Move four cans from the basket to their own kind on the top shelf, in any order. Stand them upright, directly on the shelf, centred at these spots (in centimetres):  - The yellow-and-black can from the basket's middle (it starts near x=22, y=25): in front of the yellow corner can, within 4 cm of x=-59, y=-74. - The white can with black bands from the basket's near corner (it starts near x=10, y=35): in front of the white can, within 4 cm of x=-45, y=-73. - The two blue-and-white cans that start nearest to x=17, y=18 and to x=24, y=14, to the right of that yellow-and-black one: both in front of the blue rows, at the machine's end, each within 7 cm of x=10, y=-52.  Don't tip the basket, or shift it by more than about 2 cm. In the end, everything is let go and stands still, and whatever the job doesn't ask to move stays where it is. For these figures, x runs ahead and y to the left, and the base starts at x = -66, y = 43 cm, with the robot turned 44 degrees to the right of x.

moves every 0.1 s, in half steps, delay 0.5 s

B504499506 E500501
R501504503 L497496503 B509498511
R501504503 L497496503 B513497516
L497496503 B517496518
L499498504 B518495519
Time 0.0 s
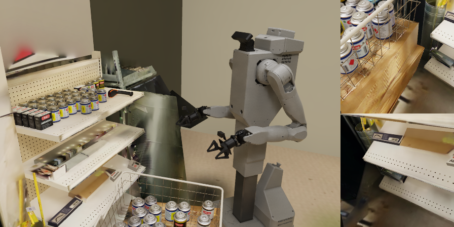C520 R514706757413536467478530593089e669695787 L560704637414536464461501592089e705695703 E500547

B518495519
B518495519
B518495519
B518495519
B518495519
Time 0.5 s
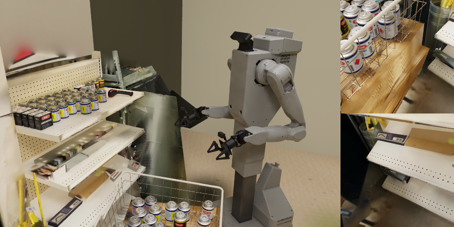C520 R510706752414536464474530592089e665695787 L560704634415536461458501591089e703695704 E500547

B518495519
B518495519
B518495519
B518495519
B518495519
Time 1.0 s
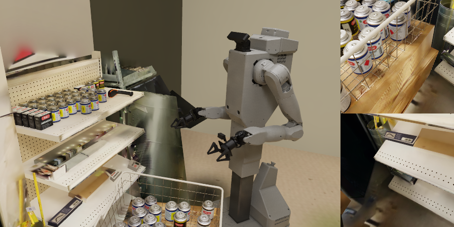C520 R504706745416536460470530591089e657695787 L560704629418536457454501589089e699695706 E500547

B518495519
B518495519
B518495519
B518495519
B518495519
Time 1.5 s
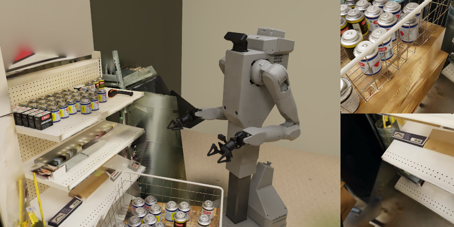C520 R499706738418536456466530589089e649695787 L560704624420536453450501586089e695695708 E500547

B518495519
B518495519
B518495519
B518495519
B518495519
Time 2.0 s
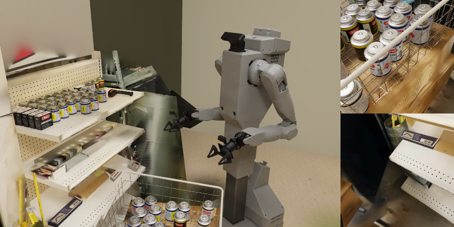C520 R494706729420536452461530587089e641695787 L560704620422536449445501584089e691695710 E500547

B518495519
B518495519
B518495519
B518495519
B518495519
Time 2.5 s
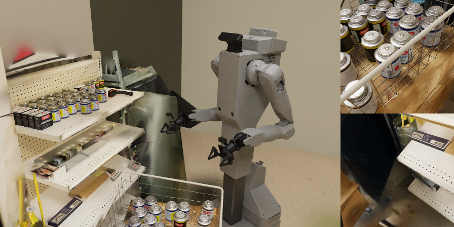C520 R489706721422536448457530585089e633695786 L561704615425536445441501581089e687695711 E500547

B518496519
B518496519
B518496519
B519496519
B519496519
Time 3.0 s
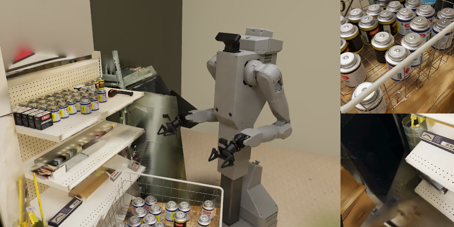C520 R484706712425536444453530583089e625695784 L561704610428536441437501578089e682695713 E500547

B519497519
B519497519
B518497519
B518497519
B518497519
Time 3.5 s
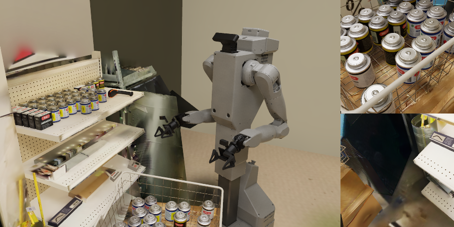C520 R480706704428536441449530580089e617695783 L562704605431536438433501575089e678695714 E500547

B518497520
B519497519
B519496519
B519496519
B519496519
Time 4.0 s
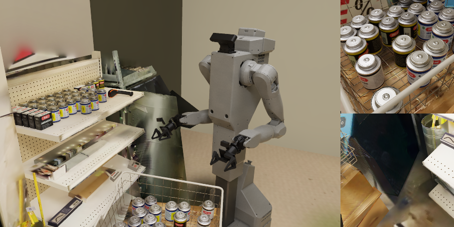C520 R476706695431536437445530578089e609695780 L563704600434536434430501571089e673695715 E500547

B518497519
B518497519
B518497519
B519497519
B519497519
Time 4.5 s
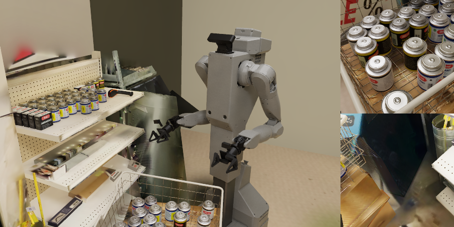C520 R473706685434536434441530575089e601695778 L565704596437536431426501568089e669695716 E500547

B519496519
B519496519
B518496519
B518497519
B518497519
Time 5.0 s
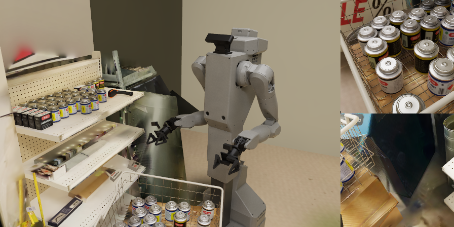C520 R470706676438536430437530572089e594695775 L566704591441536428423501564089e665695716 E500547

B519497519
B519497519
B519496519
B519496519
B519496519
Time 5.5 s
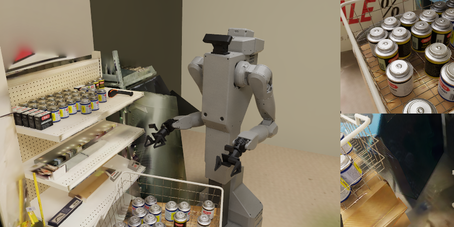C520 R468706665442536427433530568089e586695771 L569704586445536425420501559089e659695716 E500547

B519496519
B518497519
B518497519
B518497519
B518496519
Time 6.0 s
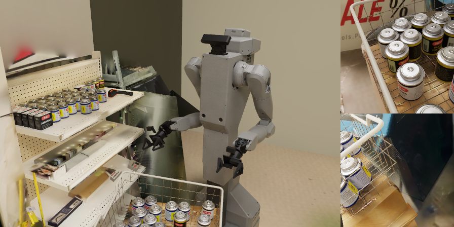C520 R466706657445536424430530565089e579695767 L570704582449536422417501556089e655695716 E500547

B519496519
B519496519
B519496519
B519496519
B519496519
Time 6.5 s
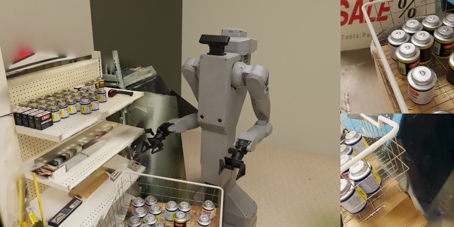C520 R465706646449536422427530561089e572695763 L573704577453536420414501551089e651695716 E500547

B519496519
B518497519
B518497519
B518497519
B518496519
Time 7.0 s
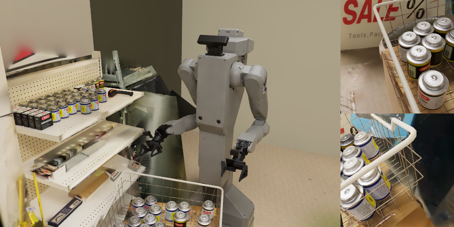C520 R464706637453536419424530558089e565695759 L575704573457536418412501547089e646695716 E500547

B519496519
B519496519
B514497514
B510498508
B505499504
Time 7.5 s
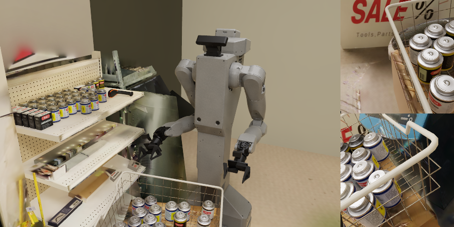C520 R464706627457536417421530554089e559695754 L578704569461536415409501542089e642695715 E500547

hold
hold
hold
E185528
E185528
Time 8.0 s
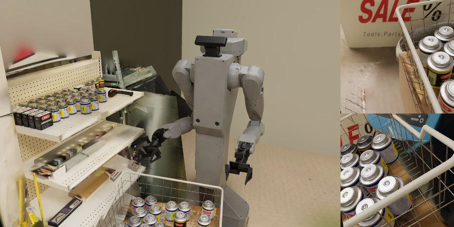C520 R464706620461536415419530550089e554695750 L581704566464536414408501539089e638695714 E499547

E215513
E287499
E359499
E430499
E481499
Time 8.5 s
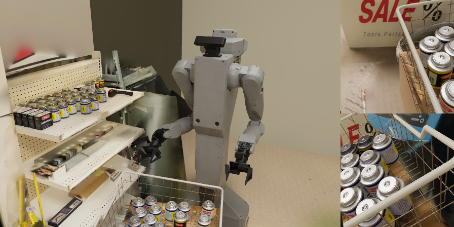C520 R464706619461536415419530550089e554695750 L581704566464536414408501539089e638695714 E483550

hold
hold
R500488496502494504481 L506500504
R502478492501486510481 L514500507
R501460486505474518489e393510550 L519500513
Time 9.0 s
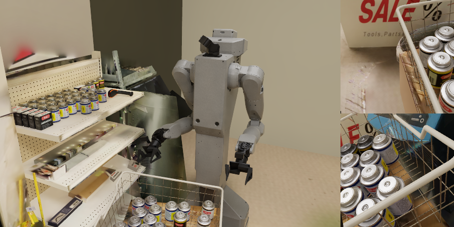C520 R464706619461536415419530550089e553695750 L581704566464536414408501539089e638695714 E438553

R497442482505466524500e361510555 L527502517
R499432474509456528500e333510547 L529502520e537484518
R502424466508448530500e314506534 L529502520e539482516
R502422456510442533500e295500519 L531500518
R505422448512436533500e275492504 L531500518
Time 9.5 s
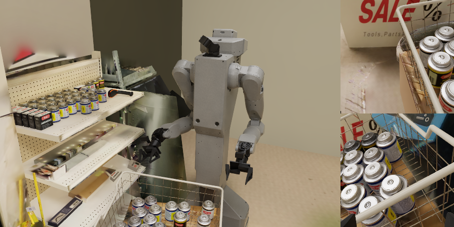C520 R465705618465536413414526545069e546696752 L582704567465536414408501538089e640694715 E438553

R505428442514432533500e258480487 L527500517
R505432436516428533500e241466470 L527502519
R504442430520424533500e228450456 L529502520
R502450426522420535500e219432437 L529500520
R498460424526416535500e212414421 L527502519
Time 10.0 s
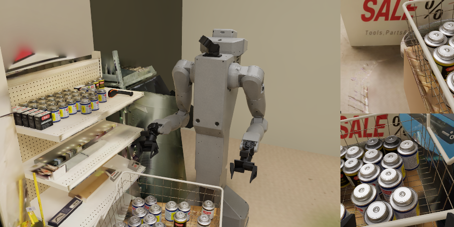C520 R465695614482536408404512524069e523697758 L588704570465536414408501538089e645691719 E438553

R496464422528414538500e211396403 L527500517
R492472421532412540500e216380385 L527500517
R486478421534410540500e227366367 L527500519
R478482425538410542500e245356352 L527500519
R472488426540410544500e266352337 L527502519
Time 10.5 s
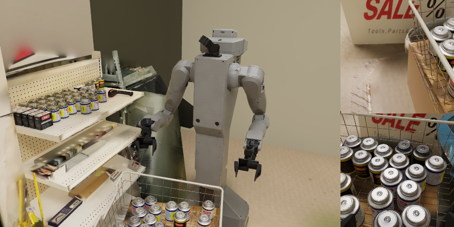C520 R468687605507540409400499491069e493694755 L595704575465536414408501538089e649687725 E438553

R468494426542408546500e289350323 L527500519
R464498432542410546500e313356322 L527500519
R457498440542418546500e337364331 L517500513e495490518
R453502441542420546500e355368328 L517502513e491490518
R449502449540426544500e374376339 L512500507
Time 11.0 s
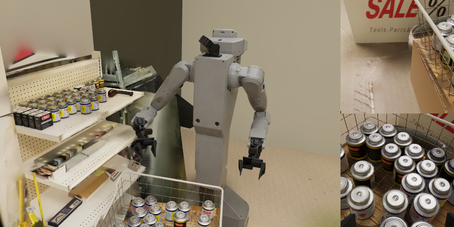C520 R473685595533551420410490457069e465686743 L601704578465536414408501538089e652683730 E438553

R447504449540426546500e391382334 L518498509
R446502453538434542500e408392345 L512500509
R449506451538432544500e423396336 L519500513
R450504455536440542500e436408350 L510500509
R455508450538434544500e449408335 L517500513e491490518
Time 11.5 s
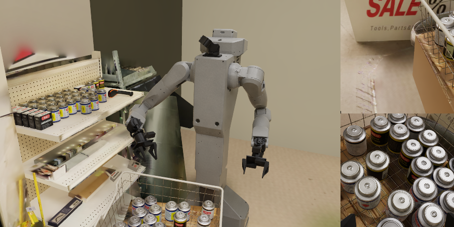C520 R476686588547562437427486433069e450677728 L606704582464536414408502539089e654679734 E438553

R461518442540428548500e464408318 L523500515e491488522
R467528434541424550500e478408303 L529500518
R484560421539426550500e501422298 L529504522
R497590412538428548500e523436295 L527502519
R506612420532440542500e533456324 L525500517
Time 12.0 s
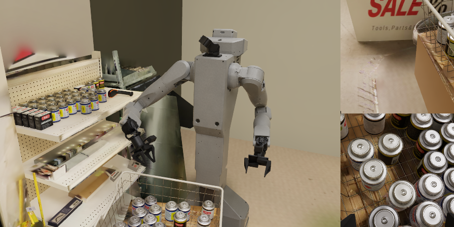C520 R475689583551575459450487414069e441668711 L609704584463536414408501540089e655677737 E438553

R512628431524454535500e540476354 L521500517e487486521
R513612447517468525500e538486392 L517500513e483492517
R516580463509482515500e530496433 L514500509
R511526483 L506500506
R498496492 L504500504
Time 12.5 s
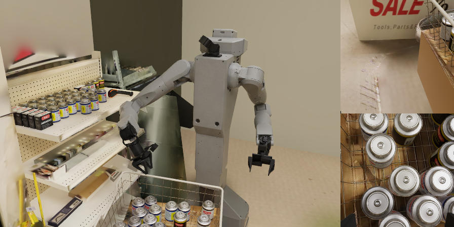C520 R475699575546587484476494403069e440662693 L616704587464536414408502539089e654673741 E438553

R488494495
R490496497
R496498500
hold
R496498498
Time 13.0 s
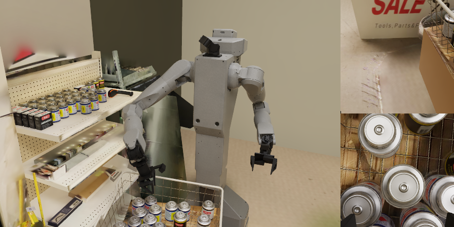C520 R479716569538593498492501400069e445660677 L619704589465537414408501539089e653672744 E438553

hold
hold
hold
hold
hold
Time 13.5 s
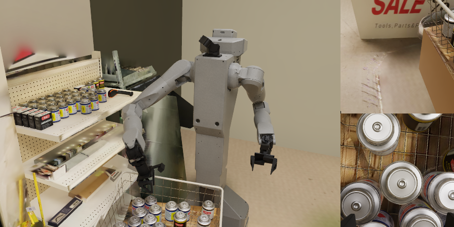C520 R478716568537593498492501400069e445660677 L619704590464536414408501539089e653672744 E438553

R502518498
R506534498
R508560498
R518576501502500498500
R524590503
R524590505
R522576503
R522564501
R520546501
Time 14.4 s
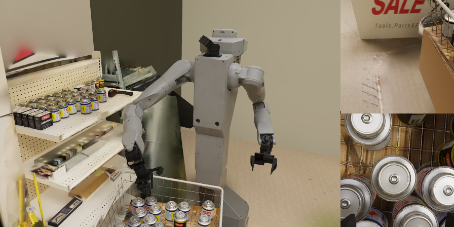C520 R477721566536593495491498400069e447661676 L619704590464536414408501539089e653672744 E438553

R516536503
R512520503
R506512504
R504506504
R504504504
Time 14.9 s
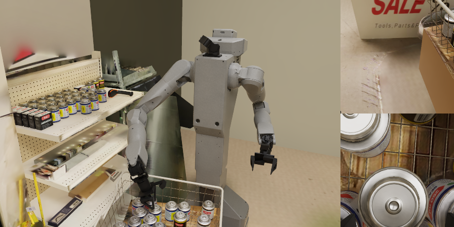C520 R480738566537593496491500400069e453667674 L619704590464536414408501539089e653672744 E438553

R504504504
R504504504
R504504502
hold
hold
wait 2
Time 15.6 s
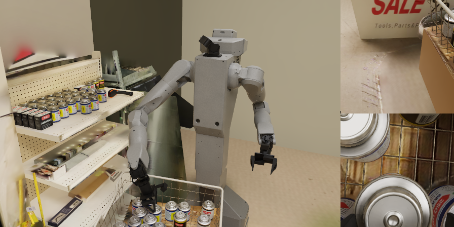C520 R482742566537593496491500400069e455668674 L619704590464536414408501539089e653672744 E438553

hold
R500500500498502500460
R500500500498502500460
R498500502500500500471
R500500500500500500485
R500498500500500500485
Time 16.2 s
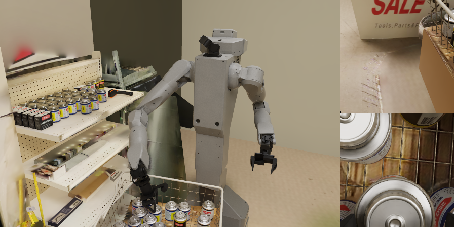C520 R482742566537593497491500400069e455668674 L619704590464536414408501539089e653672744 E438553

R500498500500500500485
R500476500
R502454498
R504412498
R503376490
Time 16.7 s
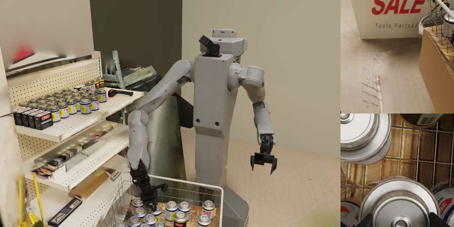C520 R482742566537593496490500400043e455668674 L619704590464536414408501539089e653672744 E438553

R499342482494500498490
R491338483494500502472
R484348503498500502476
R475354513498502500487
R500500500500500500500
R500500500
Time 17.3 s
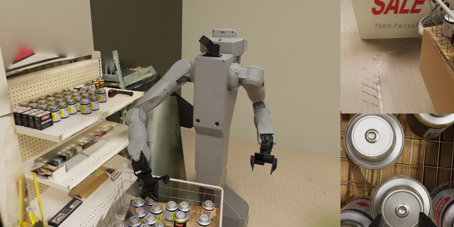C520 R484723567538593497491501400024e449664676 L619704590464536414408501539089e653672744 E438553

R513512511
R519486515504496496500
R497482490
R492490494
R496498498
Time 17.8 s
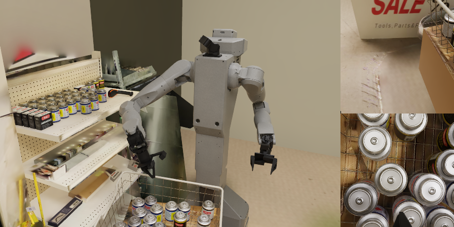C520 R480701566536593494489498401000e442655676 L619704590464536414408501539089e653672744 E438553

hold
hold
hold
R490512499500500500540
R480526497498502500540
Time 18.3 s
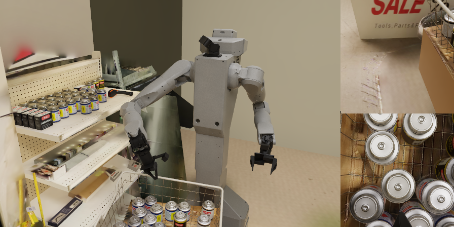C520 R483701568538593497491501400000e443657676 L619704590464536414408501539089e653672744 E438553

R470554496498502500540
R466574496500500500534
R482586501502500498520e510514503
R502584500500502498509e514518499
R518558501
R520538497
R514520499
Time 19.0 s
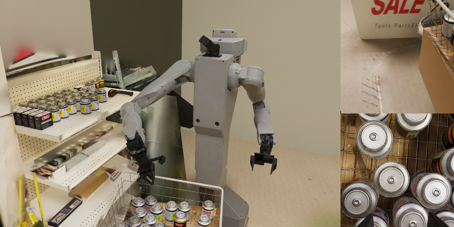C520 R477708566537593495491498400052e444658677 L619704590464536414408501539089e653672744 E438553

R506508498
R504500500
hold
hold
R510518503500498502511
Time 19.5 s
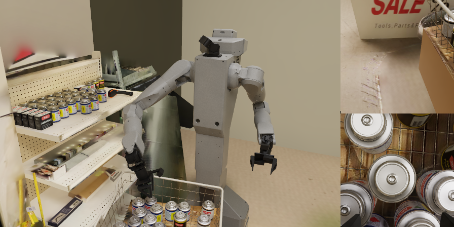C520 R478722567538592495490499401061e446661677 L619704590464536414408501539089e653672744 E438553

R516536507502498502511
R525560511502498500507
R535580516
R535582516
R529574512504498500500
R520550503
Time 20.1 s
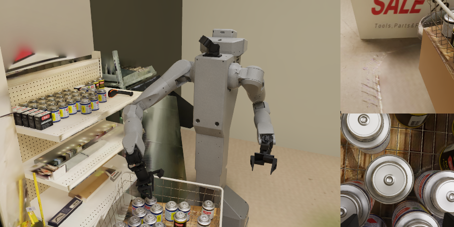C520 R478723566537593494490498401068e447662677 L619704590464536414408501539089e653672744 E438553

R514534499
R508514496
R504506500
hold
hold
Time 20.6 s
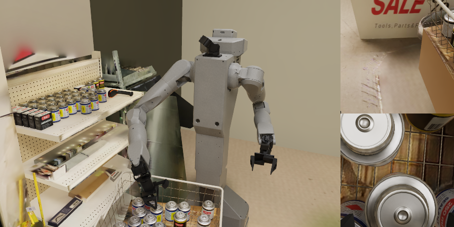C520 R484742569537593497491500400071e452667677 L619704590464536414408501539089e653672744 E438553

R500502500502500500460
R500502500502500500460
R502500498500500500469
R502500500500500500485
R502500500500500500485
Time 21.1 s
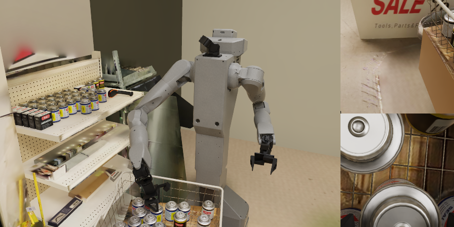C520 R485743568537593497491500400071e454668676 L619704590464536414408501539089e653672744 E438553

R500500500500500500485
R500476498
R498456496
R498414496
R493374486
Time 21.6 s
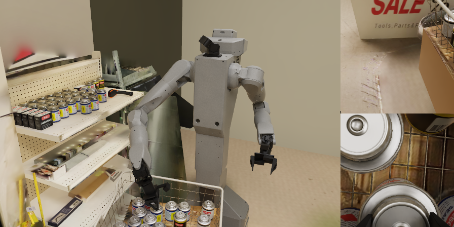C520 R485743568537593497491500400043e453668676 L619704590464536414408501539089e653672744 E438553

R489342479
R487330477494500500490
R482332493
R476338503496502500490
R453350519496510500490
R434360530496514500490
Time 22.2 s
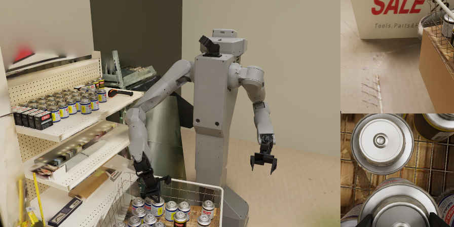C520 R485726570536593499492502400043e448663677 L619704590464536414408501539089e653672744 E438553

R411378547496518500490
R399392558498520500490e428426578
R390406568498524500490e429422590
R382406571498526500490e436422599
R376400573496528500490e444426603
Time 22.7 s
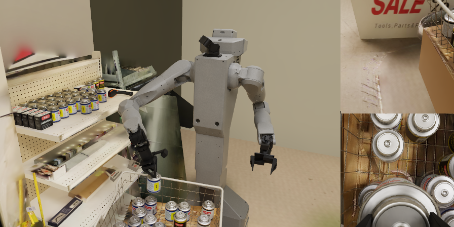C520 R481694571537593497489502401043e439652679 L619704590464536414408501539089e653672744 E438553

R371398577496528500490e452426605
R371398579496528502490e460424606
R373400579498528500490e466426602
R375402579498528500490e474428599
R377402577496528500490
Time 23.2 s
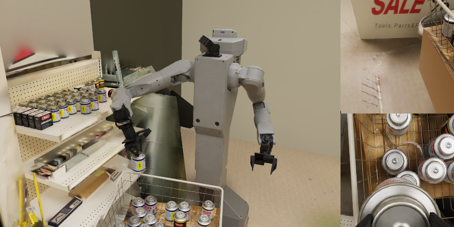C520 R460673585537592491473502404043e425638697 L619704590464536414408501539089e653672744 E438553

R382408575496528502490
R388416576498528500490
R387424578498530500490
R385426580498532500490
R383426584498536500490
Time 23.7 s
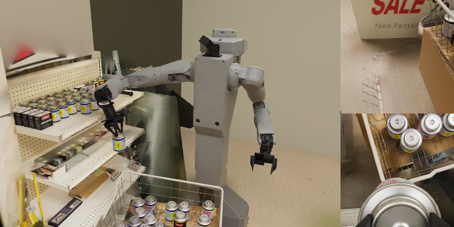C520 R433654603535592483453501412043e418623719 L619704590464536414408501539089e653672744 E438553

R383428586496538500490
R385432588496538500490
R385436590498538502490
R385440592498542502490
R389442592496542500490
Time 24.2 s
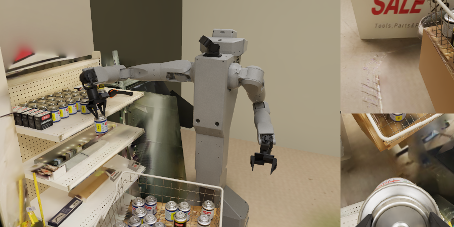C520 R407638621530592475433501426043e417611737 L619704590464536414408501539089e653672744 E438553

R389446594496544500490
R384450596496546502490
R401456585496540502490
R416460575498536502490
R441468553498526500490
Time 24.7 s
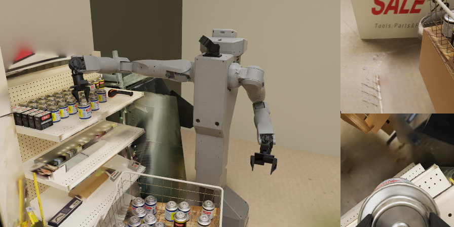C520 R377625644519592466411501454043e420601753 L619704590464536414408501539089e653672744 E438553

R460476536496518500490
R483482517496508500490e504484508
R496484506e504486506
R500490504
R498502504
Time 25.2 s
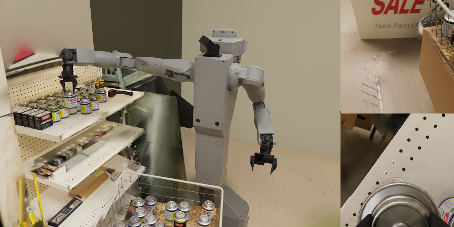C520 R354618664506592462401500485043e423596760 L619704590464536414408501539089e653672744 E438553

R498498502
R500488500
R500488500
R500490502
R500494502
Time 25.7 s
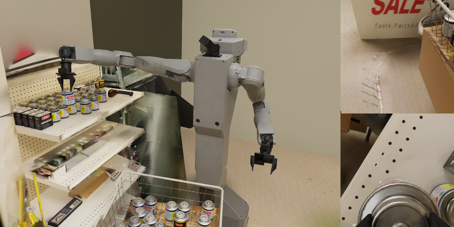C520 R352617665505592461401500488043e423595761 L619704590464536414408501539089e653672744 E438553

hold
hold
hold
hold
R488520493
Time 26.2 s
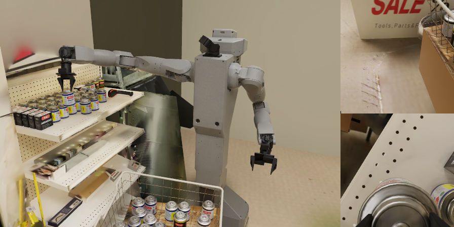C520 R352616665505592460401500488043e423595761 L619704590464536414408501539089e653672744 E438553

R479540487
R469574474
R470602462
R482608463
R492600467
R499574484
R498548496
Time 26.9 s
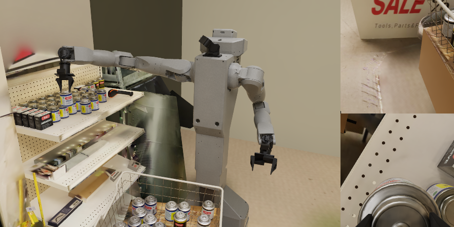C520 R348620664503591459401498489043e423597759 L619704590464536414408501539089e653672744 E438553

R498526504
R500514506
R500504506500500500520
R500502504500500500520
R498504504502500500517
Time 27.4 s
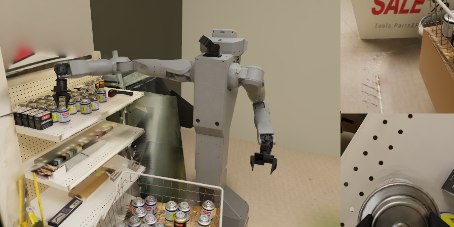C520 R346641657505591459401500488043e421602754 L619704590464536414408501539089e653672744 E438553

R500512504
R502512502
R502510500
R502506498
hold
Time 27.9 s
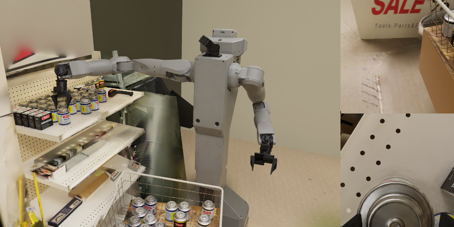C520 R345640658504591458401499488061e421602755 L619704590464536414408501539089e653672744 E438553

hold
R500480500
R500458500
R506418492500498500500
R515386487498494502500
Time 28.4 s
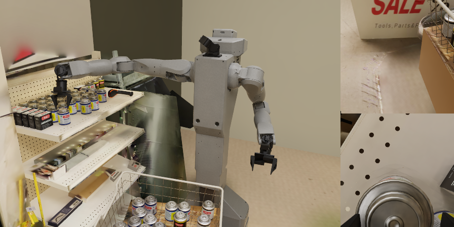C520 R345641658504591459401499488062e421602754 L619704590464536414408501539089e653672744 E438553

R557422455496476502500
R596474429498460502500
R623524417504450500500
R627540413504450500500
R623544418502454500510
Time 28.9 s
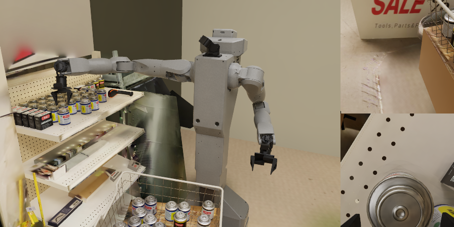C520 R346632658506592461401501486062e420602753 L619704590464536414408501539089e653672744 E438553

R622544424502458500510
R620546426502460500507
R622548424502460500500
R622552426502462500500
R624556429502462500500
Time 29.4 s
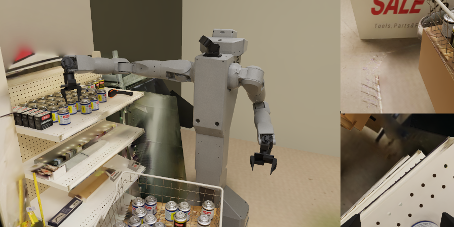C520 R369628642517592465411499455063e419605748 L619704589464536414408501539089e653672743 E438553

R624556431502464502500
R624556431502466502500
R624558431500468500500
R624560433500470500500
R622560434500472500500
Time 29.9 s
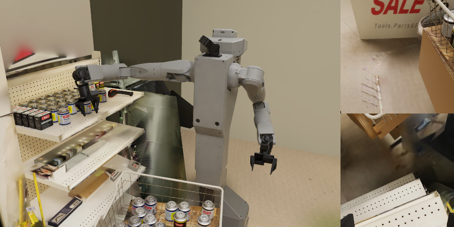C520 R401641623527593475433500426072e418613738 L619704589464536414408501539089e653672743 E438553

R624560434500472500500
R624560433498472500500
R626560433498472500500
R624558434500472500500e521534413
R624556434500472500500e523528409
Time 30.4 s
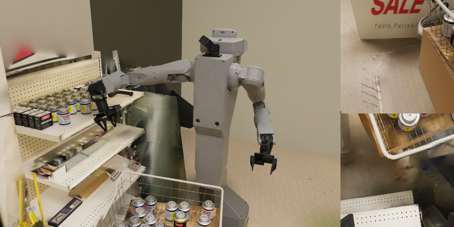C520 R429655607531594484454500411072e418624722 L619704589464536414408501539089e653672743 E438553

R620548430498474502500
R616542426494474502500
R614562434496476500500
R613580444500476498500
R601600455502482500500e546536430
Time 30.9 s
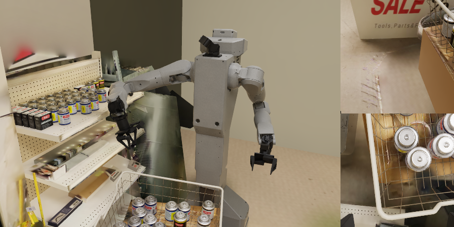C520 R455672595534594493473502404072e422634705 L619704589464536414408501539089e653672743 E438553

R590612465500486500500e545538442
R569620478500490500500
R553622483
R536620494
R532614506
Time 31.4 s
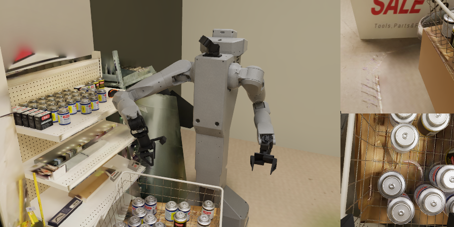C520 R482687579534594498493500400072e431644685 L619704589464536414408501539089e653672743 E438553

R522580507
R516552501
R506522498
R500504494
hold
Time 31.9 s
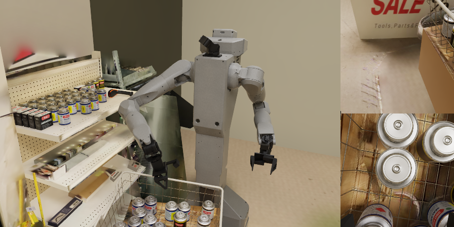C520 R496716575534594499499500400072e441654677 L619704589464536414408501539089e653672744 E438553

hold
hold
R502514496
R506532496
R516554497
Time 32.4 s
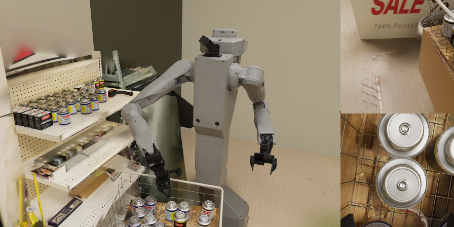C520 R499726575534594501499501400072e445659676 L619704589464536414408501539089e653672744 E438553

R526570501
R528570505
R524562507
R516542503
R508530500
R504516500
R502506500
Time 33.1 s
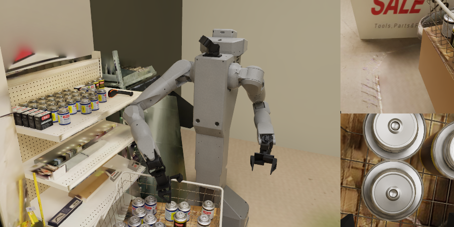C520 R501737574534594499499500400072e448662675 L619704589464536414408501539089e653672744 E438553

hold
hold
hold
R502502502500498500460
R502502502500498500460
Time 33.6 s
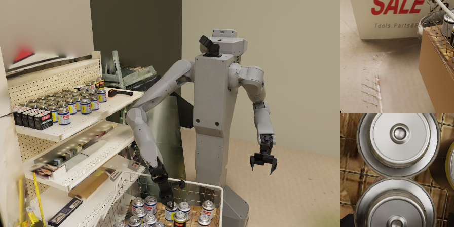C520 R503743574534594500499500400072e452665674 L619704589464536414408501539089e653672744 E438553

R502500500500500500468
R502500500500500500484
R502500500498500500484
R500500500498500500484
hold
R492480500
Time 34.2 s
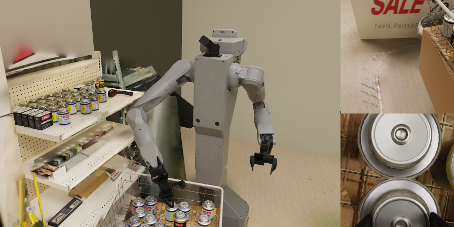C520 R503743574534594500500500400044e452665674 L619704589464536414408501539089e653672744 E438553

R488460499
R482416501
R474376497
R477338485
R481326477
R482328493496502498490
R478338507e459448510
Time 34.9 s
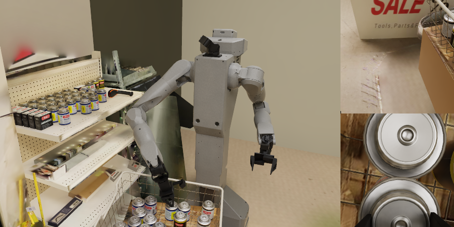C520 R503741577533594502500502400044e449663675 L619704589464536414408501539089e653672744 E438553

R458350528498506500490e450448531
R436362539498514500490
R413380557500518500490
R396394568500520500490
R390410576498522500490
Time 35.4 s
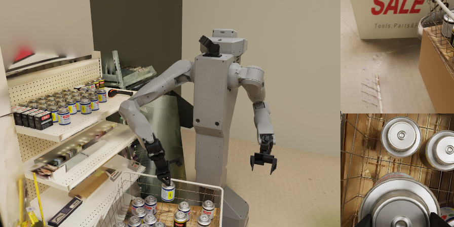C520 R499708576534594500499501400044e440653677 L619704589464536414408501539089e653672744 E438553

R387416582500524500490e442428615
R385418588500524500490e447424621
R379412594500526500490e455420630
R371402595498528500490e463416636
R364396599498530500490e470412643
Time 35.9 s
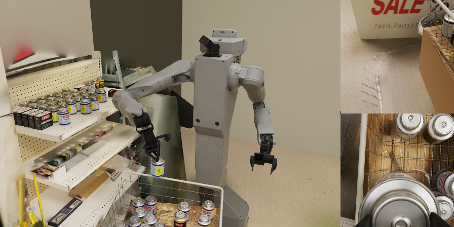C520 R483681587534594495486500401044e428641691 L619704589464536414408501539089e653672744 E438553

R360396605498532500490e478408645
R358394608498532500490e488406648
R354390612498534500490e496404648
R349390616498534500490e506404647
R347392622500536500490e514402645
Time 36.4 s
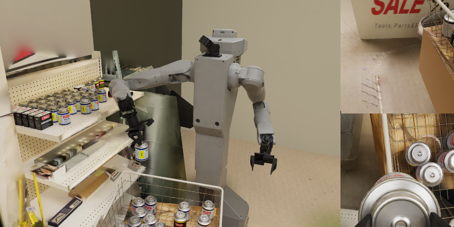C520 R459666605534593489468501405044e419627716 L619704589464536414408501539089e653672744 E438553

R347396624500538498490e522404639
R343396626498540498490e531406634
R339388623496542500490e537410626
R339390625496546502490e542410618
R345408628498548500490e544414607
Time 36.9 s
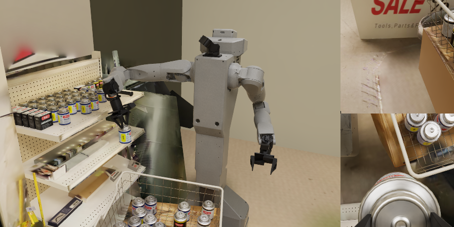C520 R436650623531593482451500413044e418612740 L619704589464536414408501539089e653672744 E438553

R353434628502548498490e545420593
R361438621502546500490e542430574
R368438609500546502490
R380442600498544500490
R391450592498542498490
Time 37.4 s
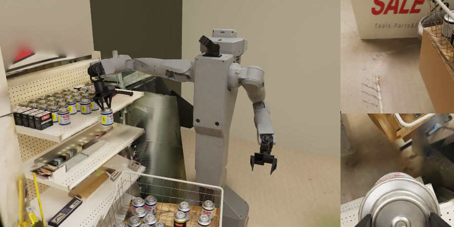C520 R410634641527593474431499427044e423598759 L619704589464536414408501539089e653672744 E438553

R393456590498542500490
R406458579496538500490e521460521
R418462572496536500490e517460515
R441470557498528498490
R455480546500520498490
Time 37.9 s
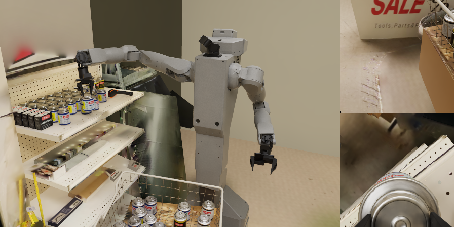C520 R376623670514593467408500461044e431584775 L619704589464536414408501539089e653672744 E438553

R483484517498508500490
R500486504
R506486498
R504484500
R504484500
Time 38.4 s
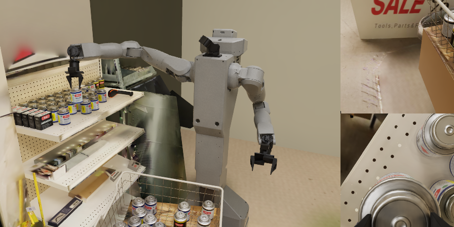C520 R357618685504593463401500487044e434579778 L619704589464536414408501539089e653672744 E438553

R504484498
R502484500
R502490500
R502496500
hold
hold
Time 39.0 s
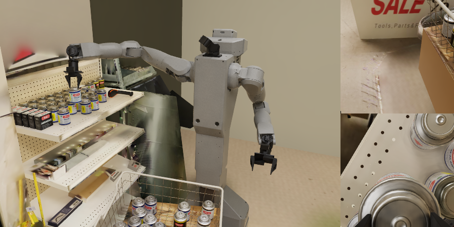C520 R357617686504593463401500488044e434579778 L619704589464536414408501539089e653672744 E438553

hold
R499522488
R495542478
R490572463
R489594449
R490596455
R492590466
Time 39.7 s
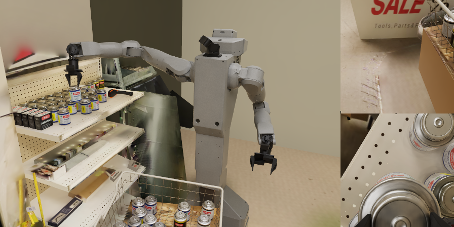C520 R357616686504593462401500488044e434579778 L619704589464536414408501539089e653672744 E438553

R495566484
R492544496
R496520502
R496508502
R496502502502500500519
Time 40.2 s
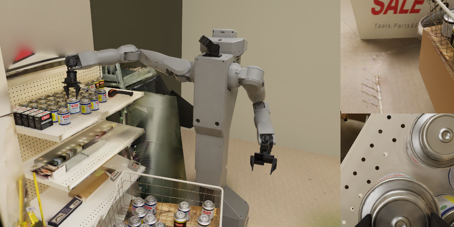C520 R355635677505593463401500488044e431585773 L619704589464536414408501539089e653672744 E438553

R496502502502500500519
R496502502500500500516e500492498
R500512504e500492498
R502516506
R500508502
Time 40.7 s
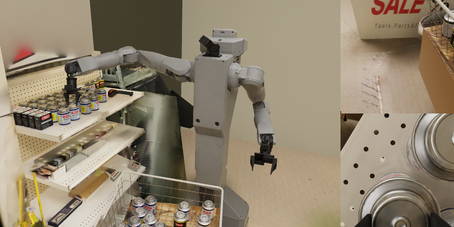C520 R355642676505593462401500488045e429588772 L619704589464536414408501539089e653672744 E438553

hold
hold
hold
hold
R500478500
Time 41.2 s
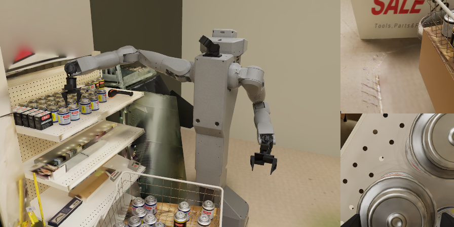C520 R354642676505592462401500488061e429587772 L619704589464536414408501539089e653672744 E438553

R500454500
R508418492500494502500
R519396489500490502500
R560434461496470500500
R595486439494452500500
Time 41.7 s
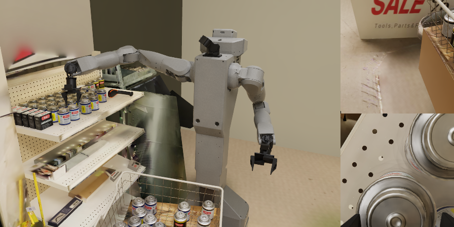C520 R354641676505592462401500488061e429586772 L619704589464536414408501539089e653672744 E438553

R622532423496442496500
R629544413496440494500
R627542414494442496511e482520469
R624540416496444498511e480524463
R628546420498446496506
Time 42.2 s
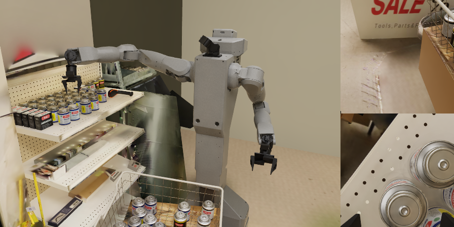C520 R363623670510592461405498470061e429585770 L619704589464536414408501539089e653672744 E438553

R628554422498448494500
R628560420498450494500
R630552419498450494500
R630546419496452496500
R630546417496454496500
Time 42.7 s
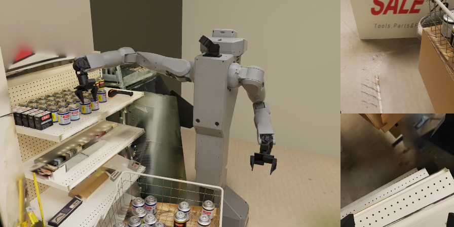C520 R392631650530590468429498429071e425592764 L619704589464536414408501539089e653672743 E438553

R634548417498454496500e489606397
R639548413498454496500e494606386
R647550409496452496500e500602374
R657554404496448496500e507596362
R665554400496446496500e514590351
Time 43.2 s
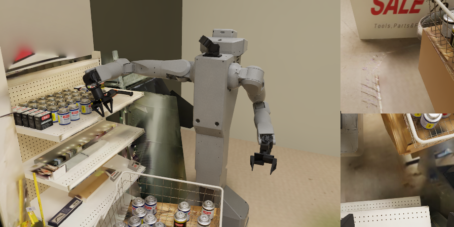C520 R418643635542589481458500409071e420607750 L619704589464536414408501539089e653672743 E438553

R670554397496446496500e522580341
R674552393496444496500e529570333
R678554391496444496500e537560326
R680554389496442496500e547552318
R682556387498442498500e558544311
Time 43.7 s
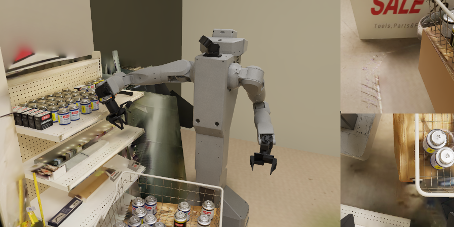C520 R445656618548588496489501401071e419626727 L619704589464536414408501539089e653672743 E438553

R686556385498440498500e570536305
R690560382498438498500e582528300
R696562380498436498500e597520295
R703564376498436498500e611512289
R711568373498434498500e629504284
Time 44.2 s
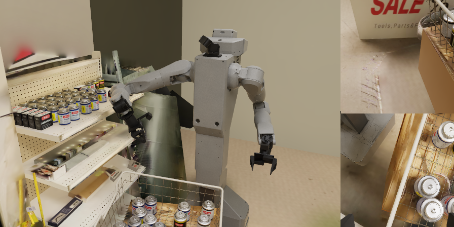C520 R472667602549586511520501402071e425638701 L619704589464536414408501539089e653672743 E438553

R717572369500430498500e650496277
R725584371500428500500e669492280
R733596374500426500500e689490283
R732624392500430500500e698498302
R733652408500432500500e707506320
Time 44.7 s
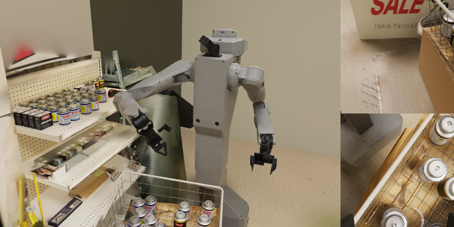C520 R494676588547585523544500410071e434642678 L619704589464536414408501539089e653672743 E438553

R717682439500442500500e692520354
R700708468500450500500e676532385
R670710497500460500500e648540417
R639702517500470500500e621548448
R601662527500480502500e588544472
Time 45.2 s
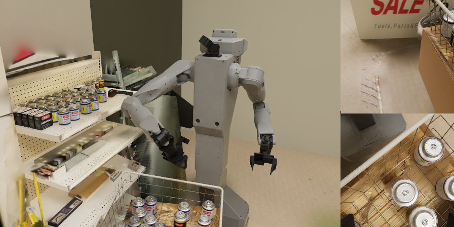C520 R516688574540585535565500424071e450643655 L619704589464536414408501539089e653672743 E438553

R560610531500490500500e554538493
R523542515
R496500496
R487490485
R492494492
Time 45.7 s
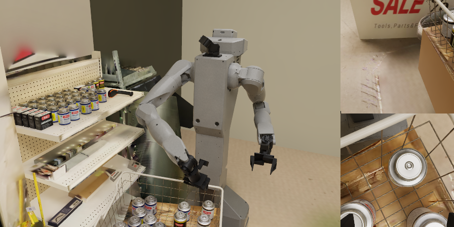C520 R543723572531585543581500441071e471648640 L619704589464536414408501539089e653672743 E438553

R496498498
hold
hold
R502512504
R507528510
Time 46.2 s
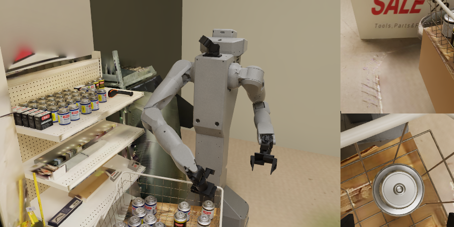C520 R547729574531584544582499442071e476653639 L619704590464536414408501539089e653672744 E438553

R515550521
R518566531
R520566535
R522558531
R517540519502498500500e525534515
R511528511e523532513
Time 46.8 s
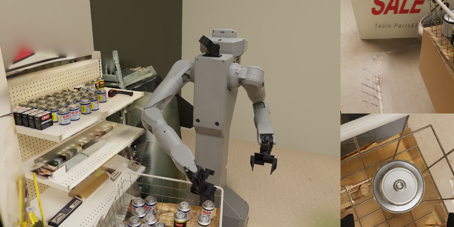C520 R547732574531585542581499442071e477654640 L619704590464536414408501539089e653672744 E438553

R514516509
R510512509
R506504504
hold
R504502502
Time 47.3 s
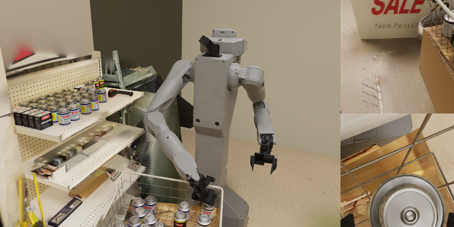C520 R549744579530585543582500443071e480660643 L619704590464536414408501539089e653672744 E438553

R504502502
hold
hold
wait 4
R500500500500500500460
R500500500500500500460
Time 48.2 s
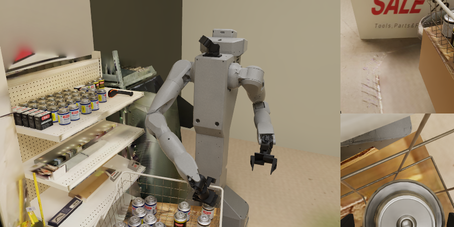C520 R550745580530585544582500443071e482662643 L619704590464536414408501539089e653672744 E438553

R500500500500500500469
R498500502502500500483
R498500502502500500483
R498500500500500500483
hold
hold
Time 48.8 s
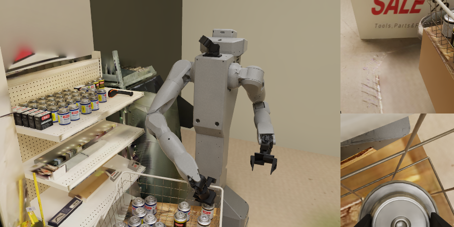C520 R551745580531585543582500443045e482662643 L619704590464536414408501539089e653672744 E438553

hold
R500478494
R499456488
R497416484500502500490
R500374472498506498490
R502344470496510498490
R498336472494514498490
R485338489496516498490e424416492
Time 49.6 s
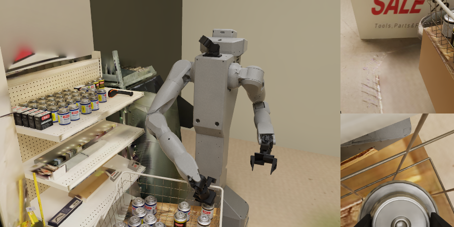C520 R551745580530585544582501443045e481661643 L619704590464536414408501539089e653672744 E438553

R472344500498518498490e416410499
R435354510498524502490
R413360517496528500490
R388386532496530500490e376426573
R373408549498532500490e373426595
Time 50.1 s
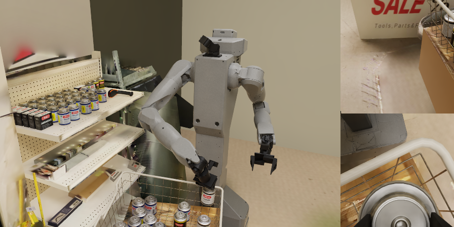C520 R551716578533584543578501437045e471652642 L619704590464536414408501539089e653672744 E438553

R359416556498534500490e371428615
R346412562498538498490e372432635
R334408565498542498490e375430653
R320404572496544498490e378428674
R307398580496548498490e385426690
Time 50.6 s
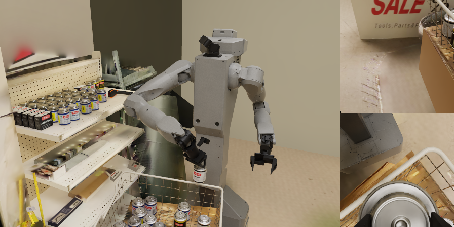C520 R537689583540584536565502424045e450636650 L619704590464536414408501539089e653672744 E438553

R297394585496550498490e393424706
R287388592496554498490e404422721
R276382598496556498490e415422732
R268378605496560498490e427420742
R260374611496562498490e440422749
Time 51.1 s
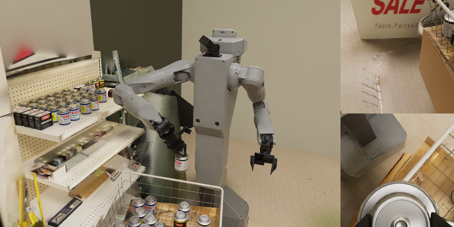C520 R512677594547584528548502412045e431626672 L619704590464536414408501539089e653672744 E438553

R253372623496564498490e456422760
R248368634496568498490e469424765
R247366648496570498490e485426776
R249364662496574498490e503428781
R252364679496578498490e520430788
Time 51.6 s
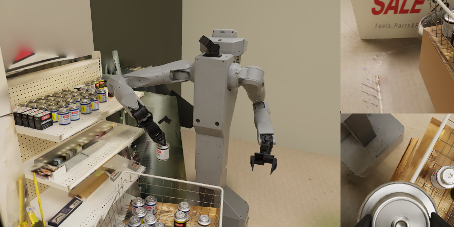C520 R490668603552584518530502405045e420619693 L619704590464536414408501539089e653672744 E438553

R253362693496582498490e536430792
R260362711494586498490e556432800
R265360727494588498490e575432805
R274364746494592498490e597430810
R279370768496596498490e617424811
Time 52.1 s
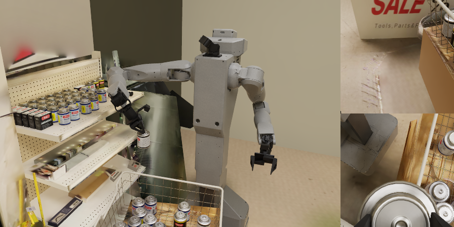C520 R463656616555583506507502400045e416612719 L619704590464536414408501539089e653672744 E438553

R288376789498600498490e641414812
R293374807498604500490e663404811
R300366822498608502490e685396807
R303362838498612504490e708388800
R306362856498616504490e726382791
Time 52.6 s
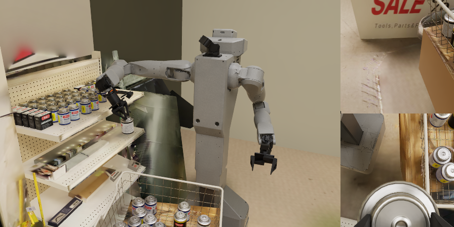C520 R441644633555583489481500402045e419605746 L619704590464536414408501539089e653672744 E438553

R309360872500618504490e743376778
R311358886500622504490e758372763
R333370849500610506490e738382727
R334368863500614506490e745384710
R335370876500618506490e752386694
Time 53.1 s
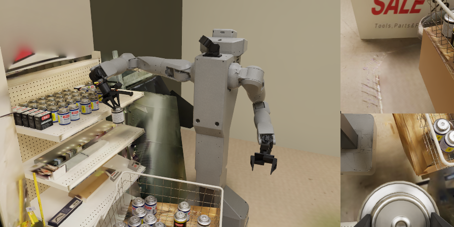C520 R424637655552582476456501410045e429598771 L619704589464536414408501539089e653672744 E438553

R335372888500622508490e753390676
R338378898500624508490e750394656
R341384908500626508490e741402637
R347394914500626506490e730412619
R353400917500626506490e713424600
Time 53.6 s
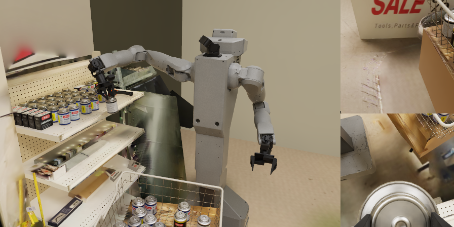C520 R411630679545582464434503425045e444587791 L619704589464536414408501539089e653672744 E438553

R361410915500624508490e694436583
R372422906500620508490e669448565
R387436886500612508490e639462550
R404450853500602506490e606476536
R427466796500584506490e569488522
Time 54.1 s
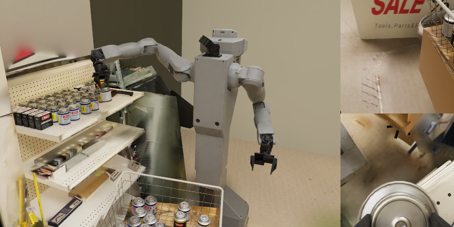C520 R395622715527582450410503457045e467576807 L619704589464536414408501539089e653672744 E438553

R452480708500558506490
R463492630496538504490
R458502614496536502490
R461504608496532502490
R465496606498532504490
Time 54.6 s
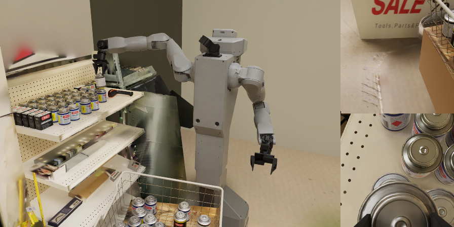C520 R375615777490583445402501520045e486570816 L619704590464536414408501539089e653672744 E438553

R474492577498524504490
R481492553498516504490
R487492521498506504490
R492494504
R494494494
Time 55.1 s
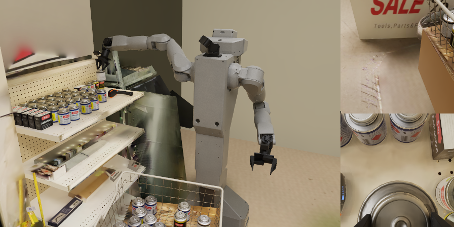C520 R367616814472583453415501552045e489571817 L619704589464536414408501539089e653672743 E438553

R496494496
R496492498
R498494500
R498494500
hold
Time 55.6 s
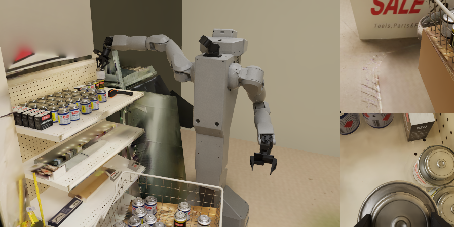C520 R365616823467583456420500560045e487573817 L619704589464536414408501539089e653672743 E438553

hold
hold
hold
hold
R496514492
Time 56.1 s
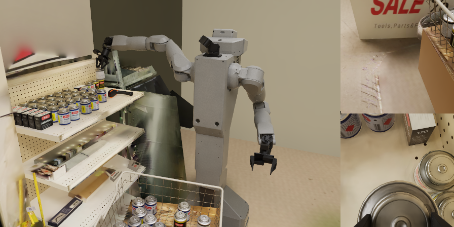C520 R364615823466583455420500560045e487574817 L619704589464536414408501539089e653672743 E438553

R495530484
R489554471
R488572457
R482578453
R482580451
R486572461
R491564474
R497548486
R498534496
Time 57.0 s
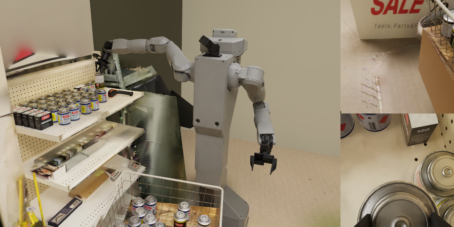C520 R362626819465582456421499561045e487578818 L619704589464536414408501539089e653672743 E438553

R500518498e502524504
R500510496e500524504
R498504492498500500518
R500502494498500500518
R500500498500500500515
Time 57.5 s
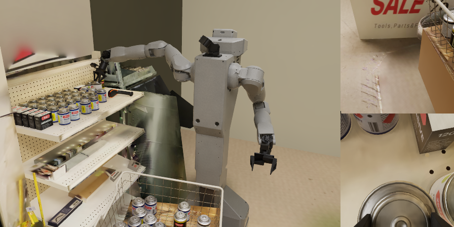C520 R360640812466582455420500560045e485584818 L619704589464536414408501539089e653672743 E438553

R504510500
R504510500
R502506500
hold
R500480498
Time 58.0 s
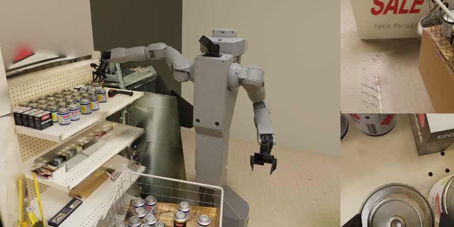C520 R359640812464581454420499561060e485587819 L619704589464536414408501539089e653672743 E438553

R500456498
R503416488500496500500
R505390480502494500500
R515416433502480500500
R524454387500468500500
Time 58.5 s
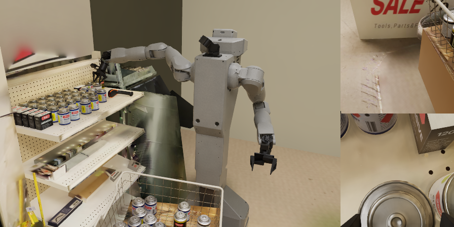C520 R359640812465582454421500561061e485585819 L619704589464536414408501539089e653672743 E438553

R531490357498460498500
R528500347500458498500
R526500349500458500511
R528500349500458500511
R530506351500460500507
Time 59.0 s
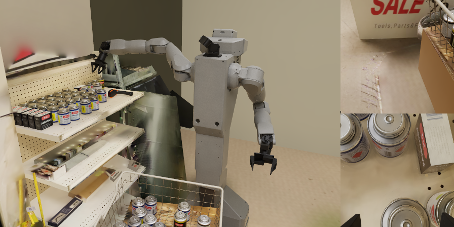C520 R361621804468582452416498554061e486578818 L619704589464536414408501539089e653672743 E438553

R532508351500460500500
R534512352500460498500
R536514352500460498500
R538522352500460500500e445490469
R540524352500462500500e440490465
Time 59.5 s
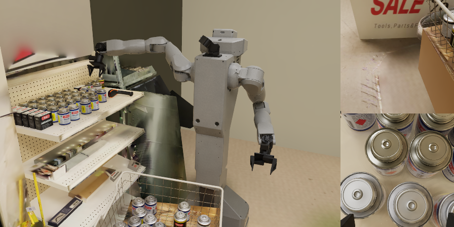C520 R368620768486581443402499522071e482576816 L619704589464536414408501539089e653672743 E438553

R541528356502464498500
R543532356502464498500
R545538356502464500500
R547540356504464500500
R551544358504464500500
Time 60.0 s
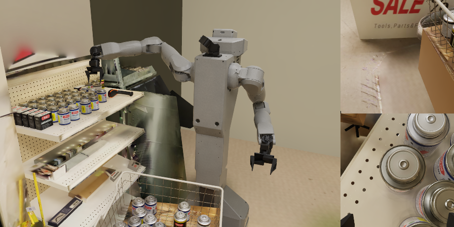C520 R377623729507581442401499486071e469576809 L619704589464536414408501539089e653672743 E438553

R553546359504466500500e421514432
R555552361504468500500e422518426
R557556365504468500500
R555556371504468498500
R538538414502480498500
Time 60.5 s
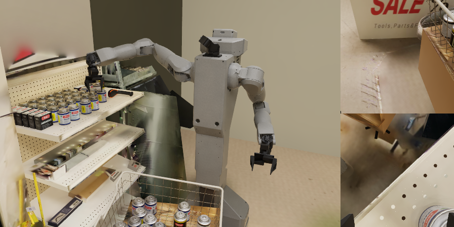C520 R386629699522582447408499461071e455578800 L619704589464536414408501539089e653672743 E438553

R536536418502480500500
R523522445502486502500
R532526426502484500500
R529524441502488498500
R534532428502484500500
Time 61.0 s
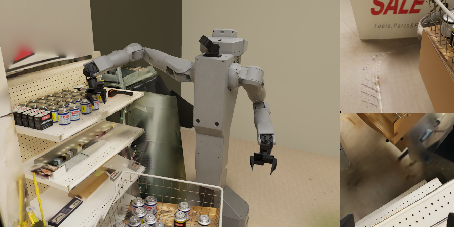C520 R399641665534584457423499437071e437585782 L619704589464536414408501539089e653672743 E438553

R529524441502486500500
R536526428502484502500
R533524442502486500500
R540528430502484500500
R535524442502486500500
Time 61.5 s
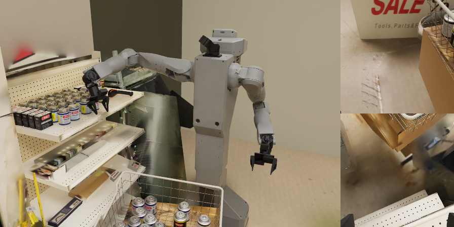C520 R405646652537585463430499428071e428593771 L619704589464536414408501539089e653672744 E438553

R550532419500482502500
R572540398502476502500
R591546379502472504500e481594371
R607548367502468504500e488602353
R621556366504468504500e496602346
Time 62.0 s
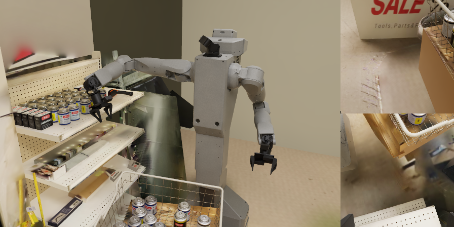C520 R413652636540587470441500420071e422604755 L619704589464536414408501539089e653672743 E438553

R631570365506466504500e506598334
R650568355506466506500e515594323
R662562350504464508500e526586313
R674554345501462510500e536576306
R684554345501462512500e546568300
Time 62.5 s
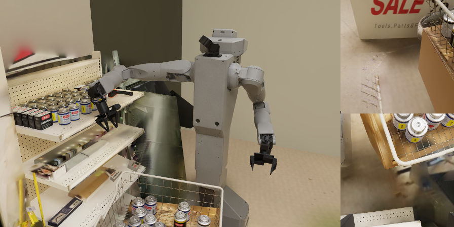C520 R425658618540588477453498412071e418615737 L619704589464536414408501539089e653672743 E438553

R694554344501462512500e557560295
R702558342501462512500e569552289
R708556340501460514500e581542284
R713558339501460514500e593534280
R716568341499460516500e607530281
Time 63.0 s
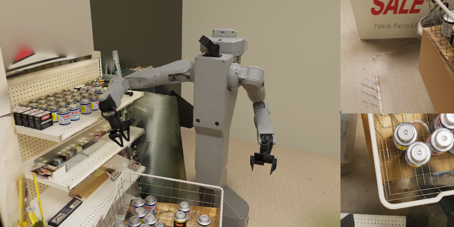C520 R445670598540591487469500405071e420629713 L619704589464536414408501539089e653672743 E438553

R720578341499460516500e623528284
R716608353499462516500e632536300
R709636363499464514500e644546315
R690670388499470512500e642562347
R671698411499474510500e640576377
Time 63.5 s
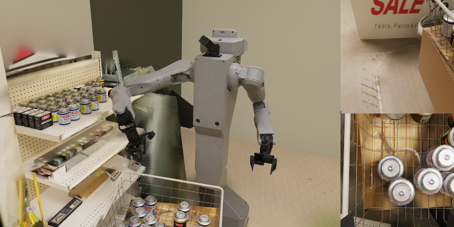C520 R469679579537593495485501401071e427636687 L619704589464536414408501539089e653672743 E438553

R643704437500480508500e627582410
R618702464502486504500e613584440
R587668488502490502500e586572466
R556618503504496500500e557552485
R522548505
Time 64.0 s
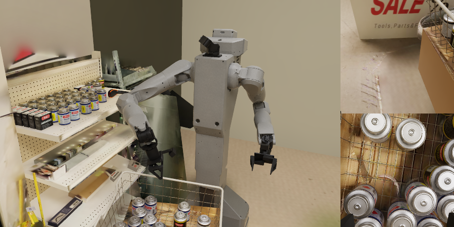C520 R492694561531595500499500400071e442643665 L619704589464536414408501539089e653672743 E438553

R494502494
R487488487
R490494493
hold
hold
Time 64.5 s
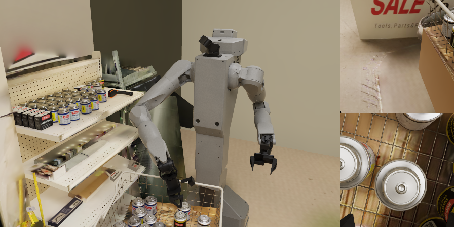C520 R512728556529596504508501400071e459655654 L619704589464536414408501539089e653672743 E438553

hold
R504518504
R508532504
R514556509
R521574513
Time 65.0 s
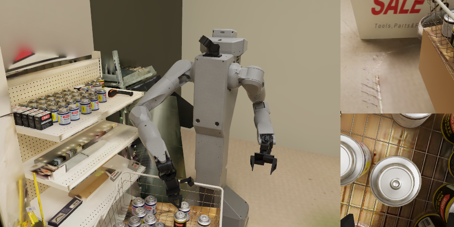C520 R510726554529596502507500400071e460655654 L619704589464536414408501539089e653672744 E438553

R527572513
R526564509502498498500
R518542503
R512530499
R508514498
R506506498
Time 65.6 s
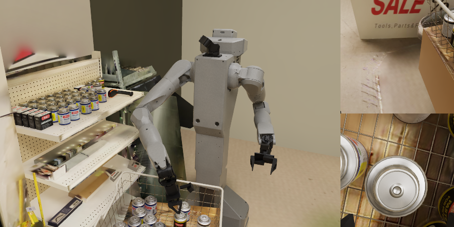C520 R511736555528596502506500400071e462658654 L619704589464536414408501539089e653672744 E438553

R506500500
R504500500
R504500500
R504500500
hold
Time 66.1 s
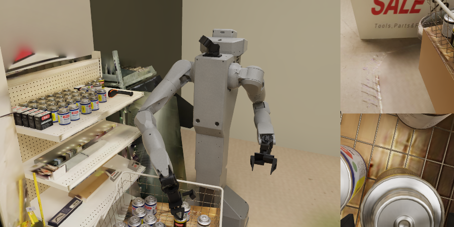C520 R513745556529596503507501400071e466662654 L619704589464536414408501539089e653672744 E438553

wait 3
R500500500500500498460
R500500500500500500460
R498500500500500500469
R500500502500500500485
R500500500500500500485
R498500500500500500485
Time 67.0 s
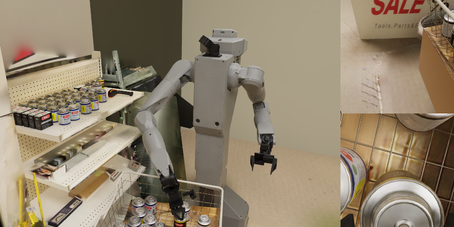C520 R514745556529596503507501400059e467662654 L619704589464536414408501539089e653672744 E438553

R500478500
R500456498
R500414498
R497374486
R493340478494502498490
R491328476492502500490
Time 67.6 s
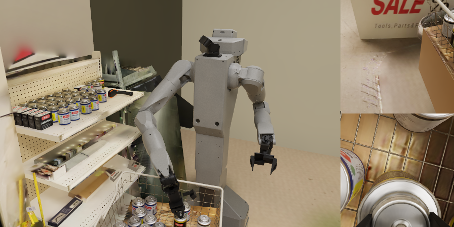C520 R514745556529596502507500400043e465661654 L619704589464536414408501539089e653672744 E438553

R484332493
R477340509496502500490e447446509
R456354528498506498490e436450531
R436366541496508498490
R413388561498510500490
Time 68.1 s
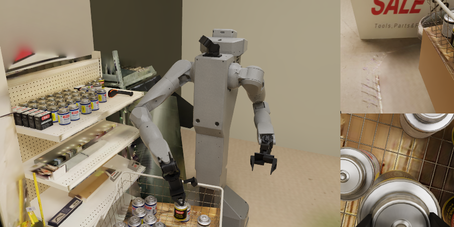C520 R514720557529596503506502400043e457654655 L619704589464536414408501539089e653672744 E438553

R398402571498514500490
R392418580498514500490
R389424588498514500490e414440610
R387422594498514500490e418432618
R381414598498516500490e423428628
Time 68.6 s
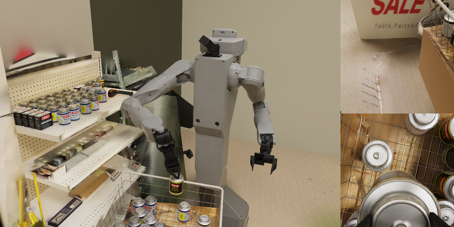C520 R507691564530595502503501400043e445644661 L619704589464536414408501539089e653672744 E438553

R370406601496518500490e428428640
R362402609496518500490e436426651
R360402617496520500490e443424661
R357400625498520500490e453422668
R355398634498522500490e462420678
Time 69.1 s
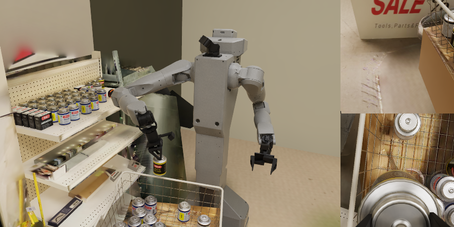C520 R486677582531595500494502400043e429634682 L619704589464536414408501539089e653672744 E438553

R352396640496524500490e474418687
R352396650496528500490e485414696
R351396662496530500490e497412704
R352394674498534500490e510410715
R352392684498538500490e526406722
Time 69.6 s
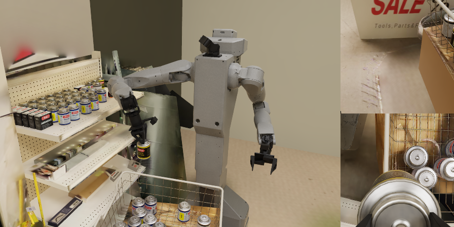C520 R463662601531595496482502402043e419622708 L619704589464536414408501539089e653672744 E438553

R351392696498542500490e542400731
R353390708496546500490e559396738
R354390720496550500490e579390745
R355394735498554500490e599382748
R358398751498560500490e619372751
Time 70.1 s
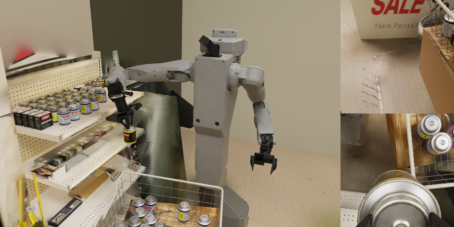C520 R444650622531595492469502405043e417611733 L619704589464536414408501539089e653672744 E438553

R360398765500564502490e641364750
R361394777498570502490e661354749
R362390791498574504490e681348742
R361388805498580504490e698344733
R361386819500584504490e712342722
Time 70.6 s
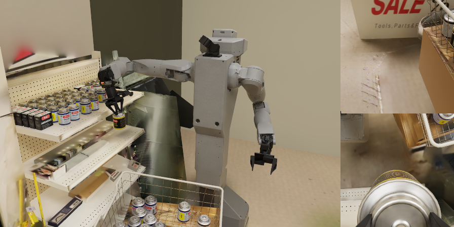C520 R429641641530594486455502411043e422602756 L619704589464536414408501539089e653672744 E438553

R360384833500588504490e725342708
R359382847500592506490e734344693
R358380861500596506490e741350677
R358382875500600506490e744358661
R363386887500602506490e743366645
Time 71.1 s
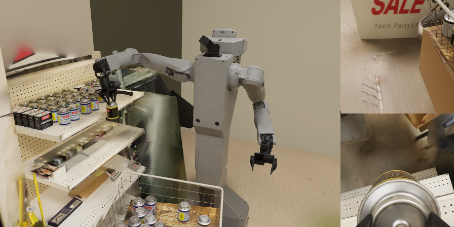C520 R414633667528594480436503423043e435589780 L619704589464536414408501539089e653672744 E438553

R368388898500604506490e738378627
R374394904500606508490e730390611
R382400908500606508490e717402596
R392408909500604508490e700416579
R404418903500602508490e679430566
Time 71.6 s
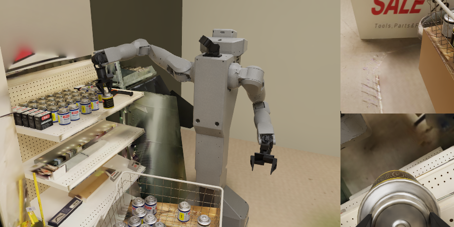C520 R403627694523594475419504441043e452575796 L619704589464536414408501539089e653672744 E438553

R417430890500596508490e656444550
R434442863500588508490e626460539
R453456820502576508490e595474527
R470470749502558506490e557486515
R481482667498540504490
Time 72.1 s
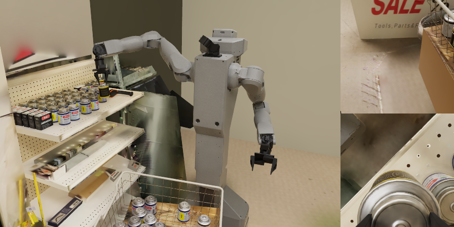C520 R391621728514594470405504470043e472564807 L619704589464536414408501539089e653672744 E438553

R481496625496530502490
R480502627498530502490
R479500637498534502490e482510499
R481496643498534502490e474510495
R483494645500534502490
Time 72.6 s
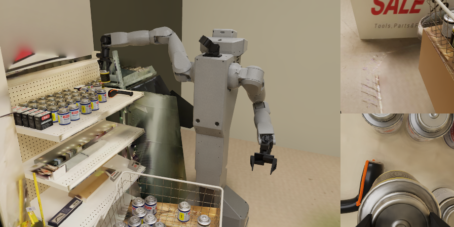C520 R380614801491595470404500530043e492559813 L618704589464536414408501539089e653672743 E438553

R480492625500530504490
R481496601498524504490
R485500567498516502490
R486500547500512502490
R491498520
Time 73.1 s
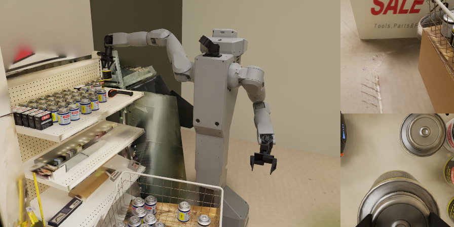C520 R376617834484595473416501554043e488563814 L619704589464536414408501539089e653672743 E438552

R496496506
R500494500
R502492502
R500492502
R500494502
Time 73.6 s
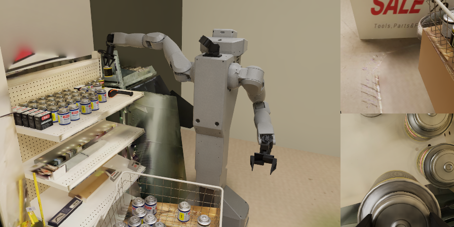C520 R374617850480595476424501565043e481567813 L619704589464536414408501539089e653672743 E438552

R500494502
R500494502
R500496502
hold
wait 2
R502522494
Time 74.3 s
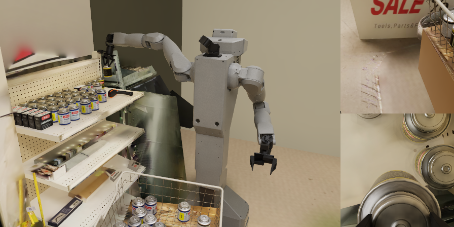C520 R373617850480595476424501565043e480568813 L619704589464536414408501539089e653672743 E438552

R505542488
R505574480
R503594474
R497594476
R497586480e505556516
R495562488e503554514
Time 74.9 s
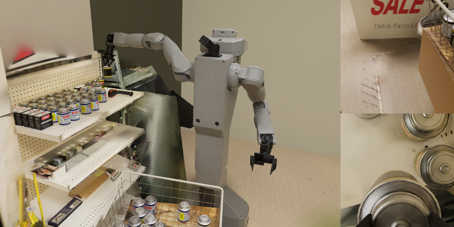C520 R373618850479595476424500566043e481569813 L619704589464536414408501539089e653672743 E438552

R494548492
R496530492
R498514496
R496504496500498500520e500522504
R496502496500498500520e500524504
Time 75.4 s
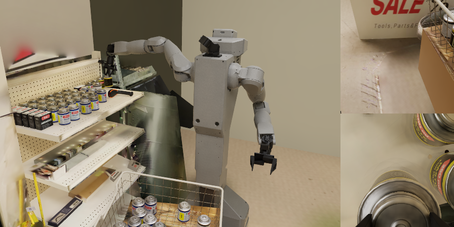C520 R374637846480595476424500565043e484576817 L619704589464536414408501539089e653672743 E438552

R496504494498500500517
R502512498
R502508498
R500504498
R498504498
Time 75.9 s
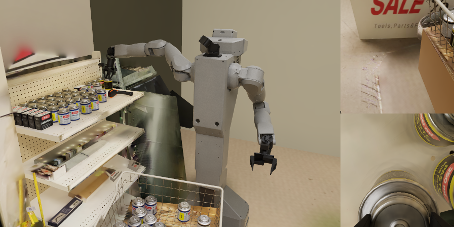C520 R373641846479594475424500565052e485582818 L619704589464536414408501539089e653672743 E438552

R498484498
R500462500
R504426500
R506404502
R532394498
R558394493
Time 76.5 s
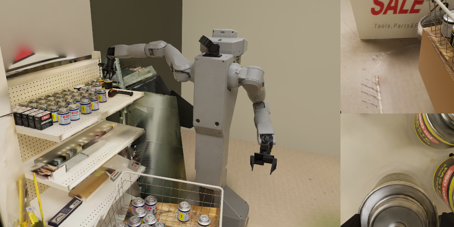C520 R373642845479594474424501565061e485583818 L619704589464536414408501539089e653672743 E438552

R577416490
R579438492
R561464491
R543478490
R518490493e520474495
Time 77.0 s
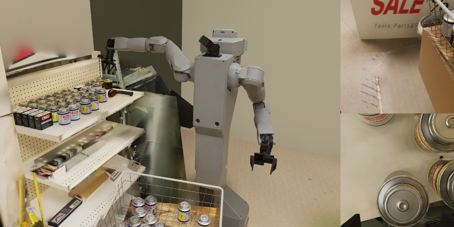C520 R376623843479594474424501565061e488574817 L619704589464536414408501539089e653672743 E438552

R506496492e506478494
hold
hold
hold
hold
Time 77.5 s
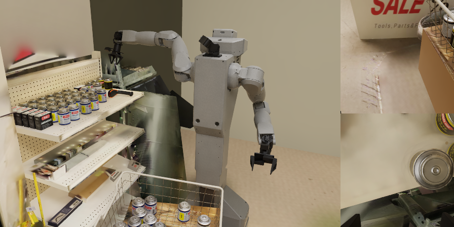C520 R390611841478594474425501566061e503565819 L619704589464536414408501539089e653672743 E438552

hold
hold
hold
hold
hold
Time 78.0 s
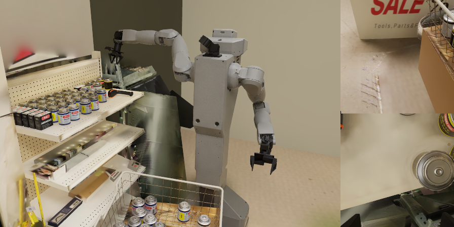C520 R390610841479594475425501566061e504563818 L619704589464536414408501539089e653672743 E438552

hold
hold
hold
hold
hold
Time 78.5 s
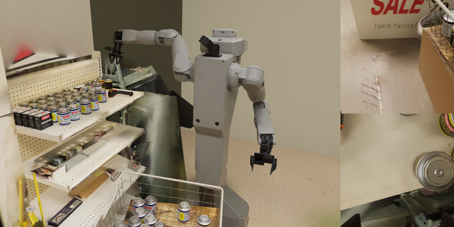C520 R390610841479594475425501566061e504563818 L619704589464536414408501539089e653672743 E438552

done
